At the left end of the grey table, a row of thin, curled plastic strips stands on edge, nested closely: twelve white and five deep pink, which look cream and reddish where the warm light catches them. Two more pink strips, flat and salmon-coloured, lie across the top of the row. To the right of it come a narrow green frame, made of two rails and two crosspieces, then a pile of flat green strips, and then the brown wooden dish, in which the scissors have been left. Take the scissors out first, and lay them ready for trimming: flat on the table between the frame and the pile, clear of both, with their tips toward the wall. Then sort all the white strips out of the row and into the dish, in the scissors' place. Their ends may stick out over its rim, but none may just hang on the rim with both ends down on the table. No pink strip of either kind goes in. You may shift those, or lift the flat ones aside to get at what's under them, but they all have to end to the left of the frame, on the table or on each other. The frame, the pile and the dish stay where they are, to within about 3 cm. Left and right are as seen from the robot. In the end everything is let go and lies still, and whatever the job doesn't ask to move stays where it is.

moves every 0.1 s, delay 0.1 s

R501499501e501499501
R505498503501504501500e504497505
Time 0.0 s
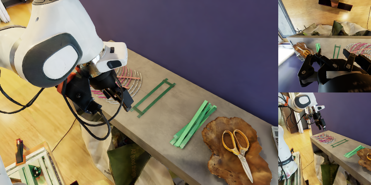C550 R486623339528596502429519567088e390531250

R510496507502508501500e510493511
R518493512503513502500e518488519
R528490517504518504500e527483528
R539489522505523505500e538479537
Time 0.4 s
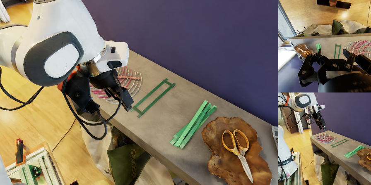C550 R488622340528596503434517573088e392530252

R548490525505527506500e549477544
R557493527506531508500e559477548
R565497527506535508500e568479551
R574501526506538509500e576483553
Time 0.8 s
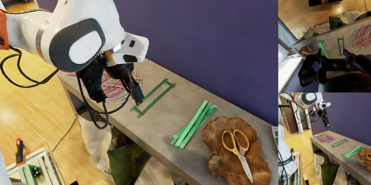C550 R499618345525597503456508589088e401525261

R582506523506541509500e583489553
R589511519505544509500e589496551
R595517514505546510500e594504548
R599524508505547510500e597512544
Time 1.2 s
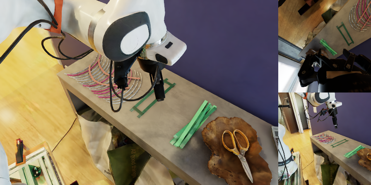C550 R520619350519598503496498600088e420522274

R602531501504548509500e598520539
R603538493503549508500e597529534
R601543487503549508500e595536527
R597547481503549508500e592543520
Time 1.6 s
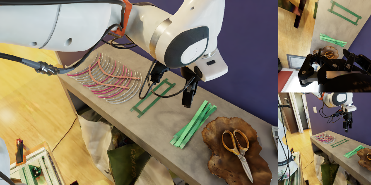C550 R548628348512599502545493589088e444526284

R592550476503548508500e587548514
R586552471502546507500e581552509
R579554467501543506500e574555504
R571553464500541505500e566556500
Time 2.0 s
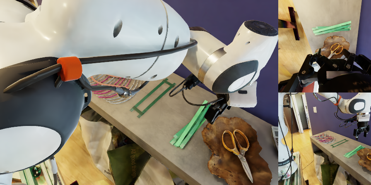C550 R573644339506600502582494557088e467537287

R563551464500538505500e558555498
R555547465499534504500e549552496
R546541468499530504500e541548496
R538534473499525503500e533542496
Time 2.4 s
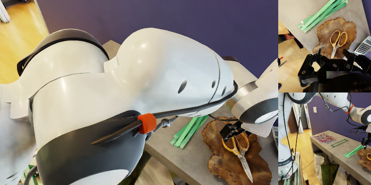C550 R590660327502600501597498522088e483550286

R530525479499519502500e525534497
R521515486499513502500e517525499
R514506493498508501500e511517500
R509500497498504501500
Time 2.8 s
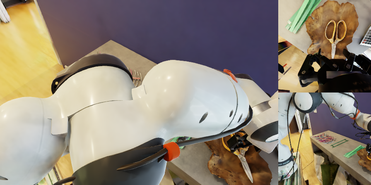C550 R597669320501600501600499504088e490559284

R506497499
R505497500
R504497501
R504498501
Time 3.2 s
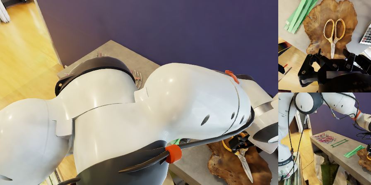C550 R598669319501600501600499502088e490560284

R503499501
R503500500
hold
hold
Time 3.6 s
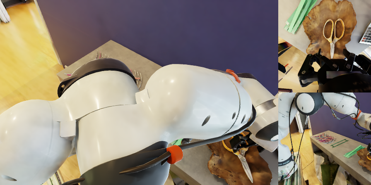C550 R599669320500600500600500501088e491561285

hold
hold
hold
hold
R504511501500502500460
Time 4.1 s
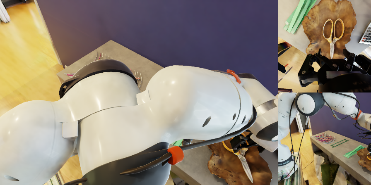C550 R599669320500600500600500501088e492562285

R510523502500503500460
R512535503500503500460
R513544503500502500467
R511540503500502499476
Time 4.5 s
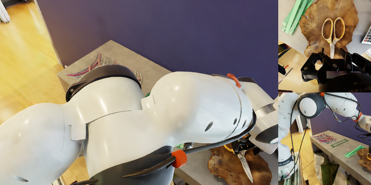C550 R600674320498600500600502499063e493566285

R511532504500501498486
R510521504500500497495
R509512503500500497500
R508505503500500497500
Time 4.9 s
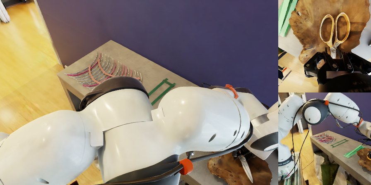C550 R601684320497600500600503498044e496572286

R507502502
R506501502
R505501502
R505501502
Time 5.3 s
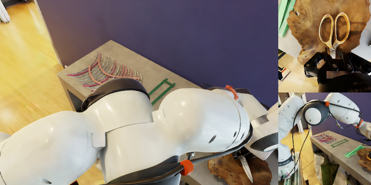C550 R601685320497600500600503498044e497573286

R505501502
R504501501500500498460
R502501500499500499460
R501501499500500499460
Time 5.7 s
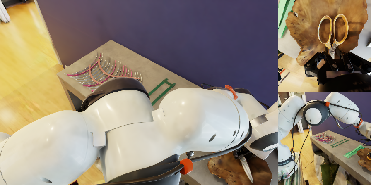C550 R602685321499600500600501498037e497573286

R500501500500500500469
R500501500500500500474
R500501500500500500474
R500501500500500500474
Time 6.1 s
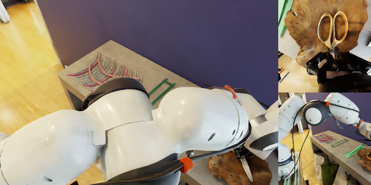C550 R603685320500600500600500498026e497573286

hold
R499495500
R499489500
R499477500
R499465500
R498454500
R495448499
R492458499
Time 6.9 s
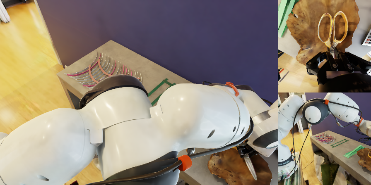C550 R605679321502600500600498498026e496572286

R490471499
R489483500501500503490
R489490500501500503490
R489492500501500503490
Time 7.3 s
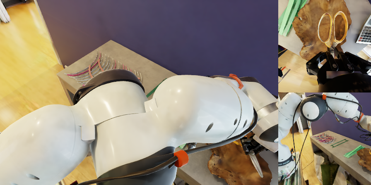C550 R605672320503600499600497498026e495568286

R489492500501500503490
R490492500
R492492500
R494494500
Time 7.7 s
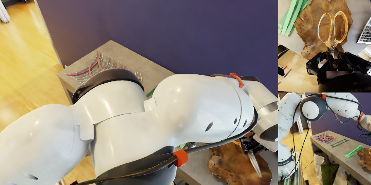C550 R604672320501600499600499497026e494568286

R496497500
R498500500
hold
R501502499
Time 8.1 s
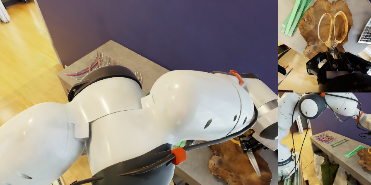C550 R602670321500600500600500497026e493566286

R502501499
R502501500
R502500501
R502500501
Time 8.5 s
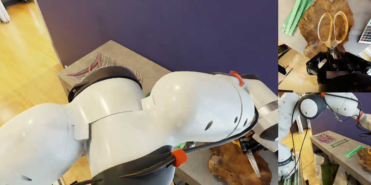C550 R602670320499600500600501498026e493566285

R502500501
R502501501
R502501500
R502501500
R502501500
R502501500
R502501500
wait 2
R501501501e501502501
R499502504500496500490e500501502
R496503509500492500490e500501504
R493504516499487500490e498500507
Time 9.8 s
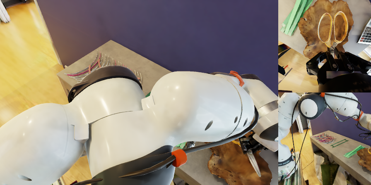C550 R602670321500600500600500500026e493566286

R488505523499483501490e497499510
R485506529499478501490e496498513
R481507533499474500490e494496514
R478508535499470500490e493495515
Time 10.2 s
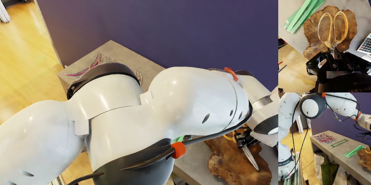C550 R599672327499600500598501518026e493566288

R475508537498466500490e492493516
R471506538498463500490e490491517
R468505538497460500490e488489517
R465504538497458500490e487487517
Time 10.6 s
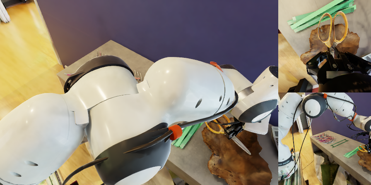C550 R593675340499600501586501551026e491566293

R462504537497456500490e486486517
R460504537497455500490e485486517
R458504535497454500490e484485517
R457503534496453500490e483485517
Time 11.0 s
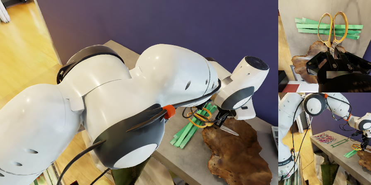C550 R582678354498600500555501584026e488564299

R456503532496452500490e482485516
R456503530497453500490e482485516
R456503528497453500490e482485514
R456504525497455500490e482485513
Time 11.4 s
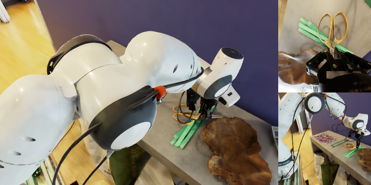C550 R569681367497600499509502600026e484562304

R457504523497456499490e482486513
R459503521497458499490e482486512
R461501518497460499490e483486510
R464500514497463499490e484487509
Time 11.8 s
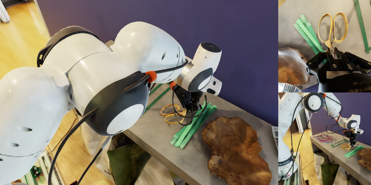C550 R556684377497600497465502594026e480560309

R467499511497466499490e485487507
R471499509498470499490e486488506
R475498507498474499490e487489505
R479497504498478499490e489490504
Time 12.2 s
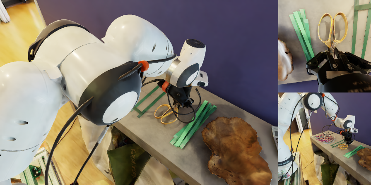C550 R546686383498600496436501577026e477559312

R484497501498483499490e490491503
R490496498498488498490e492492501
R495495496498493498490e494493500
R498495495498496498490
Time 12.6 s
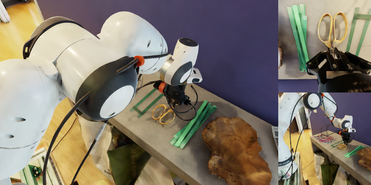C550 R541686385498600496424501565026e475558313

R499495495498498498490
R500495495498498498490
R500495495498498498490
R500495495498499498490
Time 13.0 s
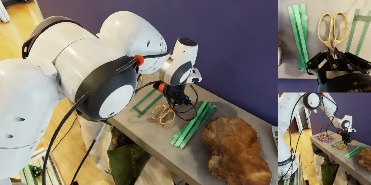C550 R541686385498600495423501564026e475557313

R499496497
R499498498
hold
hold
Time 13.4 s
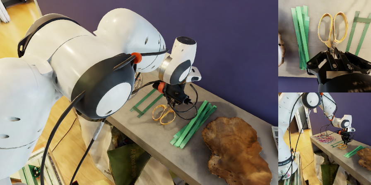C550 R541685384499600494422503562026e474556312

hold
hold
hold
hold
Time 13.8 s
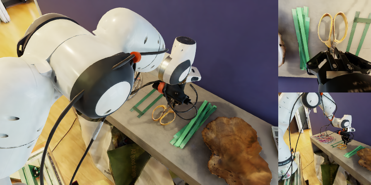C550 R541685384500600494422504563026e474556313

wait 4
R502504500
R502507500
R502507500
R502510500
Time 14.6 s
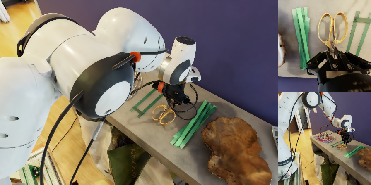C550 R541685384500600494423504563026e474556313

R502512501
R502512501
R502513501
R503514502
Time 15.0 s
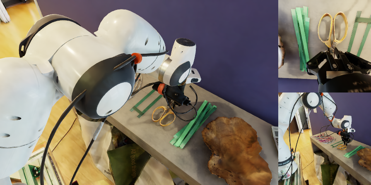C550 R541687383500600493423504563026e474557313

R503512502
R503512502
R503511503
R503511503
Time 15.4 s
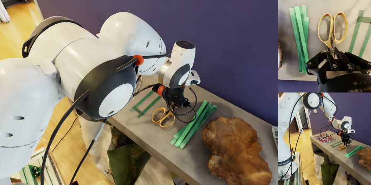C550 R541689383499600493423504563026e475558313

R503511503
R503511503
R503512504
R503512504
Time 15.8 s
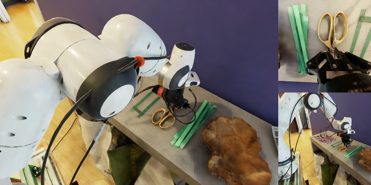C550 R541691383499600493422504563026e475558314

R503512504
R504512504
R500500500
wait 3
R500500500500500500515
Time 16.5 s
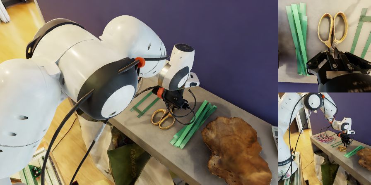C550 R541692383500600494422504563026e476559314

R500499500500500500515
R500493500500500500515
R500487500500500500508
R498466500
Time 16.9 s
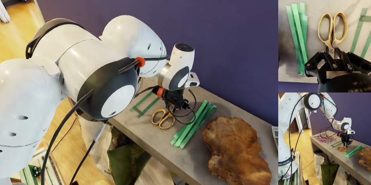C550 R541691383500600494422504563041e475558314

R496447500
R482448506500506500489
R468457514500511499489
R459471517501514499491
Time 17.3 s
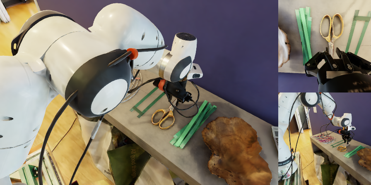C550 R542679385503600495424506565034e472553312

R453486521500515499500
R453494521500516498500
R457498522501516497500
R459500522501516496500
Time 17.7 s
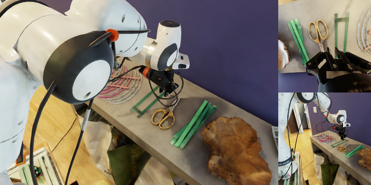C550 R529673393505600495436507576030e464548313

R461499522501516496500
R463498521501516496500
R464497522501516495500
R464497523501516495500
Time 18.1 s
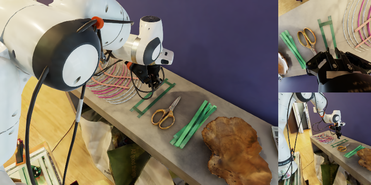C550 R516673401508600496450508586030e458546317

R464498523501516495500
R463498524501516495500
R464498524501517495500
R464498524500516495500
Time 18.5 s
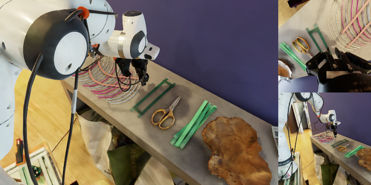C550 R504672410513599496465509593030e452546320

R465498524500516495500
R466498525500516495500
R467498526499517496500
R467498527499517496500
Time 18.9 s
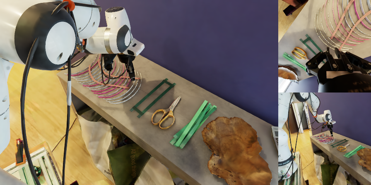C550 R492672417517598496482507598030e446546324

R468500529499517495500
R469503530499516495500
R468505531498516495500
R468506532498517495500
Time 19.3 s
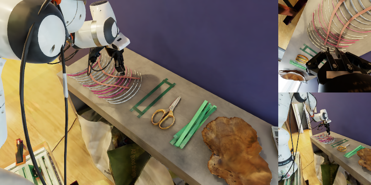C550 R480669424520598495499506600030e440547327

R468506533498517495500
R468507534498517495500
R468507535499517495500
R468507535499516495500
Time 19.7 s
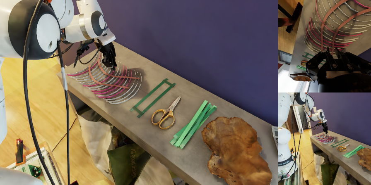C550 R468669432524597492516505599030e434551332

R467507535499516495500
R467507534498516496500
R468507533498516496500
R477508527498512498500
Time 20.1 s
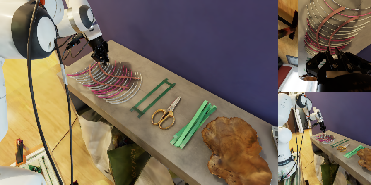C550 R457668441528595489532502595030e429557338

R480509524498511499500
R482509521498510499500
R482508519498509500500
R482508517499508501500
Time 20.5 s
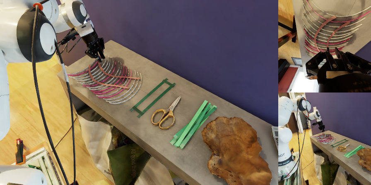C550 R451668446530594486542500591030e425564342

R483509514498506501500
R486509511498506501500
R487508510498505502500
R487508509498505502500
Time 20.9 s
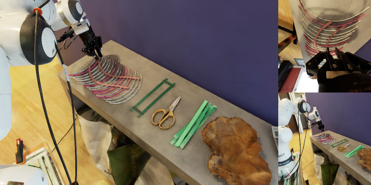C550 R447668450531594485547498588030e423569344

R488508509498504502500
R488508508498504502500
R490509506498503502500
R492509504498502503500
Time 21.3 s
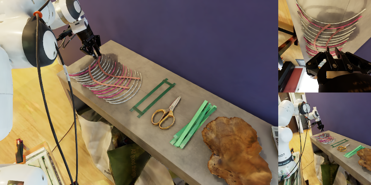C550 R445667452532594485550497586030e422572346

R494509502497502503500
R495508501497502503500
R494508501497501503500
R494508501498501504500
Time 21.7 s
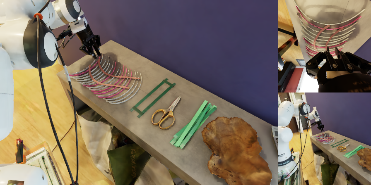C550 R445668452532593484551497586030e421574347

R495506502498500503500
R498502503
R499499504
R500497503
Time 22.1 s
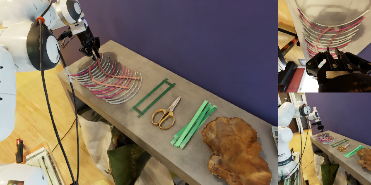C550 R443670452530594481553500585030e421577348

R500497502
R501498500
hold
hold
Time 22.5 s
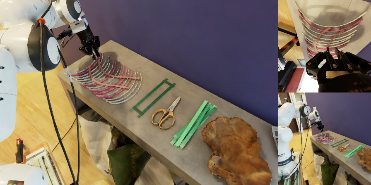C550 R443670453529594482552500586030e421578348

hold
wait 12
R509507492498500496500
R519515484496499492500
R523516482495499490500
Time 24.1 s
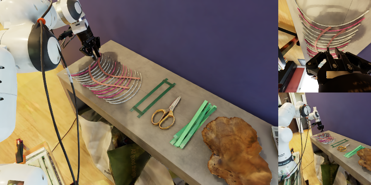C550 R444671452530593480552501586030e422578348

R528519479494498487500
R529520479495498486500
R525518483496498486500
R520521487498499489500
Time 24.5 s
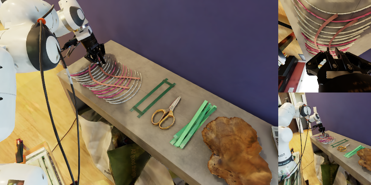C550 R452677444538589474551504586030e421578348

R516521492499499491500
R513520496500499493500
R512518498501499494500
R510515500502499494500
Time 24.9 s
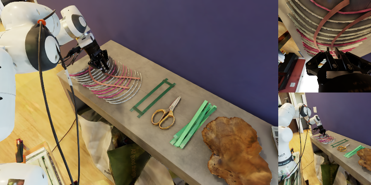C550 R457683440543586471550504586030e421579348

R507510502502499495500
R505505504502499495500
R503502505502499496500
R503501506502499496500
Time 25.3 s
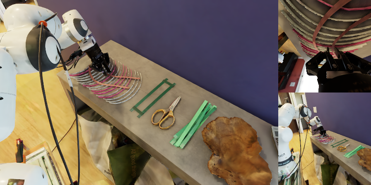C550 R458686439544585471550504586030e421579349

R503501506502499496500
R503502506502499496500
R502502505502500496500
R501505504
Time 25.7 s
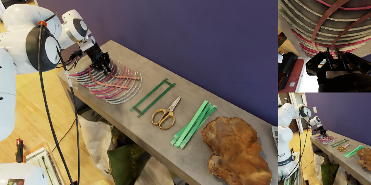C550 R459686439546584472550502587030e421580349

R500508503
R501509502
R501509502
R502509502
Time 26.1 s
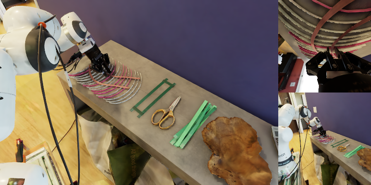C550 R458688439547584472550500587030e420581349

R501506503
R501503503
R501500504
R501499504
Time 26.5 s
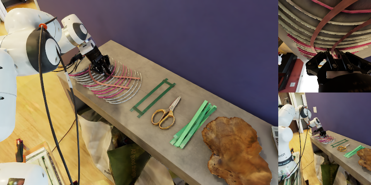C550 R458690439547584472550500587030e420582349

R501499504
R501499504
R501499504
R501500503
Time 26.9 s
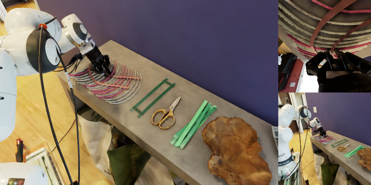C550 R459690440547584473550500587030e420582349

hold
hold
hold
hold
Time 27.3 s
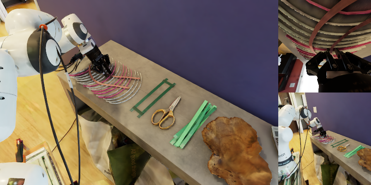C550 R459690440548584473550499587030e420583349

R500499498
R500499498
R499499498
R499499498
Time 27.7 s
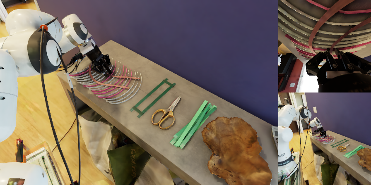C550 R459690440548584473550499587030e420583350

R498499499
hold
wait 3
R499500499500499501471
R499500499500499501471
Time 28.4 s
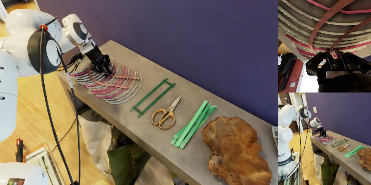C550 R459690440548584473550500586029e420583350

R500500499500500501473
R500500499500500501483
R500499499500500501491
R500499499500500501491
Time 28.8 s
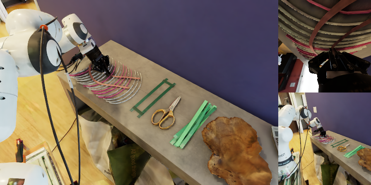C550 R459690440547584473550500587010e420583350

R500492500500500500491
R499485500
R499473500500499500491
R498462499500498500491
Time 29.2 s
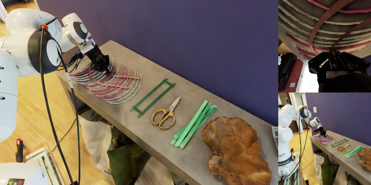C550 R459689441547584473550500587010e420582349

R494463501499490500491
R489468501499483500491
R483480503499478499490
R479490504499475498490
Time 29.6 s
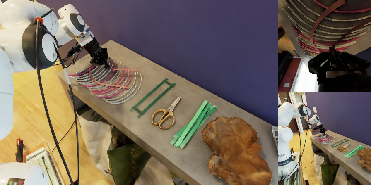C550 R458679444549585478541500591010e420576347

R478497505500473498491
R478500506500473499491
R479500506500473499491
R480498507500473499491
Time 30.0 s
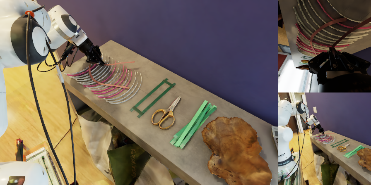C550 R451678448553584492516500599010e417570345

R480497507500473499491
R479497507500473499491
R478497507500473499491
R478497507499473499491
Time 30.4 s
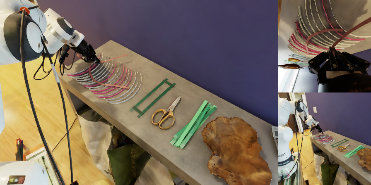C550 R444678453554584507488500599010e416566343

R478497507499473500491
R478498507500473500490
R478498507500472500491
R478499507500472500491
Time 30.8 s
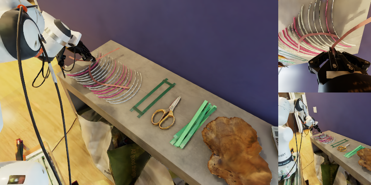C550 R437678458550584521462500592010e415564342

R478499507500473500491
R478499507500473500491
R485499503499481500491
R486499502499482500491
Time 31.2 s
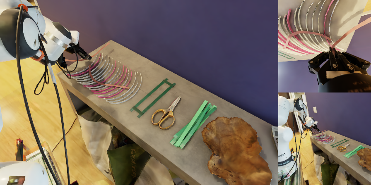C550 R431678462543584534439500579010e416562341

R486499502500483500491
R486499502500483500491
R491500499500488500491
R492500498500489500491
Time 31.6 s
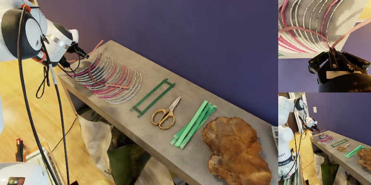C550 R427677465537584540427500568010e417562341

R492500499500490500491
R491501499500489500491
R491501499500489501491
R491501500500489501491
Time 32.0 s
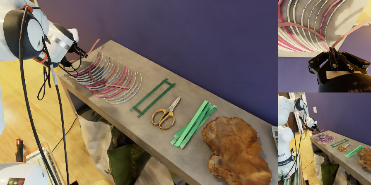C550 R424677466534584543421500561010e418562341

R493502499500491501491
R495502497500494500490
R496503496500496500491
R497503495500497500491
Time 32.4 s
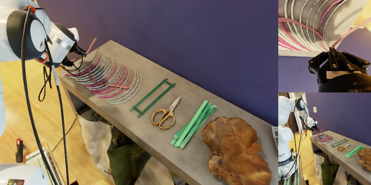C550 R423677467530584546417500555010e420562341

R497503495
R498503495
R498503495
R499503495
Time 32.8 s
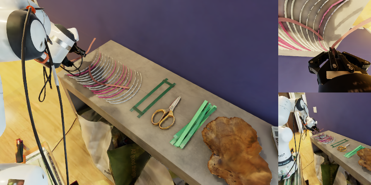C550 R422677467530584546416500554010e420562341

R501501497
R501499498
R502498499
R501497499
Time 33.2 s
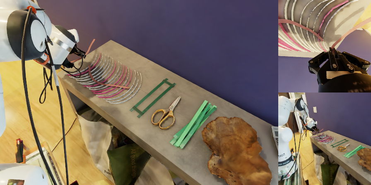C550 R422678466529584546415500553010e420562341

R501498500
hold
hold
hold
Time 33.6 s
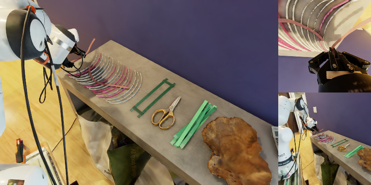C550 R422677466529584546415500553010e420562341

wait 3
R499510500
R499520499
R498529499
R498536501
R497535504
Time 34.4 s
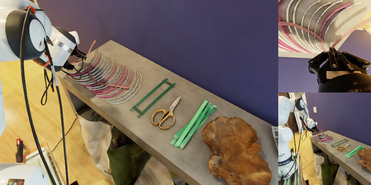C550 R423681464529584546415500553010e419563341

R498531506
R498522510
R498515512
R498509513
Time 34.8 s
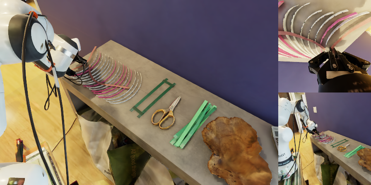C550 R422689462529585545415501553010e418566343

R498507513
R499505513501500500514
R499505512501500500508
R499506512501500500508
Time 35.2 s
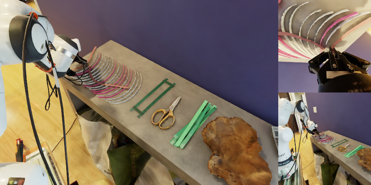C550 R422689463529584545415500553014e418567344

R499507511
R499507509
R499505507
R500503504
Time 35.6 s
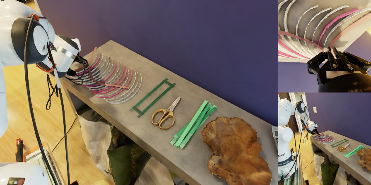C550 R422690465529584546415500553018e418569344

hold
hold
R500501497
R500494497
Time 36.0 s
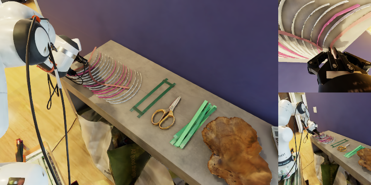C550 R422691466529584547415500553018e418570345

R500486497
R500473497
R501460496
R502458493499508500500
R503462489498515501500
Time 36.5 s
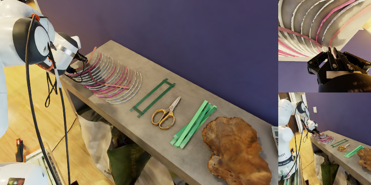C550 R422686468529583547416498555018e418568344

R503471482497521502500
R502479478498524503500
R503485475498526503500
R505488474499526503500
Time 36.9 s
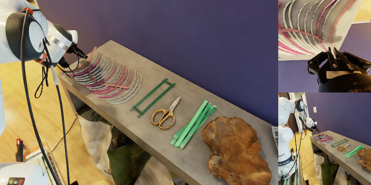C550 R424679466536585539429497570018e417564342

R507490475499526503500
R508490476500527502500
R509490476500527502500
R509490477500527502500
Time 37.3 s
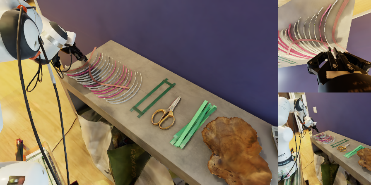C550 R425679460541587528450496587018e415563341

R509490478500527502512
R509490478500527502512
R509490479500527502510
R508491479500526501500
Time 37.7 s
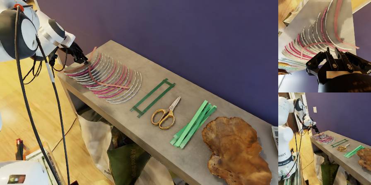C550 R428679455544588516475495597029e414563341

R508491480499526501500
R508492480499527502500
R508493481500527502500
R508495483500527502500
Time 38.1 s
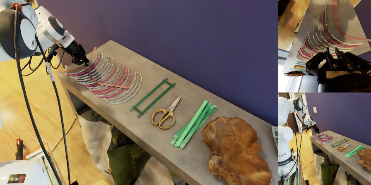C550 R430678449544590503502496600030e414563341

R508497483500527501500
R508497483500527502500
R508498484500527502500
R508497484499527502500
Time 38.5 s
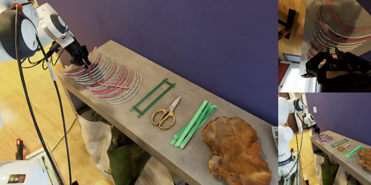C550 R432678443541591491529496596030e414564342

R509497484499527502500
R509497484499527502500
R506497489500519502500
R506497490500518502500
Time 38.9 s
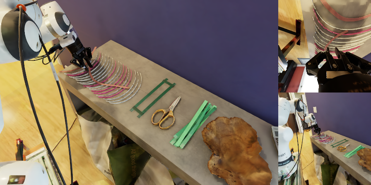C550 R434678439535592481553498585030e415565342

R505496489500517501500
R505496489499518501500
R505496489499517501500
R505496490499517502500
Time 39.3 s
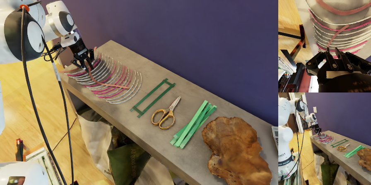C550 R436678436530592476566498575030e417565343

R505496490499516502500
R505496491499514501500
R503496493500510501500
R501496495500506500500
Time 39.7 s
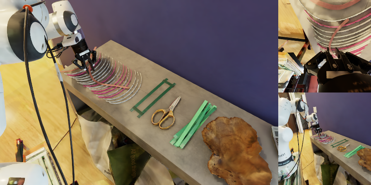C550 R437678434524593472576500566030e419566343

R500495496499504500500
R500495497499503500500
R500495497
R500495497
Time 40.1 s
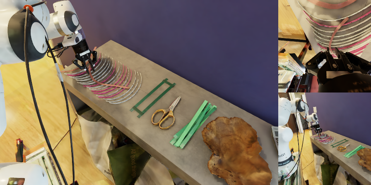C550 R437678433523593471577500563030e419566343

R501495498
R501496498
R501497499
R500498499
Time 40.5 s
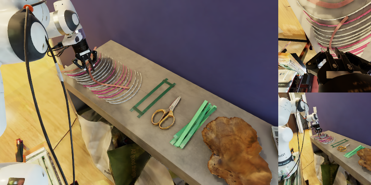C550 R437678433523593470578500562030e419566343

hold
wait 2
R500507498495501496500
R501514497490501492500
R502523500489501491500
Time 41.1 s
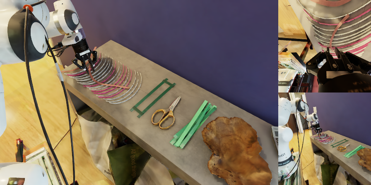C550 R437677431523592467579502561030e418567343

R503529506491500490500
R505530509493500491500
R507525509495499492500
R508516510497499494500
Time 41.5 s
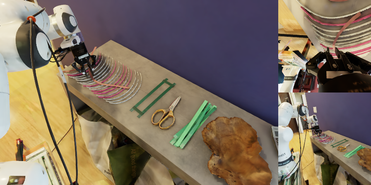C550 R436683429528586457580503559030e416577348

R509509509499499495500
R508504509500499496500
R508502507500498497500
R507502506500498497500e494510502
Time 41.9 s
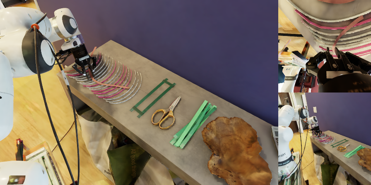C550 R436686430530584456581502559030e415584349

R507503505500498498500e494509502
R505507503
R501511502
R500511501
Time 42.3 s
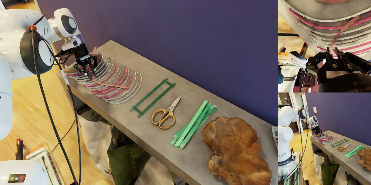C550 R438686432534583456580499560030e414586350

R500511501
R500511501
R500508502
R500505502
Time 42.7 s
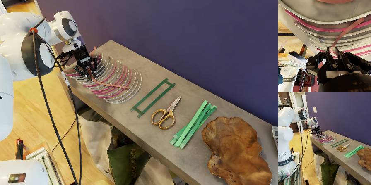C550 R438689431534583456580499560030e414588350

R500503503
R500503502
R500503502
R500503501
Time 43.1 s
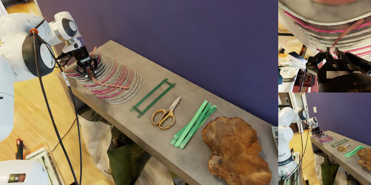C550 R438690432534583456580499560030e414589350

R500502501
R500502501
R500502501
hold
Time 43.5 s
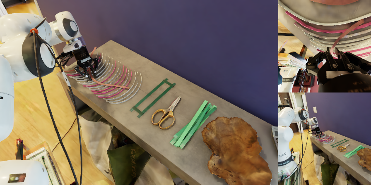C550 R438690432533584456580501560030e414589350

hold
hold
hold
R500500499500500500471
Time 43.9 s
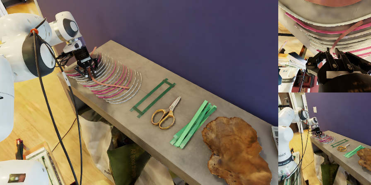C550 R438690432533584456580500560030e414589350

R500500498500500500471
R500500498500500500473
R500499498500500500483
R499498499500500500491
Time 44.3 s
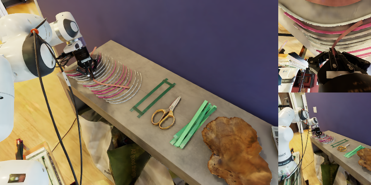C550 R438691432533584456580500560010e414589350

R499498499500500500491
R499491499500500500491
R499484499
R499473499500498500491
R499463499500496500491
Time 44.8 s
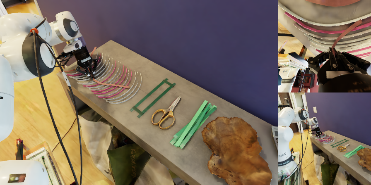C550 R438690432532584457580500561010e414588350

R498463500499488499491e486466490
R497466500499481498491e482463487
R493475503499476497491
R491482505499474497491
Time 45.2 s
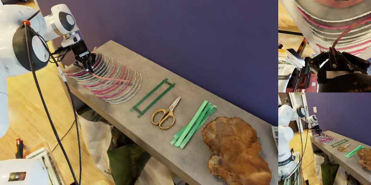C550 R437681435536585462572501569010e412581348

R490488507499473497491
R491491509499473497491
R492492510499473498491
R492493511499473498491
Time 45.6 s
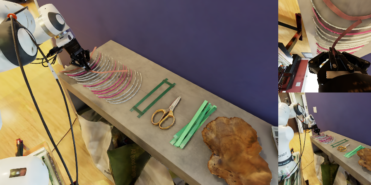C550 R433679438545585473551500586010e407575346

R491492512499472498491
R489492512499472498491
R488492512499473498491
R487492511499473498491
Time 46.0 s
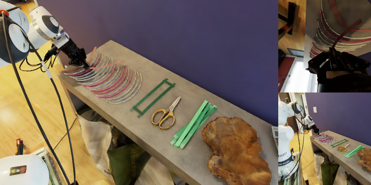C550 R430679443552585486526500597010e404572344

R486492512500473499491
R486492512500473499491
R486492512499473499491
R486492511499472498491
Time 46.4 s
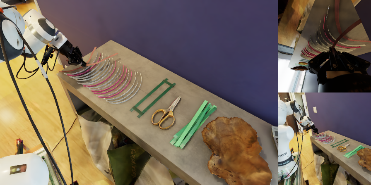C550 R426679448553585501499499600010e403568342

R486492512499472498491
R485493512500472498491
R486493511500474499491
R488493509499477499491
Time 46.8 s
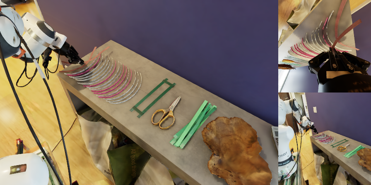C550 R422679453551584516471499596010e403565340

R490493507499481499491
R493493505499487499491
R494493505500488499491
R494494506500488499491
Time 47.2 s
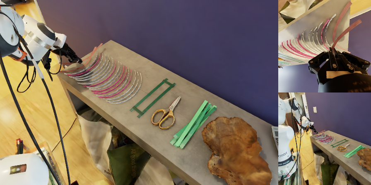C550 R419679456548584524455500589010e404563339

R493494507500487499491
R493494507500487499491
R495494506500489499491
R497494503500493499491
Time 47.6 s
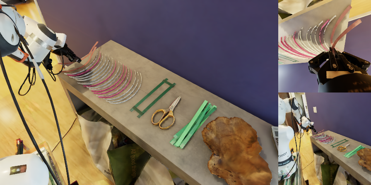C550 R417679458545584530445500583010e405562339

R498494502500496499491
R498494501500497499491
R498494501
R499494501
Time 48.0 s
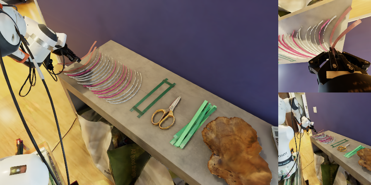C550 R416679458544584531442500581010e405562339

R500495501
R501497500
hold
hold
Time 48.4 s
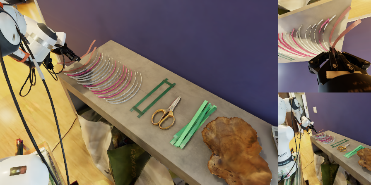C550 R416677458543584532441500580010e406561338

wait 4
R500509500
R500518500
R500527501
R499534503
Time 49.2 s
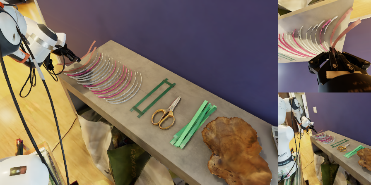C550 R417679457544584532440501580010e406561339

R499534506
R499531508
R500523511503501500491
R500516513503501500491
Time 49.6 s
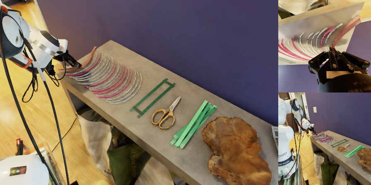C550 R416687455543585530440502580010e405564340

R500510514504501500491
R501506515504501500491
R501505514504501499514
R501505514503501499508
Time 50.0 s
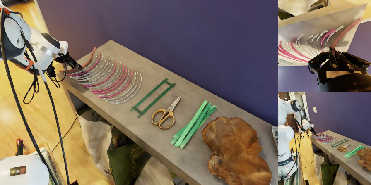C550 R416689455543585530440502580010e405566341

R501505513503501499508
R500506511
R500505508
R499503505
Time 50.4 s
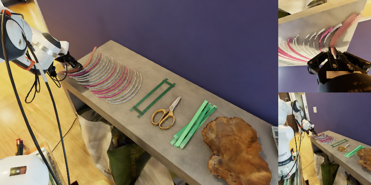C550 R416690457544584531440501580017e405568342

R499500502
hold
R499500498
R500500498
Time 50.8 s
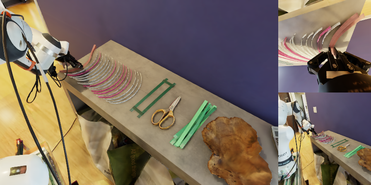C550 R416690459544584532440500580017e404569342

R500493498
R500486498
R503480498497498503500
R506475497494495506500
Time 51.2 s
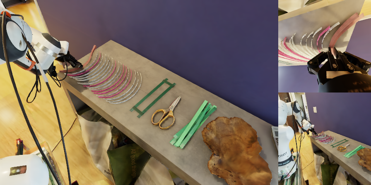C550 R416690459544584533440500580017e405569342

R512477496489491510500
R516482495486488513500
R518487494484486515500
R517490494484485515500
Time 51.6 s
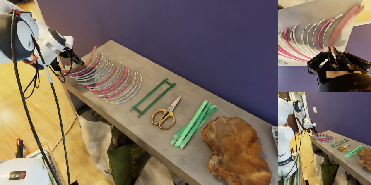C550 R420686460535589529434501575017e412567343

R513492495484485514500
R508492495486486513500
R504493497488487512500
R499495498491491509500
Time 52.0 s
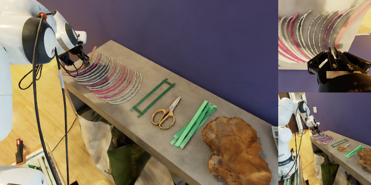C550 R426685460521596520425502566017e424566343

R498497499492492508500
R498498499492491508500
R499498500491490509500
R502496501491491509500
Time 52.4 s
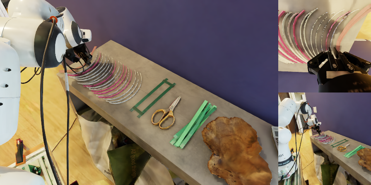C550 R428685459514598515420502560017e429568344

R501495501493493508500
R497495502496495506500
R494495501497496505500
R492495499498497504500
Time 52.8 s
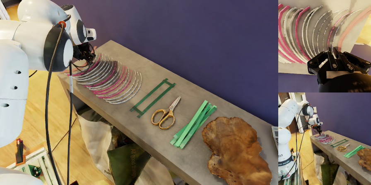C550 R430686460509599510418502557017e432571345

R492494499498497504500
R493493498498497503500
R496493499498498503500
R498495499
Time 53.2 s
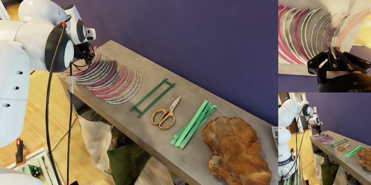C550 R429685460507599509417501555017e432571345

R500497499
hold
hold
hold
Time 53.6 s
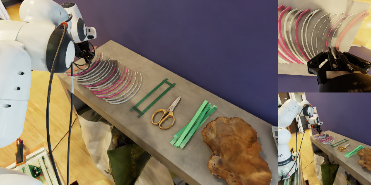C550 R428684460505600508416500554017e433571345

hold
R499507499
R500513499
R500516499
R500517501
R501515503
R501512505
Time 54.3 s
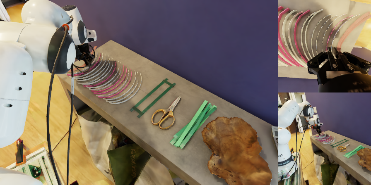C550 R428688458505600506416500554017e433573345

R502511507
R502511507503500499500
R502510508503500499500
R503508508503500498500
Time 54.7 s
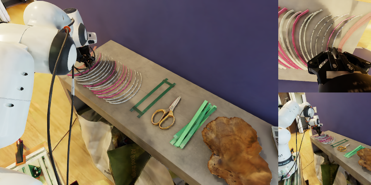C550 R428691458504600506416500554017e433574346

R503505508503500498500
R503504507503500498500
R503504507503500498500
R503504507503500498500
R503504507503500498500
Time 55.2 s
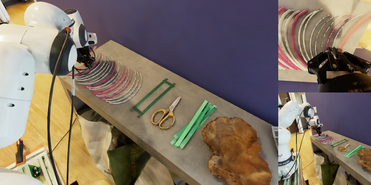C550 R428692458504600506416500554017e433575346

R503504505
R503504504
R502504502
R502504501
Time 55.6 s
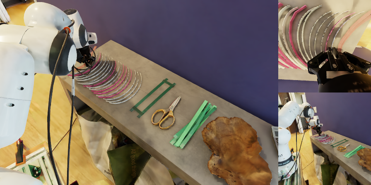C550 R428692459505600509416499554017e433575346

R501504500
R501504500
R501502499500501500483
R501501499500501500483
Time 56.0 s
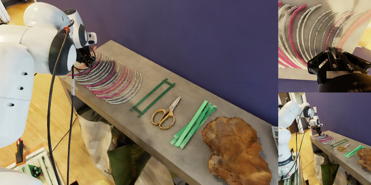C550 R428692460505599509416500554016e433575346

R501501499499501500486
R501501498499501500495
R501500498
R501500497
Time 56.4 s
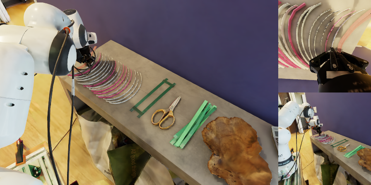C550 R428692460505599510416499554002e433575346

R501500497
R501500497
R501500497
R501500497
R501491497
R501482497
R512471488
R524459478
R534460467
R539466457
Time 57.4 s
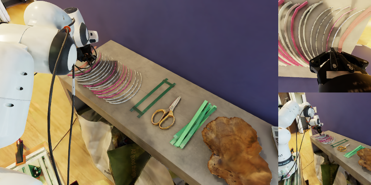C550 R432688460506599511417499555002e434573345

R537474451498498502499
R526480456499497502499
R522483456499497503499
R521483455500497503499
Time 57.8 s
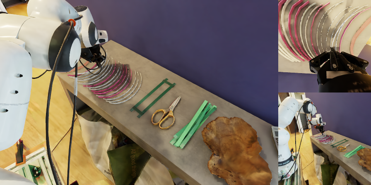C550 R446684453507599510417501556002e440565340

R523482454500498504499
R519481459500498504499
R520480458500498504499
R520480457500498504499
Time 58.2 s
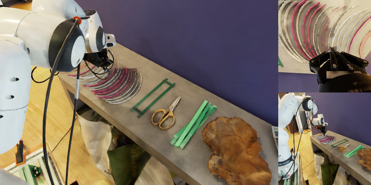C550 R455684445506599510417500556002e444559336

R522481455501498504499
R517482460501498504499
R518482459501498504499
R519482458500497504499
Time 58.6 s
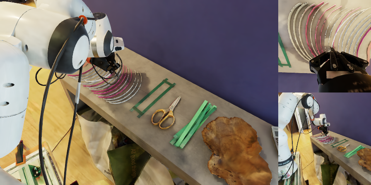C550 R465683437505599511418498557002e449555331

R522482456501497504499
R517482461501498503499
R518482461501498503499
R518482460501498503499
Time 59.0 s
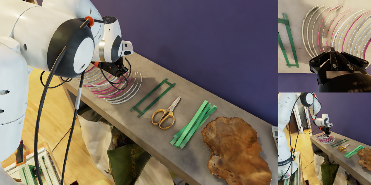C550 R475682428504599511417496556002e453551326

R521482458501498504499
R517483462501498503499
R518483462501498503499
R518483461501498503499
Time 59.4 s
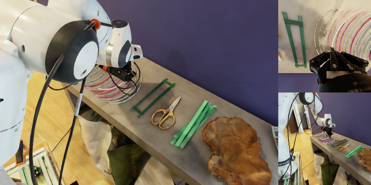C550 R485681420502599512418495556002e457549321

R521483460501498503499
R516484464501498503499
R517484464502498503499
R517484463502498503499
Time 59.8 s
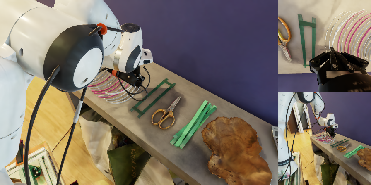C550 R495680412500599512418493557002e460547316

R520484461502498503499
R515485465502498502499
R516484465502498502499
R517485464501497502499
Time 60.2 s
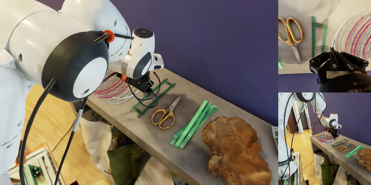C550 R505679404499599514418491557002e463545311

R520484462501497502499
R515485467501498502499
R515485466501498503499
R515485465501498503499
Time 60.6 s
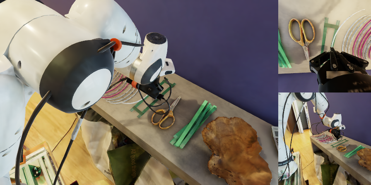C550 R515678397498599515418490557002e466545306

R518484462501497503499
R513485466500497503499
R513484466500498503499
R514484466500498504499
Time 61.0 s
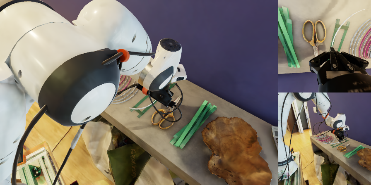C550 R525678388498599516418489557002e469544302

R518483465501497504499
R514483471501497503499
R517483471501497503499
R517484472501498504499
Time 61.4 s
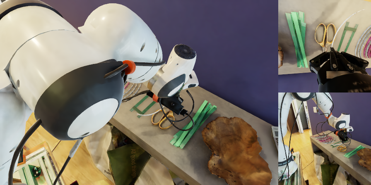C550 R534677379497599517418488557002e472544298

R521484471501498504499
R516485476501498504499
R518487476502497504499
R520488476502497504499
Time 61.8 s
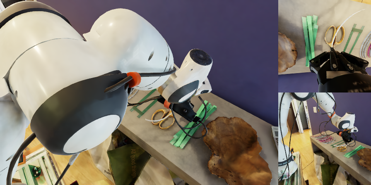C550 R543675371496599517419487557002e474544294

R524489474502497504499
R520491479502498504499
R521492478502498504499
R523493477503498504499
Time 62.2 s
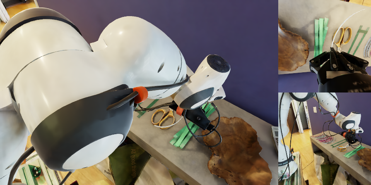C550 R552674363495598517419486557002e476545290

R527493475503497504499
R522493480503497504499
R523493480503497504499
R524493480503498504499
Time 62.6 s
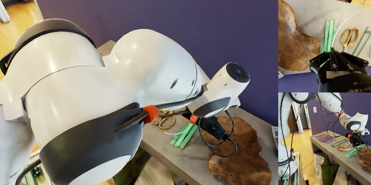C550 R561674354493598518419484557002e480548287

R527493477503498504499
R522492482503498504499
R524492481503497504499
R526492481503497504499
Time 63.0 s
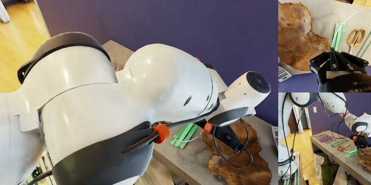C550 R570674346492598518420483557002e484552285

R530492478503497503499
R525492483503497503499
R526492482503497502499
R528492481503497502499
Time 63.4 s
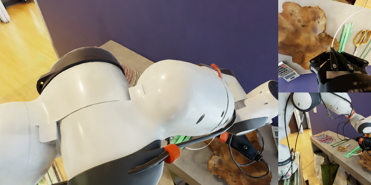C550 R580674339491598518420482557002e488556283

R531492478503497502499
R526491482503498502499
R528492481503498502499
R530492480502497502499
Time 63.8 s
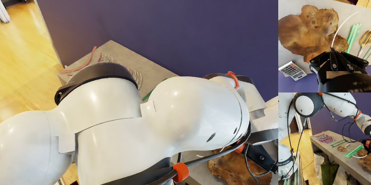C550 R589674331491598518420482557002e492562281

R533491477502497502499
R529491482502497501499
R526503484502497501499
R523516486502497501499
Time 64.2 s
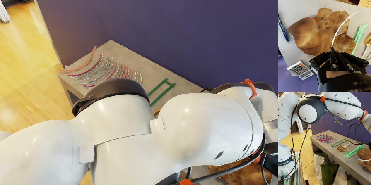C550 R598675324490598519420481557002e496569279

R520521489502496501499
R514520494502497501499
R509514498502497501499
R505503501502497501499
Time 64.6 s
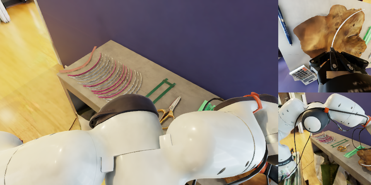C550 R603684320490598519420481557002e500578279

R503493502502497500499
R501489503502497500514
R500488503502496500512
R500488504502497500511
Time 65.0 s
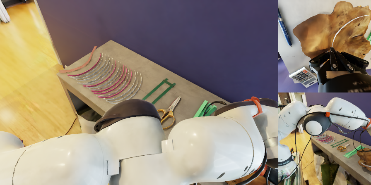C550 R604686319489598519420480557007e501582279

R500488504502497500500
R499489504502497501500
R498491503
R498494502
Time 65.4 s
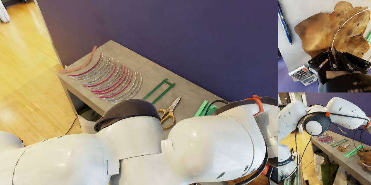C550 R604684320489597519419480555014e501582279

R498497501
R498499500
R498500499
hold
R498475500500501500540
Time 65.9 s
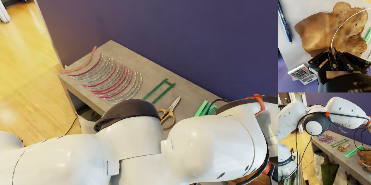C550 R604683320489597520418479554014e501581279

R498450500500501500540
R498452501500501500540
R497463500500501500534
R496482500499501501525
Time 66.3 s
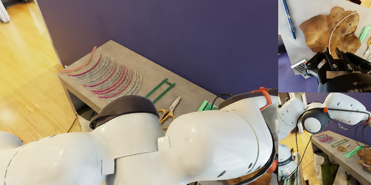C550 R605673320489597521418480553038e500578278

R495497500499502501517
R495503500499502501508
R496503500
R497502500
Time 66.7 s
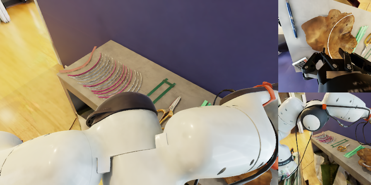C550 R604670320488597520418479553059e499576278

hold
hold
R501498500
R501498500
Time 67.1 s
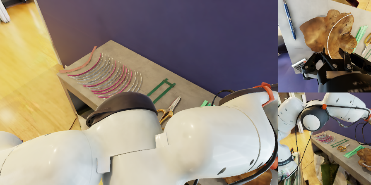C550 R603671320488597520419479554059e499576278

R501498499
hold
hold
hold
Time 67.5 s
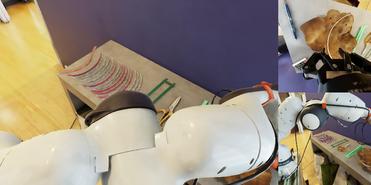C550 R604670320489597520419479555059e499575278

hold
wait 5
R499500505e500500502
R495502520e499500508
R487504543498500500500e497498519
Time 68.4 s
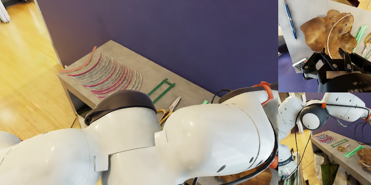C550 R603671321489597520419479555059e498575279

R476507568496500500500e494497531
R463509593494500500500e490495543
R449511610491500499500e484493553
R435512621490500498500e478491559
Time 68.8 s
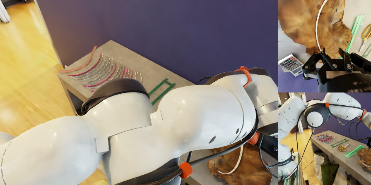C550 R596673343488597519419479555059e496574288

R420512627489500497500e471489563
R441508584491500497500e478491543
R432508583492500496500e473490543
R418508587492500495500e467488544
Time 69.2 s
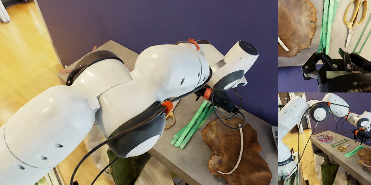C550 R573676383489599511419485556059e488573307

R392510602493500494500e457487550
R415508575494500494500e465489538
R401508576494499493500e458488539
R390507571496500493500e453487537
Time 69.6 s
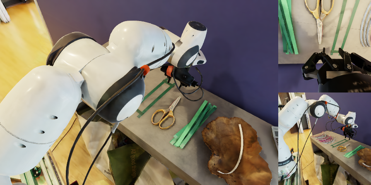C550 R542679413493600507418490556059e477570321

R369508574497500492500e445486537
R401506551497499493500e458489526
R394505545498499493500e454489524
R392504538499499493500e453489520
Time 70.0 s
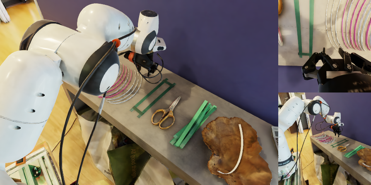C550 R505682436498600505417495556059e462568332

R380505535501499494500e448488519
R374505530501499494500e446488517
R382504521501498494500e449489513
R403503512501499495500e457490508
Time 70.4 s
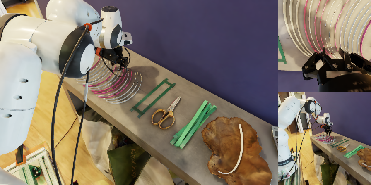C550 R466683449501600507417497555059e447565338

R430502505501499496500e469492504
R460501500501499496500e482494501
R485500498501499497500e493495499
R499500497
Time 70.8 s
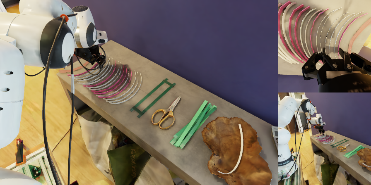C550 R442684452504600509416498555059e436564341

R504500497
R503500497
R500500498
R499500498
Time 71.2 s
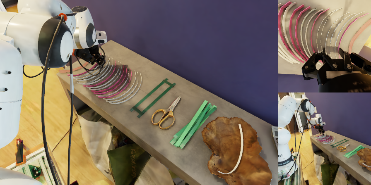C550 R442684451505599509416499555059e435563340

R498500499
R497500500
R497500500
hold
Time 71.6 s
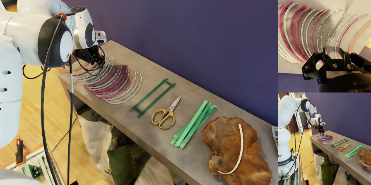C550 R442684451506599509416500554059e435563340

hold
hold
hold
hold
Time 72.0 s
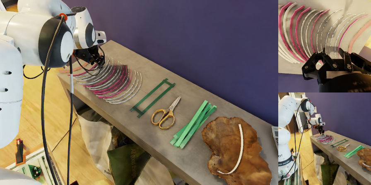C550 R442684451506599509416500554059e436563340

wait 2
R501507501
R502512501
R502515502
R503517503
R503518505
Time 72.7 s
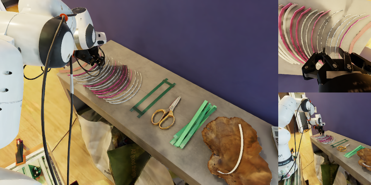C550 R442685450505599509416500554059e436563340

R503517505
R503516506
R503516506
R503515507
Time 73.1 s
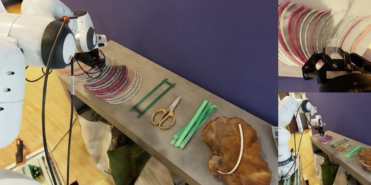C550 R442688449505600508416500554059e436564341

R503513507
R503510507
R503508508
R503507508
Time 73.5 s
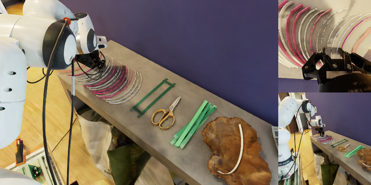C550 R442690449505600508416500554059e436565341

R503507508
R503507508
R503506508
R503505507
R502503505
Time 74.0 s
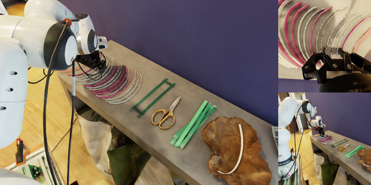C550 R442691450505599509416499554059e437566342

R500501504
R499500502
hold
R499499499
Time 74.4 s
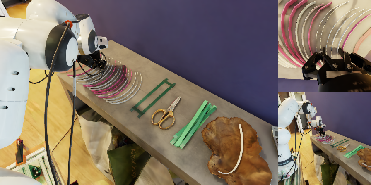C550 R443692452505599509416500554059e436568343

R500499498
R501499498
R501499497
R500499498
R500499498
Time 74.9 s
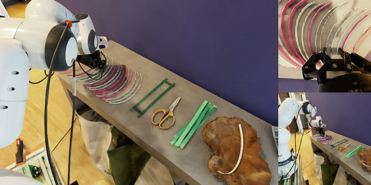C550 R443692452506599509416500554059e436568343

R499499498
R499499498
R499499498
R499499498
R499499498
R499499498
R499499498
R499499498499500500460
R499499498499500500460
R499498498499500500460
R500499499499500500460
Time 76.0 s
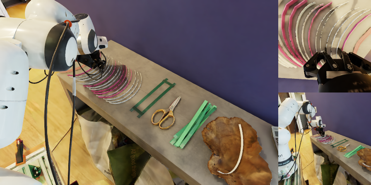C550 R443692452506599509416500554043e436568343

R500500499500500500463
R501501499500500500472
R501502499500500500481
R501502499500500500491
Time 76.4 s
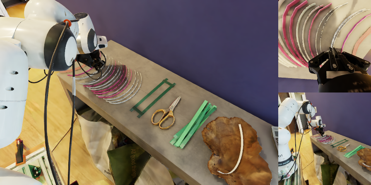C550 R443692451506599509416500554008e436568343

R501502499500500500495
R501502499500500500495
R501502499500500500495
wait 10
R500492499
R500483499
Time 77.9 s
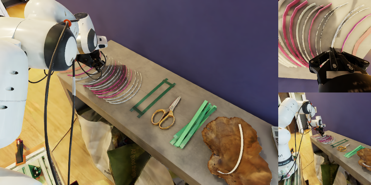C550 R443692451506599509416500554006e436567342

R512471490
R522458481
R531460473
R534466467500499502495
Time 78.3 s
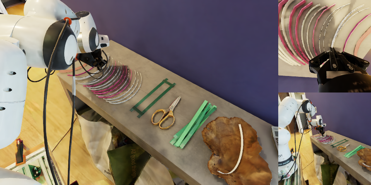C550 R447688449507599509417501555006e438564341

R532475465501498502495
R529482465502498503495
R526485468503497504495
R524485470503497504495
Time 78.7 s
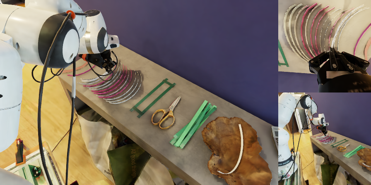C550 R461683439507599508417501556006e442556334

R524484471503497504495
R525483472504497504495
R525483473504497504495
R526482473504498504495
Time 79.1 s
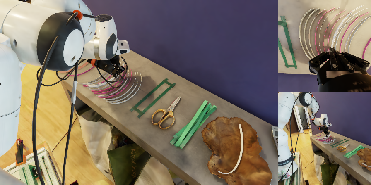C550 R472683429504600508417499556006e447552328

R527482473504498503495
R527483474504497503495
R527483475504497503495
R527483475504497503495
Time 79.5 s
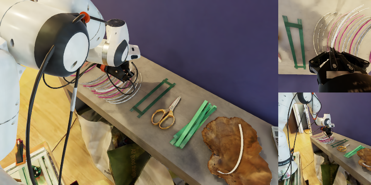C550 R483681419502600509418496556006e452548323

R528483476505497502495
R528483477505498502495
R528484477505498502495
R529484477504497502495
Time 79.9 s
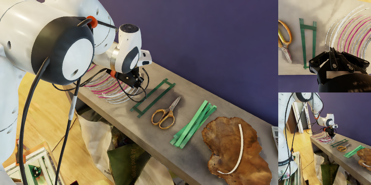C550 R494680410500599510418494557006e456545317

R522484484504497502495
R523484484504497502495
R524484483504497502495
R528484480504498502495
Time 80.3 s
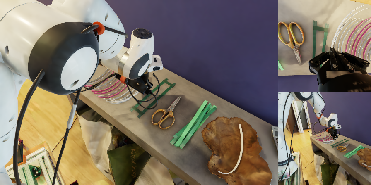C550 R503679401498599512418492556006e460544312

R523485484504498502495
R524484483504498502495
R525484483504497502495
R528484480504497502495
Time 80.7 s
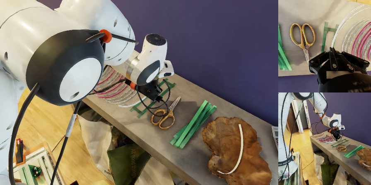C550 R513678394496599514418489557006e463543308

R523484484503497502495
R524484483503497502495
R525484483503497502495
R529483481503497502495
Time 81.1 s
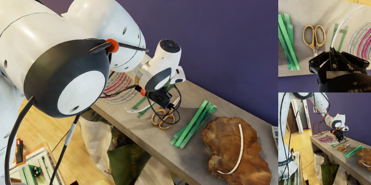C550 R522678385495599515419488557006e466542304

R525484486503497502495
R528483487503497502495
R530483488504497502495
R534483486504497503495
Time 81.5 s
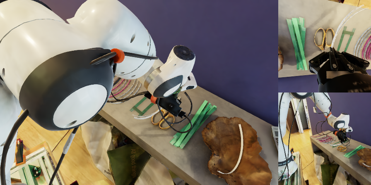C550 R531677376494599515419486557006e468542300

R529484490504497502495
R532485490504497502495
R533487490504497502495
R537488488504498503495
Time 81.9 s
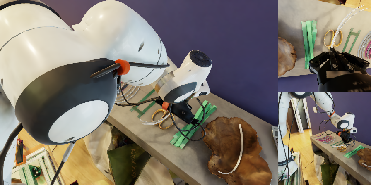C550 R539675368493598516419485556006e470542296

R533490493504498503495
R536491491504498503495
R538493490505497502495
R542493488505497502495
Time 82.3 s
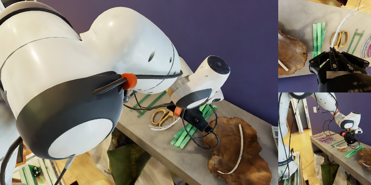C550 R548673361491598517419483557006e473543293

R537494491504497502495
R538494490504497502495
R540494490505497502495
R543494488505498502495
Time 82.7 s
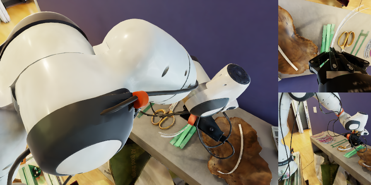C550 R557673353489598518420481556006e477546290

R539494491505498502495
R540495490504498502495
R542495489504497501495
R545495487504497501495
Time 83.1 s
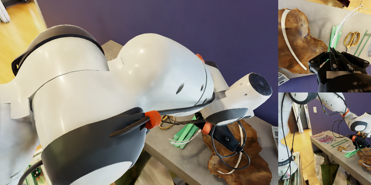C550 R566673345487597519420479557006e482550287

R540495490504497501495
R541495489504497500495
R543495487504497500495
R546495484504497500495
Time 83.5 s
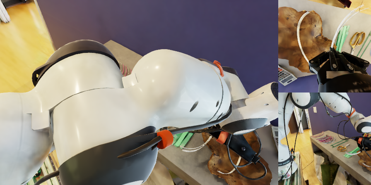C550 R576673338486597520421477556006e486554285

R541494488503497500495
R543495487503497499495
R545495485503497499495
R548495482502497499495
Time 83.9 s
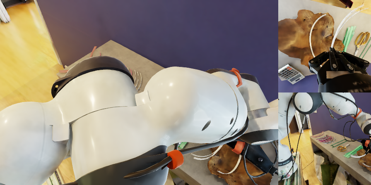C550 R585673331486597521421476556006e491560283

R542496485502497499495
R539508487502497499495
R537520489502497499495
R534525491501496498495
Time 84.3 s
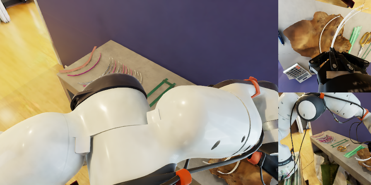C550 R594674324485597521421475556006e495568281

R528524496501496498495
R521519501501497498495
R516508504502497498495
R514499505501497498495
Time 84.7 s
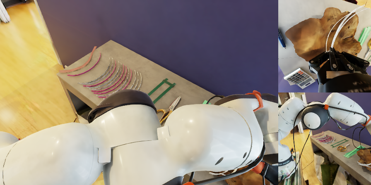C550 R598683321485597521421475556006e499577281

R513495506501497498495
R511495506501497498495
R511495506501497498519
R510495506501496498519
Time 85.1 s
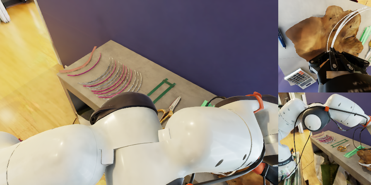C550 R599684321485596522421475556006e499578281

R509495505501497498518
R508495504501498498508
R506495502
R504496501
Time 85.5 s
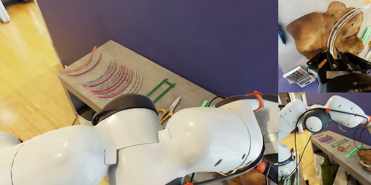C550 R601683322486597522419476554025e500580282

R501497500
hold
hold
hold
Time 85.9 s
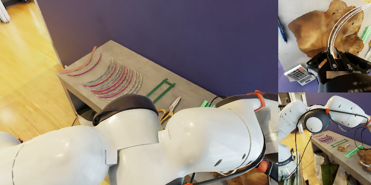C550 R602683323486597522419476553024e500580282

hold
R499475499500500501509
R499450499500500501509
R499452499500500500507
R498463498
R495480498
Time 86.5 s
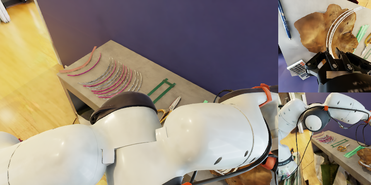C550 R603673323486596522418476552033e499578281

R494494498
R493499499
R494499499
R495497499
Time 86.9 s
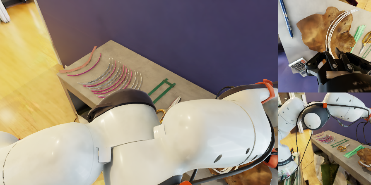C550 R603671323486596522418476552033e499576281

R497495499
R499495499
R500497500
hold
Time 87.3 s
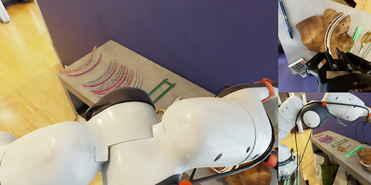C550 R601670322485596522419476553033e498575281

R502502501
R502503501
R503502501
R503502501
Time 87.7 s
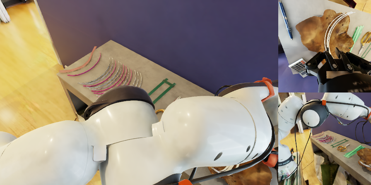C550 R601670322485597522419476553033e498574281

R502501500
R502501500
R502501500
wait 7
R500502506e500502503
R495503520499501500500e499501509
R486505543497501500500e496498520
R475508569494501500500e492495532
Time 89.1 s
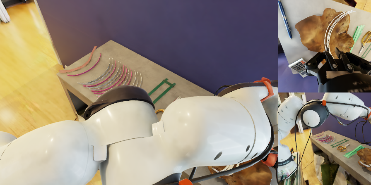C550 R601670324486597522419476554033e498574282

R460511593492501500500e486491544
R445513610490500499500e480487553
R429514620489500497500e473483558
R413513623488501496500e465478560
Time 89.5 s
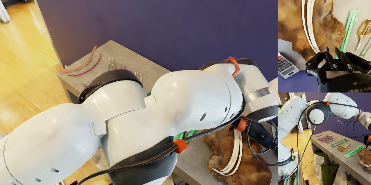C550 R590674354486598517420479555033e494574294

R433506580491501496500e471478540
R422503577491501495500e466474539
R409502577492501494500e459471538
R384504588492501493500e449469543
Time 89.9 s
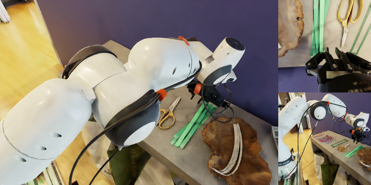C550 R566679390490599510419486557033e486572311

R408501563494501494500e458473532
R395501561494500493500e453472531
R387501554496501492500e449471528
R369502555497500492500e441470527
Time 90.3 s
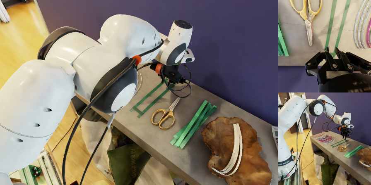C550 R532682418495600506418492557033e473568324

R400500534498500493500e454474518
R396499527498500493500e452474515
R398498519500500493500e452474510
R391498515501500494500e450474508
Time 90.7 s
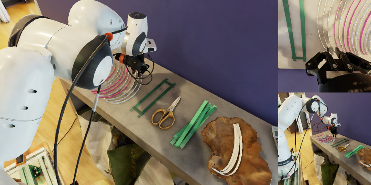C550 R495684436500600506417496556033e458564333

R389498510501499494500e449475506
R402497502501500495500e454477503
R427496495501500495500e463479499
R459494489500501496500e476482495
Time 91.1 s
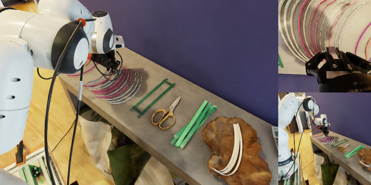C550 R459686444503600509416497554033e445561337

R487494486499501497500e487485493
R504493486499501497500
R510494487
R508494488
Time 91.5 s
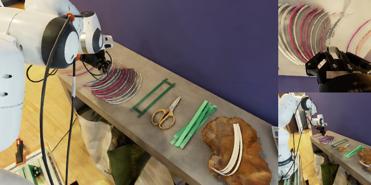C550 R451685444504600509416498554033e440559337

R504495488
R502495488
R502495490
R501495493
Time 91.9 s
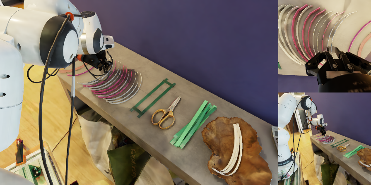C550 R452685443505600509416499554033e440558336

R500497496
hold
hold
R500502502
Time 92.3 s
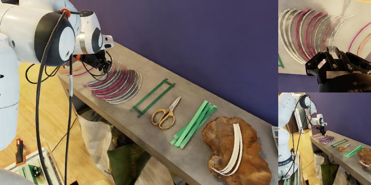C550 R452684441506599508416500554033e439556335

R501502502
R501502502
R500502502
R500502502
R500502502
R500502502
R500502502
R500502502
R500502502
R500502502
R500501502
R500500502
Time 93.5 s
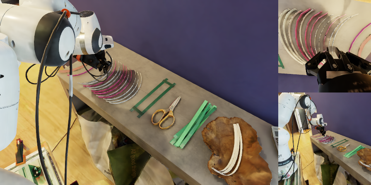C550 R452684441506599508416501555033e439556335

R500500502
R500500503
R501506502
R501511502
R501515501
R501515501
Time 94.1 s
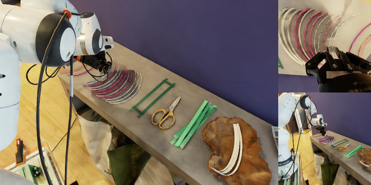C550 R452686441506599508416500554033e440557336

R502513501
R502510501
R502508501
R502508501
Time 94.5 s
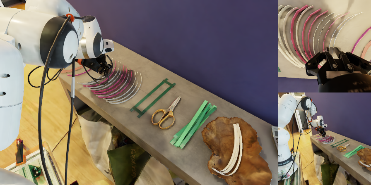C550 R452690441506600508416500554033e440560337

R502507501
R502505501
R502503501
R502501501
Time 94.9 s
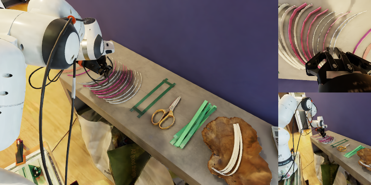C550 R452692441505600508416500554033e440561338

R502501501
hold
hold
hold
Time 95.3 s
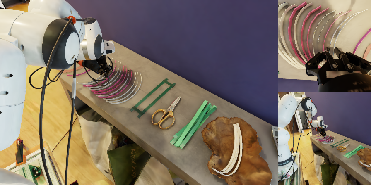C550 R452692441506599508416500554033e440561338

R500501500500500500468
R500500500500500500468
R500501499500500500470
R500501498500500500479
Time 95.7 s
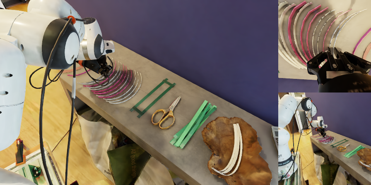C550 R452692442506599509416500554016e440561338

R500502498500500500489
R500501498
R500501498
R500501498
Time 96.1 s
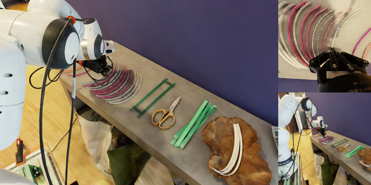C550 R452692442506599509416500554003e440561338

R500501498
R500501498
R500501498
R500501498
R500501498
R500492498
R500483498
R511470489
R522458480
R531458470500500501497
R535464462500499502497
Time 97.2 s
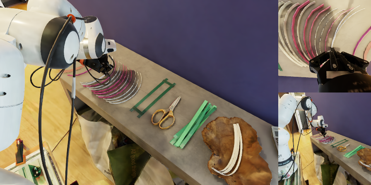C550 R456688441507599510417500556003e441559336

R534473459500498504497
R530479459501498505497
R526482462502498506497
R524482464503497506497
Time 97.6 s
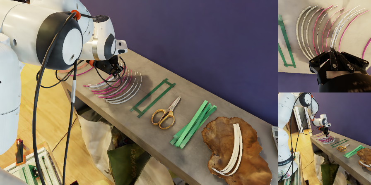C550 R470684431506599509417500556003e446552330

R524481465503497506497
R524480466503497505497
R525479467503498505497
R525479467503498505497
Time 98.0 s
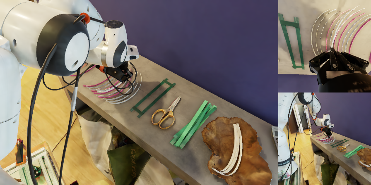C550 R482683421503599510417497556003e452549324

R525480467504497505497
R525480468504497505497
R525481468504497505497
R526481469504497504497
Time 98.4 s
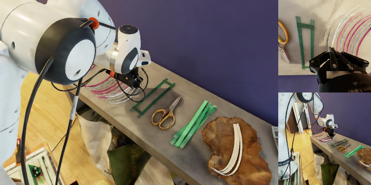C550 R493681411499599512418493556003e457546318

R526481470504497504497
R526481470504497504497
R526481471504497504497
R525481471504497504497
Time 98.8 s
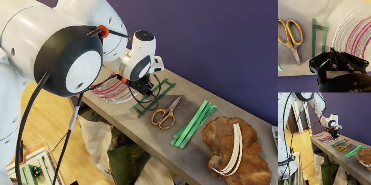C550 R504680402497599514418489556003e461545312

R525481471504497504497
R525481470504497505497
R525481471503497505497
R525480471503497505497
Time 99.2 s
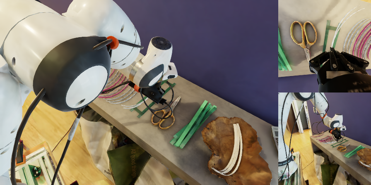C550 R516679393494598517418486556003e465544306

R525480472503497505497
R526479474504497505497
R527479476504497505497
R529479477504497505497
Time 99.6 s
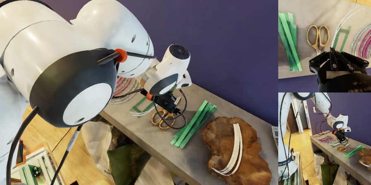C550 R526678382492598518419483556003e469543301

R529480479504497505497
R530481480505497505497
R531482481505497505497
R532484481505496506497
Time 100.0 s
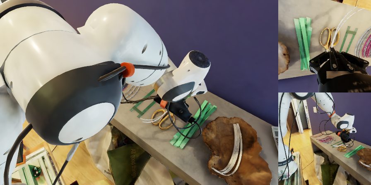C550 R537676372489598519419481556003e472543296

R525486488505496505497
R527488489506497505497
R529489488506497505497
R533489485506497505497
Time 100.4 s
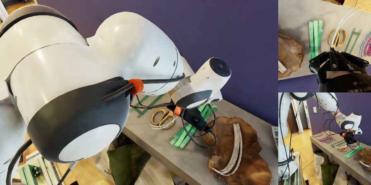C550 R546674364487597520420478555003e475545292

R529489489506497505497
R530489488506497505497
R532490487506497505497
R535490485506497504497
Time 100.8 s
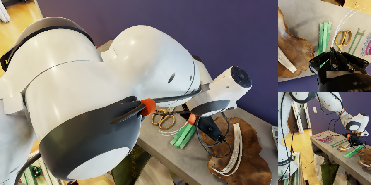C550 R555674356484596522420474555003e480548289

R531490489506497504497
R532490489506497504497
R533490488506497504497
R537489485506497504497
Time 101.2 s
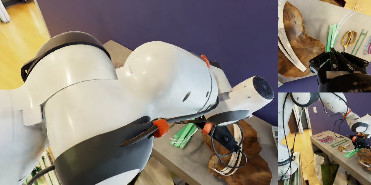C550 R565674348481596523421472555003e484552286

R532489489506497504497
R534489487506497503497
R536489486506496502497
R539489484505496501497
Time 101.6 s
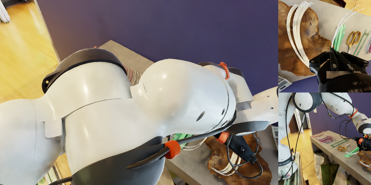C550 R574674341479595524422469554003e489558284

R534489487505497501497
R535490486504497501497
R537490484504496501497
R541489480504496500497
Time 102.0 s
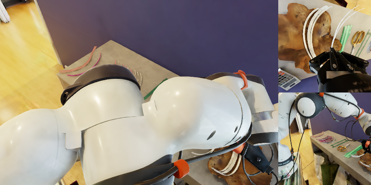C550 R583675334478594525423468554003e493564282

R536489484504496500497
R534500485504496500497
R532511487504496500497
R530516489503496500497
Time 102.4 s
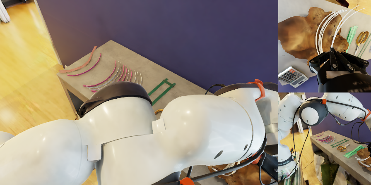C550 R592676327478594525422467554003e497573281

R523516495503497500497
R517512500504497500497
R511501504504497499497
R508492505503496499497
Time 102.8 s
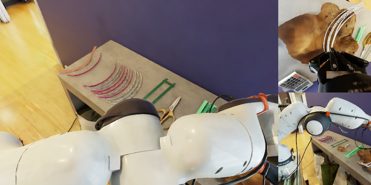C550 R597684324478594525423467554003e501583280

R505488505503496499497
R504488505503496499497
R504488505503496500518
R504488505503496500518
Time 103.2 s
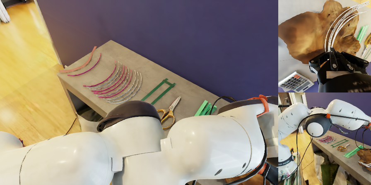C550 R598685324478594526422467554004e501585281

R503489505503497500517
R503492504503498500508
R501496503
R500499502
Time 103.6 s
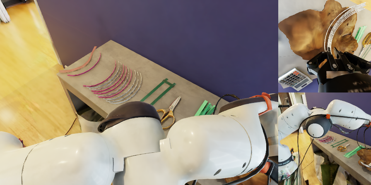C550 R599682324477594526421467551022e501586281

hold
hold
hold
R500498500
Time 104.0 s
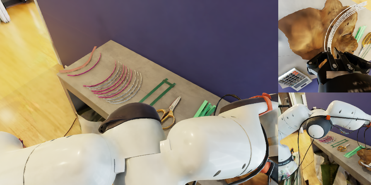C550 R599682325477594527420466550022e502587281

R499498501
R499483501
R499469501
R499449500499500500511
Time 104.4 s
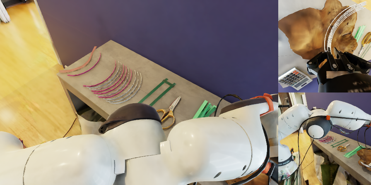C550 R599681325477593528421465550022e502586280

R498433499499501500511
R496446499499501500509
R495465498
R494486498
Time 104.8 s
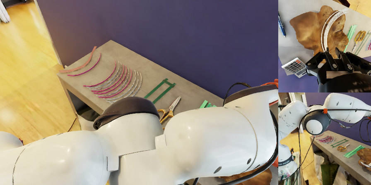C550 R600666325478593528419466548033e500581280

R493499498498502502500
R493502499498503502500
R494502499498503501500
R495501499
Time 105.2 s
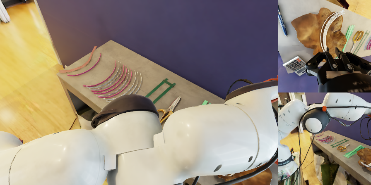C550 R600664325477593528420466549033e500579280

R497499499
R499496499
R500496498
R500497498
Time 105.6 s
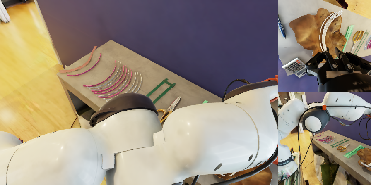C550 R599664325477593528421465551033e499578280

R500499498
R501501499
R501502499
R502502500
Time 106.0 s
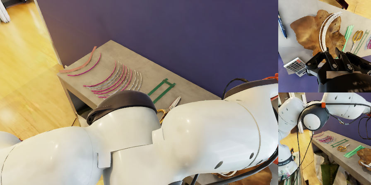C550 R598663325478594527421466551033e499576280

R502502501
R502501501
R502501501
R502501501
R502501501
R502501501
R502501501
R502501501
R502501501
R502501501
R500502505e501505503
R496504518498500500500e500503509
R489508537496500500500e497500518
R478513560493501500500e493495530
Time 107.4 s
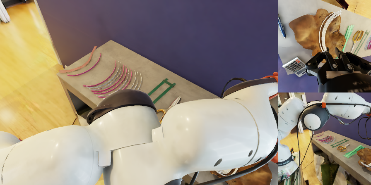C550 R598664327478594527421466551033e499576282

R466517580490501499500e488490540
R451521594487502498500e481483548
R436522602485502496500e474477552
R421521605484502494500e467471554
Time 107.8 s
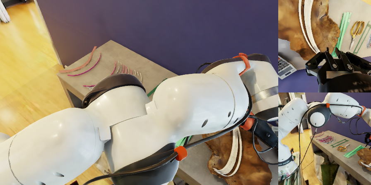C550 R589669354479595521421470553033e495576294

R406518604484502493500e459465553
R392515599486502491500e452461550
R420507559489501493500e463465531
R413506552491501492500e460464527
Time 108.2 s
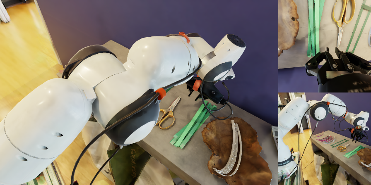C550 R561677393485598510419483557033e485572312

R404505549493501491500e456463524
R383508555495501490500e448461526
R406504536495500492500e458467518
R398504532496500492500e454467516
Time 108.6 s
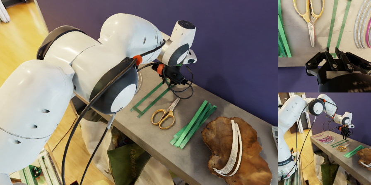C550 R532681416493600506418491557033e473567323

R396502525498500492500e453467512
R386503523500499491500e449466510
R380503517501499492500e448466508
R387501508501498493500e451468504
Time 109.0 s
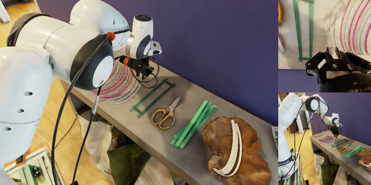C550 R499684431500600506417497556033e460562330

R406499498501499495500e458471498
R431497490501499496500e469474494
R459495485501500497500e480478491
R482495482e490482490
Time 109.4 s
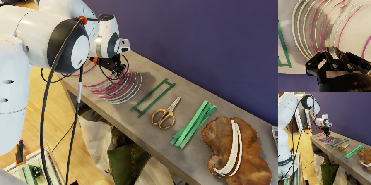C550 R469685437503600509416498554033e447557333

R495495482
R500495483
R499496485
R497496486
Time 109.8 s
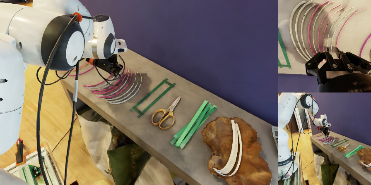C550 R467685436504599509416498555033e445555333

R496496486
R496496487
R496497490
R497499494
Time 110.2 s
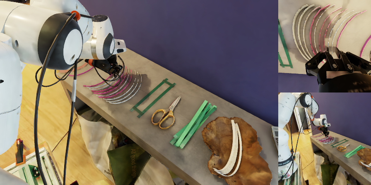C550 R466684434506599509416500555033e445554331

R498500498
hold
R500502502
R500502502
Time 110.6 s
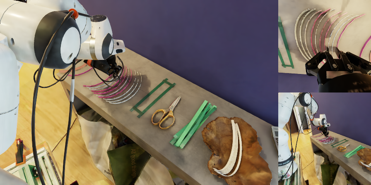C550 R466684432506599508416500555033e445552330

R500502502
R500502502
R500502502
R500502502
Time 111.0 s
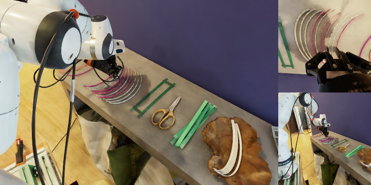C550 R466684432506599509416500555033e445552330

R500502502
R500502502
R501502502
R501502502
R501502502
R501501502
R501500502
R501500502
R501500503
R500500502
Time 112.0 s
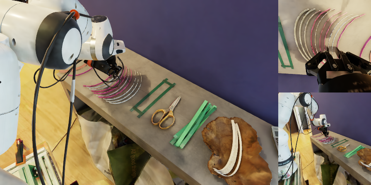C550 R466684432505599509416500555033e445553331

hold
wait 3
R500506500
R501511500
R501514501
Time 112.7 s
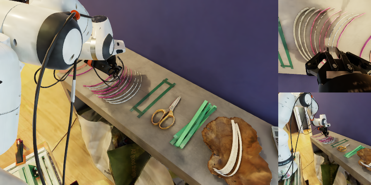C550 R466685432505599509416500555033e445553331

R502515502
R503513502
R503510502
R504509502
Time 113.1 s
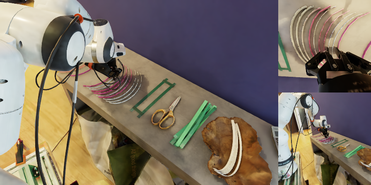C550 R465689432505600508416500554033e446556333

R504509501
R504508501
R504506501
R504503501
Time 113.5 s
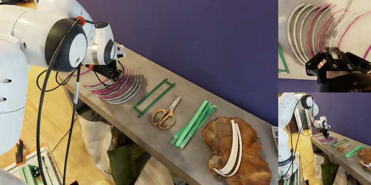C550 R465691433504600508416499554033e446557334

R504501501
R504501500
R504501500
R503501499
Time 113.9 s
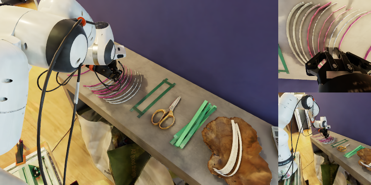C550 R466692433505600508416499554033e447558334

hold
hold
hold
hold
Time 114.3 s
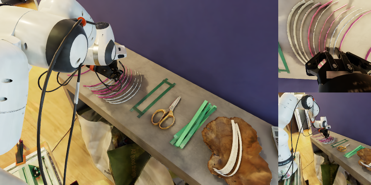C550 R467692433505599509416500555033e447558334

R498501499500500499468
R498500499500500500468
R499500498500500500470
R499500497499500500480
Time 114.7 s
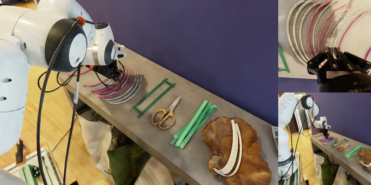C550 R466692434506599509416500555016e446558334

R500501496499500500489
R500500496
R500500496
R500500496
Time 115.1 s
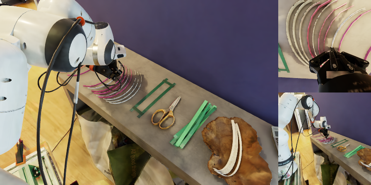C550 R466692434506599509416500554004e446558334

R500500496
R500500496
R500500496
R499500496
R499500496
R499500496
R499500496
R499500496
R499491496
R499482496
R509469488
R519457482
R529460474501500501497
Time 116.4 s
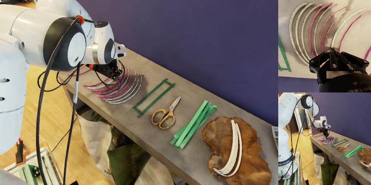C550 R468689432506599508416501555004e446556333

R534467469502499503497
R531477468503498504497
R528484468503498506497
R527486471505498506497
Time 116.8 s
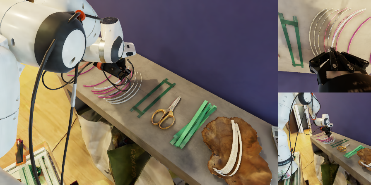C550 R480682423507600507417502556004e449550326

R524486476506498505497
R526485477506498505497
R526484477506498505497
R526484478506498505497
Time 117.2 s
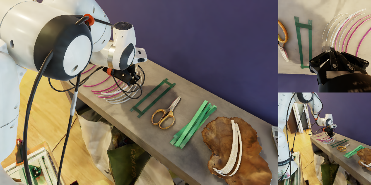C550 R490682413502600508417498556004e454547320

R528483478507498504497
R529483478507498504497
R528484479507498504497
R529484479507498503497
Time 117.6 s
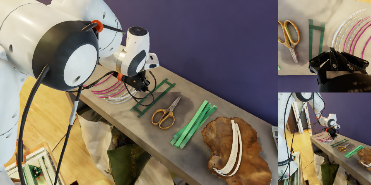C550 R500680404499600510417493556004e459545314

R530484478507498503497
R528484480507498503497
R530484479506498503497
R531484478506498503497
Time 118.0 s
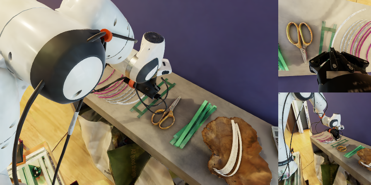C550 R511679396496599512418489556004e463544309

R529484479506498503497
R529484478506498504497
R530483478506498504497
R530483480505498504497
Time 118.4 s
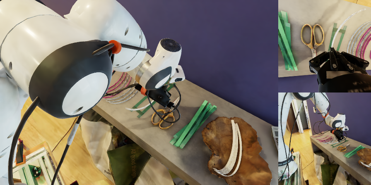C550 R521678387493599515418486555004e467543304

R532482481505498504497
R534482482506498504497
R534482485506498503497
R536483485507498503497
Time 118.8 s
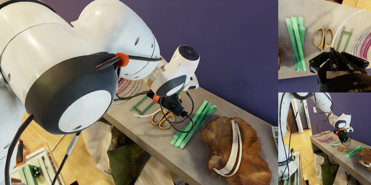C550 R531676377490598516418483555004e470543299

R537484485507498504497
R536486487507498504497
R539488487507498504497
R541490487507498504497
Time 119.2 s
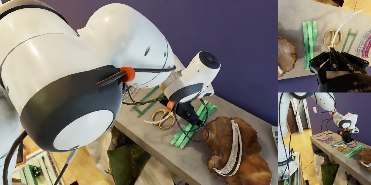C550 R540673367487598517419479555004e472543294

R540492489508498503497
R542494488508498503497
R543495487508498503497
R543495488507498503497
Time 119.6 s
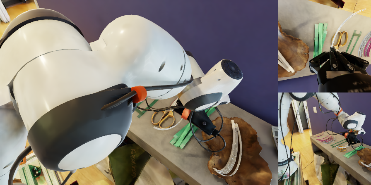C550 R550673359484597519419476554004e477546290

R545495487508498503497
R546495486508499503497
R545495487508499503497
R546495486508499503497
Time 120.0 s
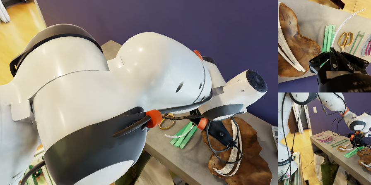C550 R560673350481596521420472553004e482550287

R548495486507498503497
R547495487507498502497
R549496486507498501497
R549496484507498500497
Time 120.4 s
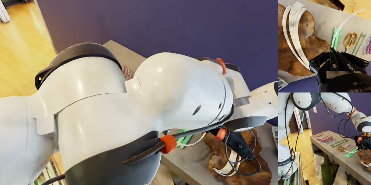C550 R571672342477595522421468553004e487556284

R548497484506498499497
R549496482505498499497
R550496481505498498497
R550496481504498498497
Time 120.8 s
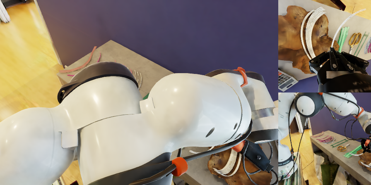C550 R581673334476594524422467553004e492563282

R547508483504498498497
R544520484504498498497
R537522490504498498497
R529522496504498498497
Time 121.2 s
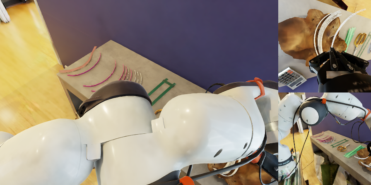C550 R590676327476594524422466553004e497572281

R522517501504498498497
R518507504504498497497
R515499505504498497497
R514494505504498497497
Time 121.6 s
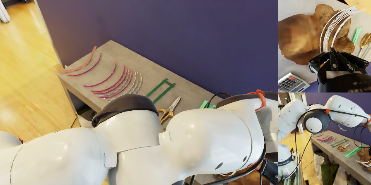C550 R593683325475594525422466553004e500580281

R513492505504498497497
R512493505504498497518
R511494505504498497518
R509495505503498498516
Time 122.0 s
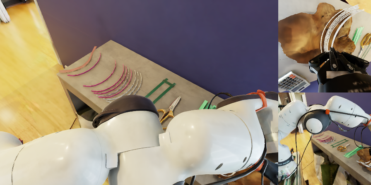C550 R595682325476594525422466552009e500581281

R507496505503499499507
R504498504
R502500502
hold
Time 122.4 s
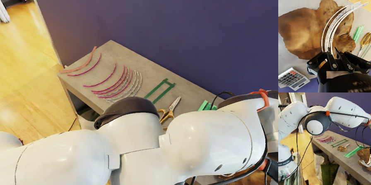C550 R597681326477594526420467550021e501582281

hold
R499498501
R499498500
R499498500
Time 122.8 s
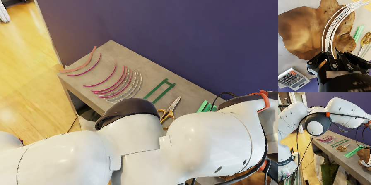C550 R597682327477593527420466550021e501583281

R499484500
R499470500
R498449500500500500491
R497434499499500500491
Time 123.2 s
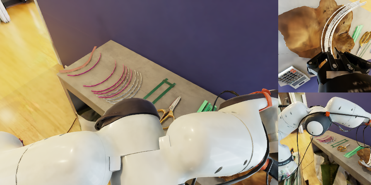C550 R597678327477593528420465549020e501582281

R496446498499501500493
R495465497
R494486497
R493499498498502502500
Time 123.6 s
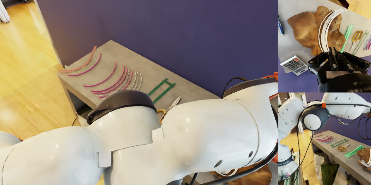C550 R598663327478593529419466548012e499576280

R493503498498502502500
R494503499498502501500
R496502499
R497500499
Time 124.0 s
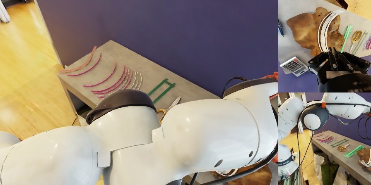C550 R597663327477593528420465549012e499576280

R499497499
R501496498
R501497498
R501499498
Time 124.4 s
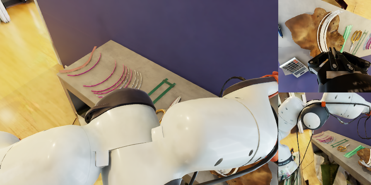C550 R596663327477593528421465550012e498575280

R501501498
R501502498
R501502498
R501502498
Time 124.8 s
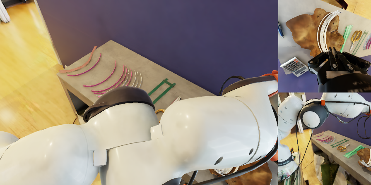C550 R596663327477593528420466550012e498574280

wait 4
R499501505e500501503
R494504519497500500500e498499510
R485509540495501500500e495495520
R472515564491501499500e490489532
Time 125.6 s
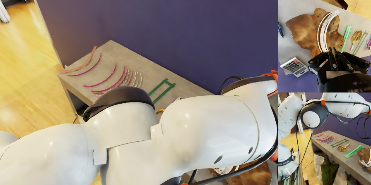C550 R596664328477594527420466550012e498574282

R458519585488501498500e484483543
R442521599486502496500e476477550
R427521607486502495500e469472554
R412521606486502493500e461468554
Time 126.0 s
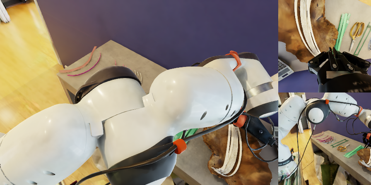C550 R584670356480596518420473554012e493571294

R399520601487502491500e455465552
R388518594489502489500e449463548
R419510556493502492500e461470530
R413509548495502491500e458470526
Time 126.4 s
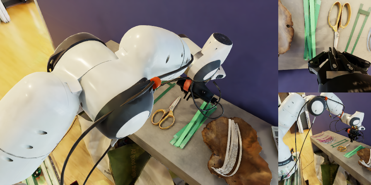C550 R553678392489599507418487556012e482564311

R406508544497502491500e455470522
R388510547498501490500e449469523
R374510547499500491500e444470523
R374508537501499492500e444471519
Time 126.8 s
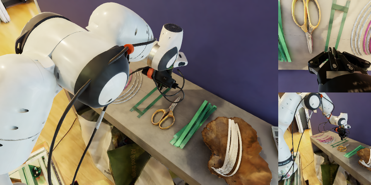C550 R523682410498600505418495556012e469557319

R387504524502499493500e449473512
R408501511503500494500e458476505
R433499502502501496500e468481500
R459498497502501497500e479486498
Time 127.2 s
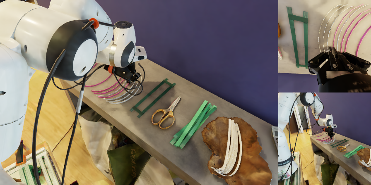C550 R486685421504600507416499554012e454551325

R482497495e489491497
R497497495
R503498496
R503498498
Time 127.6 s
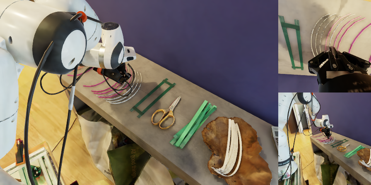C550 R478684420505599509416500554012e450549325

hold
hold
hold
hold
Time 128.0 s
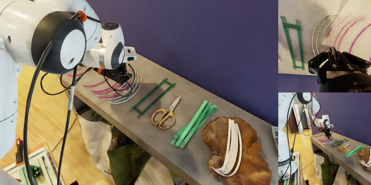C550 R479684420506599509416500555012e450548324

hold
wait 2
R500507501
R501512501
R502515502
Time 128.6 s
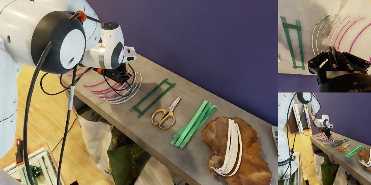C550 R479684419506599509416500555012e450548324

R502518503
R503519505
R503518506
R503518506
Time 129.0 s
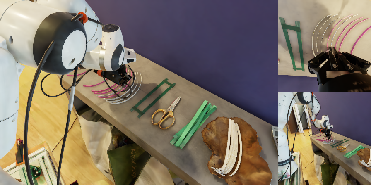C550 R479687419506599508416500555012e450549325

R503517507
R504516507
R504514508
R504511508
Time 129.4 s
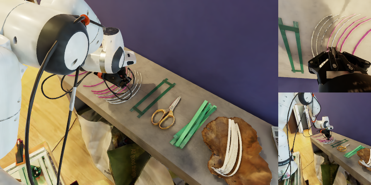C550 R478689418506599508416500555012e450550326

R504509508
R504508509
R504508509
R504508509
R503507508
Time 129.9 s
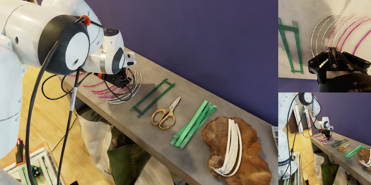C550 R479690418506599508416500555012e451551327

R503506506
R502504504
R501501502
hold
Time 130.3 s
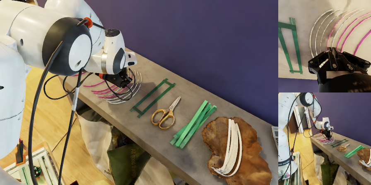C550 R479692420506599509416500555012e451553328

hold
R499501498
R499501498
R499501498
R499501498
R499501498
R499501498
R499501498
R499501498
R499501498
R499501498499500500488
R499501498499500500488
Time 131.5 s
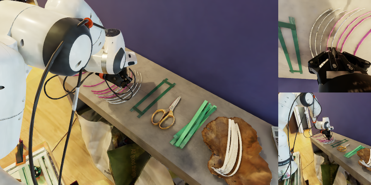C550 R480692421506599509416500555011e451553328

R499501498499500500490
R501501498
R501501498
R501501498
R501501498
R501501498
R501501498
R501501498
R501492498
R501483498
R511470489
R522457482500500501499
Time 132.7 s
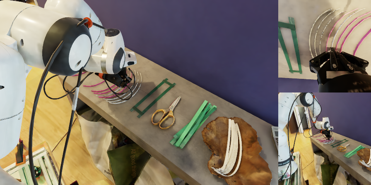C550 R479691420506599509416500555002e451552327

R532457474501500502499
R535462468503499504499
R531470466503498505499
R527476466504498505499
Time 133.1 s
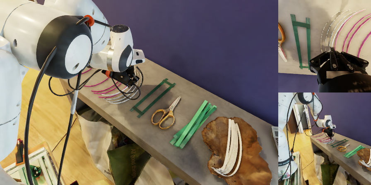C550 R490685414506599508417500556002e454549322

R526479468504498505499
R523479471505497505499
R525478472505497505499
R527478472506497504499
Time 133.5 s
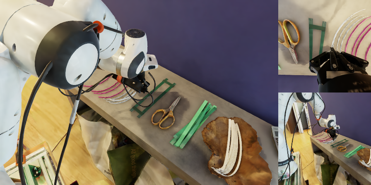C550 R501683404502600509417496556002e459546316

R526478474505498504499
R527478473505498504499
R527478473505498504499
R526478473505498504499
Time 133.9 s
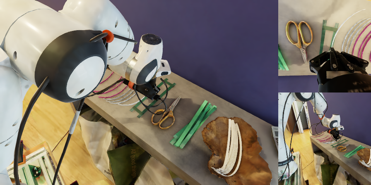C550 R512681396498599512417492556002e463545310

R527477472505497504499
R527477472505497504499
R526477474505497504499
R528477475505498504499
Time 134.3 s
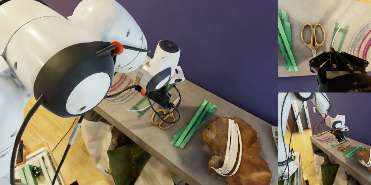C550 R522680387495599514418488555002e467544305

R530477476505498504499
R530477479506498504499
R532477479506497504499
R533478480506497504499
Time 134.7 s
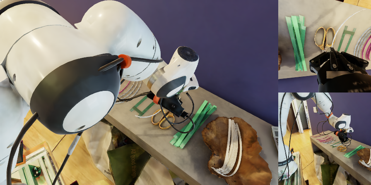C550 R532678377491598515418484555002e470544299

R532479482506497504499
R534481483507498504499
R535484483507498504499
R535486485507498504499
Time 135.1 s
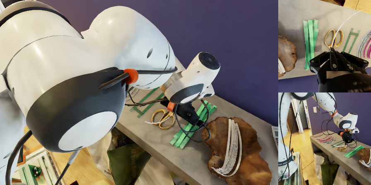C550 R542675367488598517419480555002e473544295

R537488485507497504499
R539489485507497504499
R538489486507498503499
R540490485508498503499
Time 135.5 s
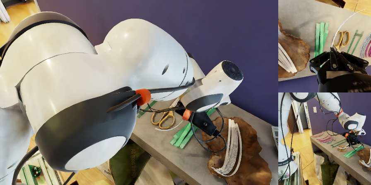C550 R552674358484597519419477554002e478547291

R541490483508498503499
R541490484508498503499
R542490483507498503499
R543490483507498503499
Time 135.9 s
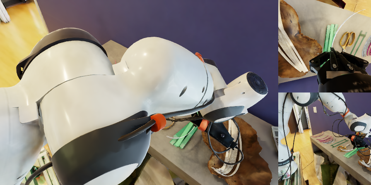C550 R562674350481596521420472553002e483551287

R542489485508498503499
R544489484507498502499
R545489483507498501499
R544489484506498500499
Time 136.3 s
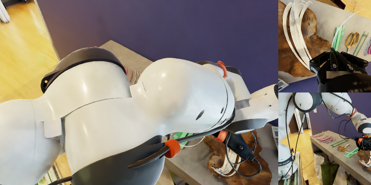C550 R572675341478595523421469553002e489558284

R545489483506498500499
R546489481505498499499
R546489481505497499499
R544500482505497498499
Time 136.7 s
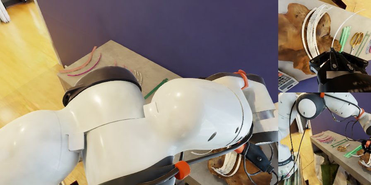C550 R582675334476594524422467553002e494565282

R542511483504497498499
R535513488504497498499
R526513496504498498499
R520509501504498498499
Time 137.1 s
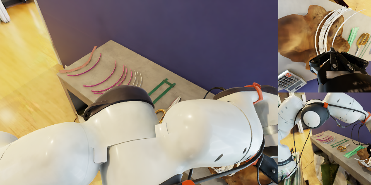C550 R591680327476594524422466552002e498575281

R515499504504497498499
R513491504503497497499
R511488505503497497499
R510487505503497497499
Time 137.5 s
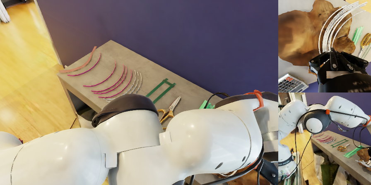C550 R593684327475594525422465552002e500580281

R509487505503497497514
R509488504503497497513
R508489504503498498511
R505492503
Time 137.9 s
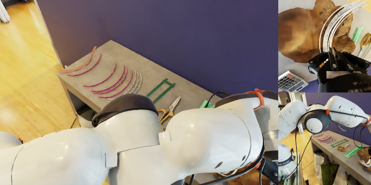C550 R594683327477594525420467551013e500580281

R502495503
R500499502
hold
hold
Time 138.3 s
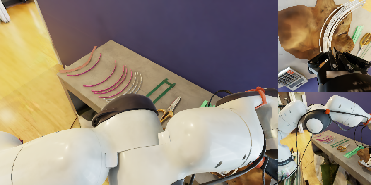C550 R595681328477594526420467549014e500580281

hold
hold
hold
R500484501
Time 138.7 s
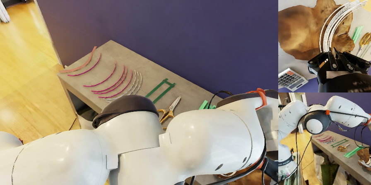C550 R595681328477594527420466549014e500581281

R500469501
R499449500500500500540
R497433499500500500540
R496445498499501500538
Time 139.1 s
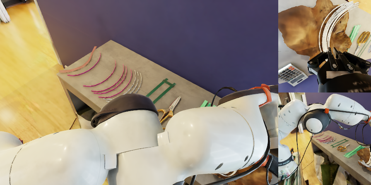C550 R596674329477593528419466548021e500579281

R494464497498501501529
R493485498498502501520
R493498498498502502512
R494502499498503502500
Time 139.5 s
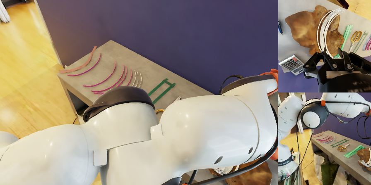C550 R597662328478593528418466547053e498574280

R494502499498503502500
R495501499
R496500499
R498499499
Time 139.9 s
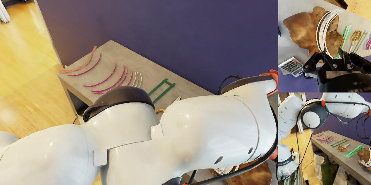C550 R595663328477593528420465549055e498574280

R499497498
R499497498
R499497498
R500498498
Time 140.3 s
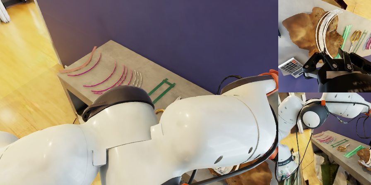C550 R595663328476593528421465550055e498573280

hold
hold
R501502500
R501502501
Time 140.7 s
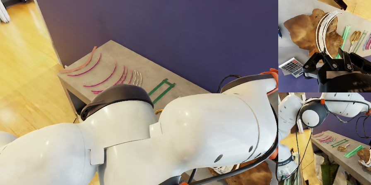C550 R595662328476593527421465550055e497572280

R501501501
R502501502
R502501501
hold
hold
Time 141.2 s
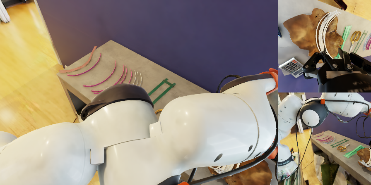C550 R595663328477593527420466550055e497572280

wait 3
R498502506e499499502
R491506523497500499500e496495511
R479513547494501499500e492490523
R463519573490501498500e485483536
R445523592486501496500e477475547
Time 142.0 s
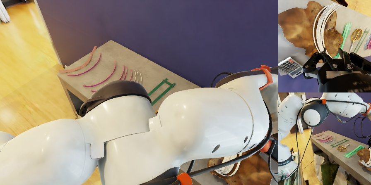C550 R592665336478594526421467551055e496572284

R426525603483501493500e468468554
R408525606483502491500e459462556
R429515568487501492500e466468537
R419513561489501491500e461466534
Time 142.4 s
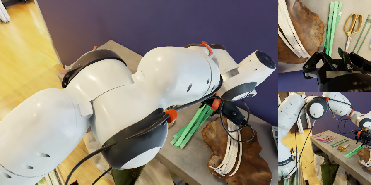C550 R571674372483598514419478555055e489567300

R409513557491501489500e456464531
R387515563493501488500e447462533
R410510544494500491500e458470523
R402508540496499491500e454470521
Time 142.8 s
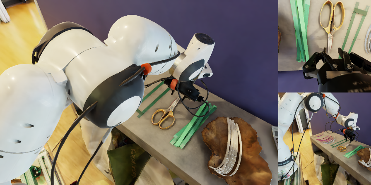C550 R543680395493599507418490557055e477559312

R402505531499499490500e454470515
R396505527500499490500e452470512
R395504521501498492500e453472510
R411501513502498494500e460476505
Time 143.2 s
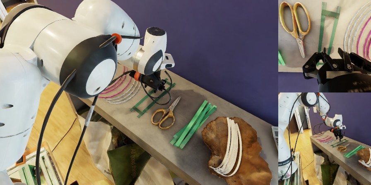C550 R512684409501600507417497556055e464553319

R441498503501499496500e472481500
R472496495500499497500e485487496
R493496492
R502496494
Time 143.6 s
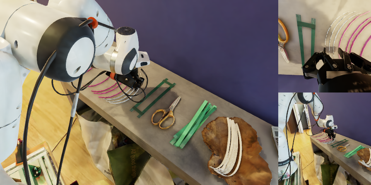C550 R492685412504600509417498555055e455548321

R502497496
R499498499
R498498500
R497498500
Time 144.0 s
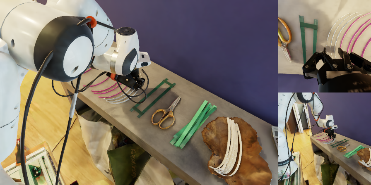C550 R494684411505600508417500555055e455547321

R497499500
R497499501
R498499501
hold
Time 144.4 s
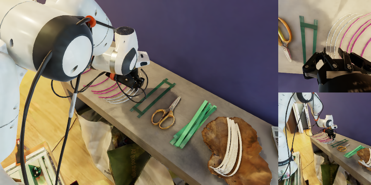C550 R493684411506599508416500554055e454547320

hold
hold
hold
hold
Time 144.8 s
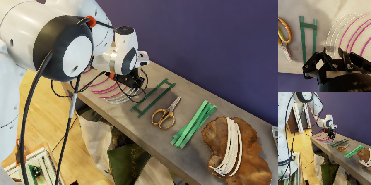C550 R493684411506599509416500555055e455547320

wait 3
R501507500
R501512500
R502516501
R503518502
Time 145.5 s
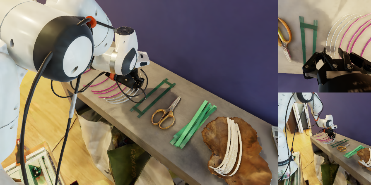C550 R493684411505600508416500554055e455547320

R504519504
R505517505
R505517507
R506517507
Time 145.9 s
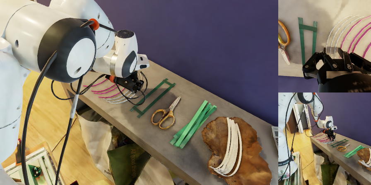C550 R492688410505600507416500554055e455548321

R506516507
R507513508
R507510508
R507508508
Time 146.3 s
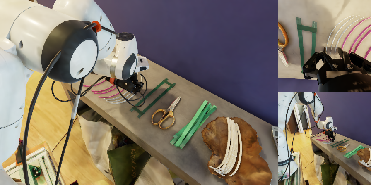C550 R492690409504600507416500554055e456550322

R507507509
R507507508
R506507508
R504506506
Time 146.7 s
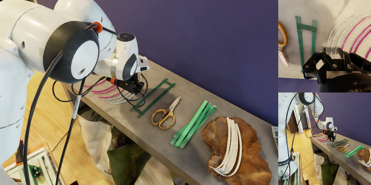C550 R493691410505600508416500554055e457550323

R502504505
R500501503
hold
R499498499
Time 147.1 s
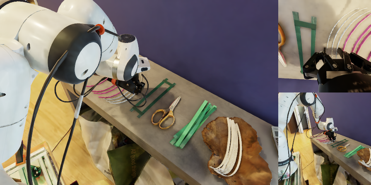C550 R494692412505600508416500555055e457552324

R500498498
R500498498
R500498498
R499498498
R499498498
R499498498
R499498498
R499498498
R499498498
R499498498
R499498498
R499499498
R499499498
R499500497
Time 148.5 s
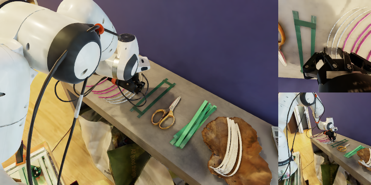C550 R494692412506599509416500555055e457552324

R498500497
R499500498500500500460
R499499499500500500460
R500500499500500500460
R500500500500500500460
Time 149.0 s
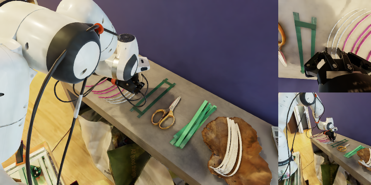C550 R494692411506599508416500555038e457552324

R500501500500500500467
R500501500500500500476
R500501500500500500486
R500501500500500500495
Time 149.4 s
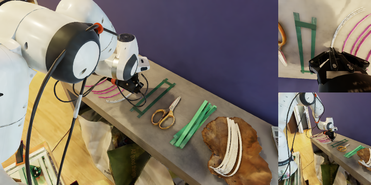C550 R493692411506599508416500554006e456551324

R500501500500500500495
R500501500500500500495
R500492500
R500483500
R510470492
R519459482501500501495
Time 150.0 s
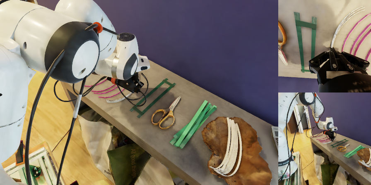C550 R494690412506599509416500555006e456550323

R528464473501499503495
R532473467502499505495
R530483467502498506495
R529490469503498506495
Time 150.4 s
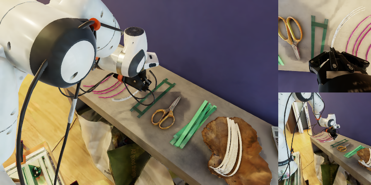C550 R504680405506599510417499556006e458545316

R527493471503497506495
R526492474503497506495
R527491474503497506495
R528490474503497506495
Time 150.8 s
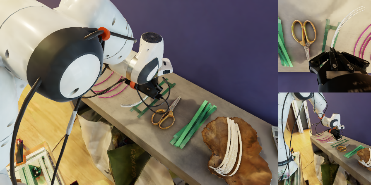C550 R515679395501599512417495555006e462543309

R527489476504498506495
R529489476504498505495
R530489476504498505495
R529489478504497505495
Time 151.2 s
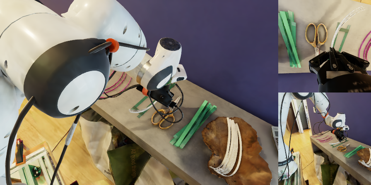C550 R525677385498599514417490555006e466542303

R531489479504497506495
R533488480505497506495
R534489482505497506495
R535490482505498506495
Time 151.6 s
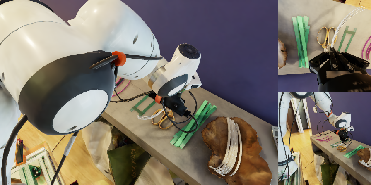C550 R534674375494599515417486554006e469542298

R536492483506498506495
R536494485506498506495
R538497485506497506495
R540500485506497506495
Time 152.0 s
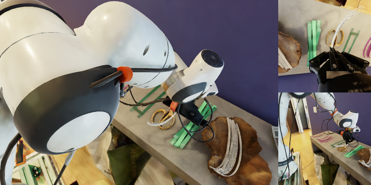C550 R544671365490598517418482554006e472542293

R540503487507498506495
R541504487507498506495
R543504486507498506495
R542504486507498505495
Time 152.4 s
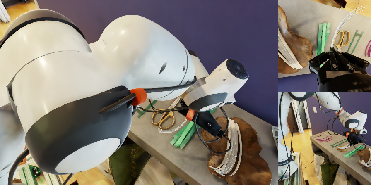C550 R554671357485597519418477553006e477545290

R544504486507498505495
R544504484507498505495
R544504485507498505495
R545504483507498505495
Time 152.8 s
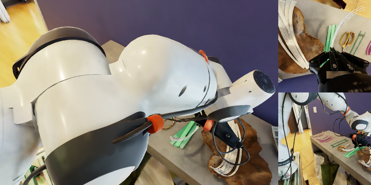C550 R564671348482596521419473552006e483550286

R547504483507498504495
R546505483506498503495
R547505483506498502495
R547505482505498502495
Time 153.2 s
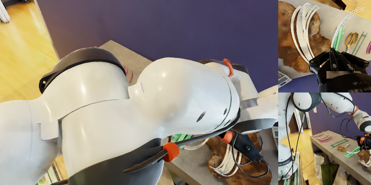C550 R575671340478595523420469551006e488557283

R546505481504498501495
R545516482504498501495
R542526482503498500495
R536529487503498500495
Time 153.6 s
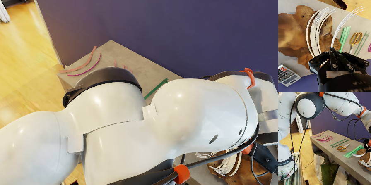C550 R585671332477594525421467551006e494565281

R526530493503497500495
R519527499502497500495
R514518502502497499495
R512510503502498499495
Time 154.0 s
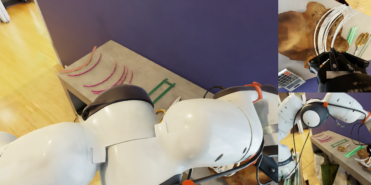C550 R590679329476594526421466551006e498573281

R510504503502498499495
R509502503502498499495
R508503503501498499519
R507503503501497499519
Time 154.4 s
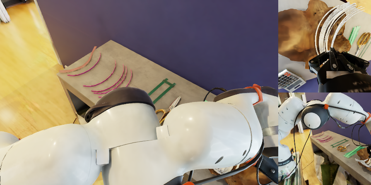C550 R591680329476594526421466551006e498575281

R507503503501498499518
R507502502501499499509
R505501501
R503500500
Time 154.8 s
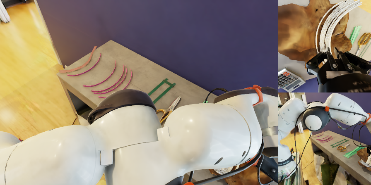C550 R592681330476593527420466549025e499577281

hold
hold
hold
hold
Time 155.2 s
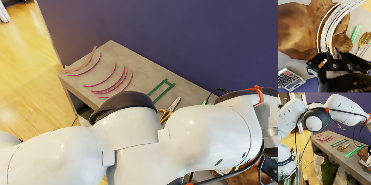C550 R593681330477593527420466549025e499578281

hold
R499484500
R499470500
R499449500500500500540
R498433499500500500540
R496445498500501500540
R495464498499502501540
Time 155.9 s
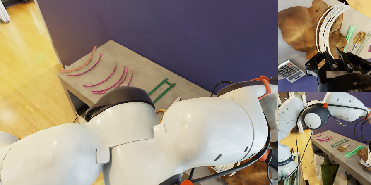C550 R594669330477594527418467547040e498575281

R494485498500502502540
R494498498500502502535
R495502498500503502526
R496502498500503501518
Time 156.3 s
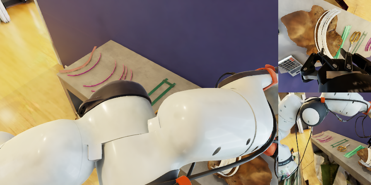C550 R594662330477594526418467547075e497571281

R497501499500502501509
R497500500
R498499501
R499498501
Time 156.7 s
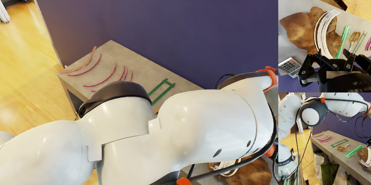C550 R593663330476593526419466548088e497571281

R500498501
R500497500
R500498500
hold
hold
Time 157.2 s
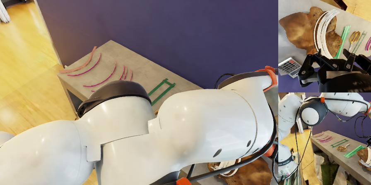C550 R593663330476593527419466548088e497571281

hold
hold
hold
hold
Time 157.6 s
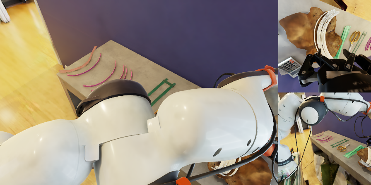C550 R593663330476594526419466548088e496570281

hold
hold
hold
hold
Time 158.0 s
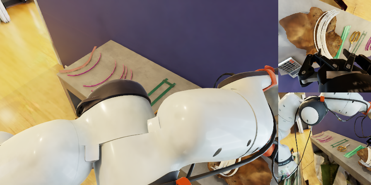C550 R593663330476594526419466548088e496570281

hold
hold
hold
hold
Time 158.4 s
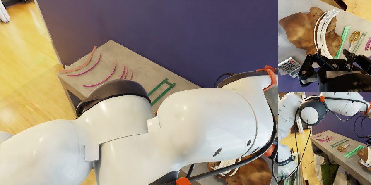C550 R593663330476594526419466548088e496570281

hold
hold
hold
hold
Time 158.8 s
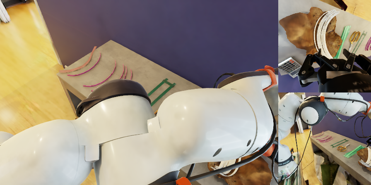C550 R593663330476594526419466548088e496570281

done
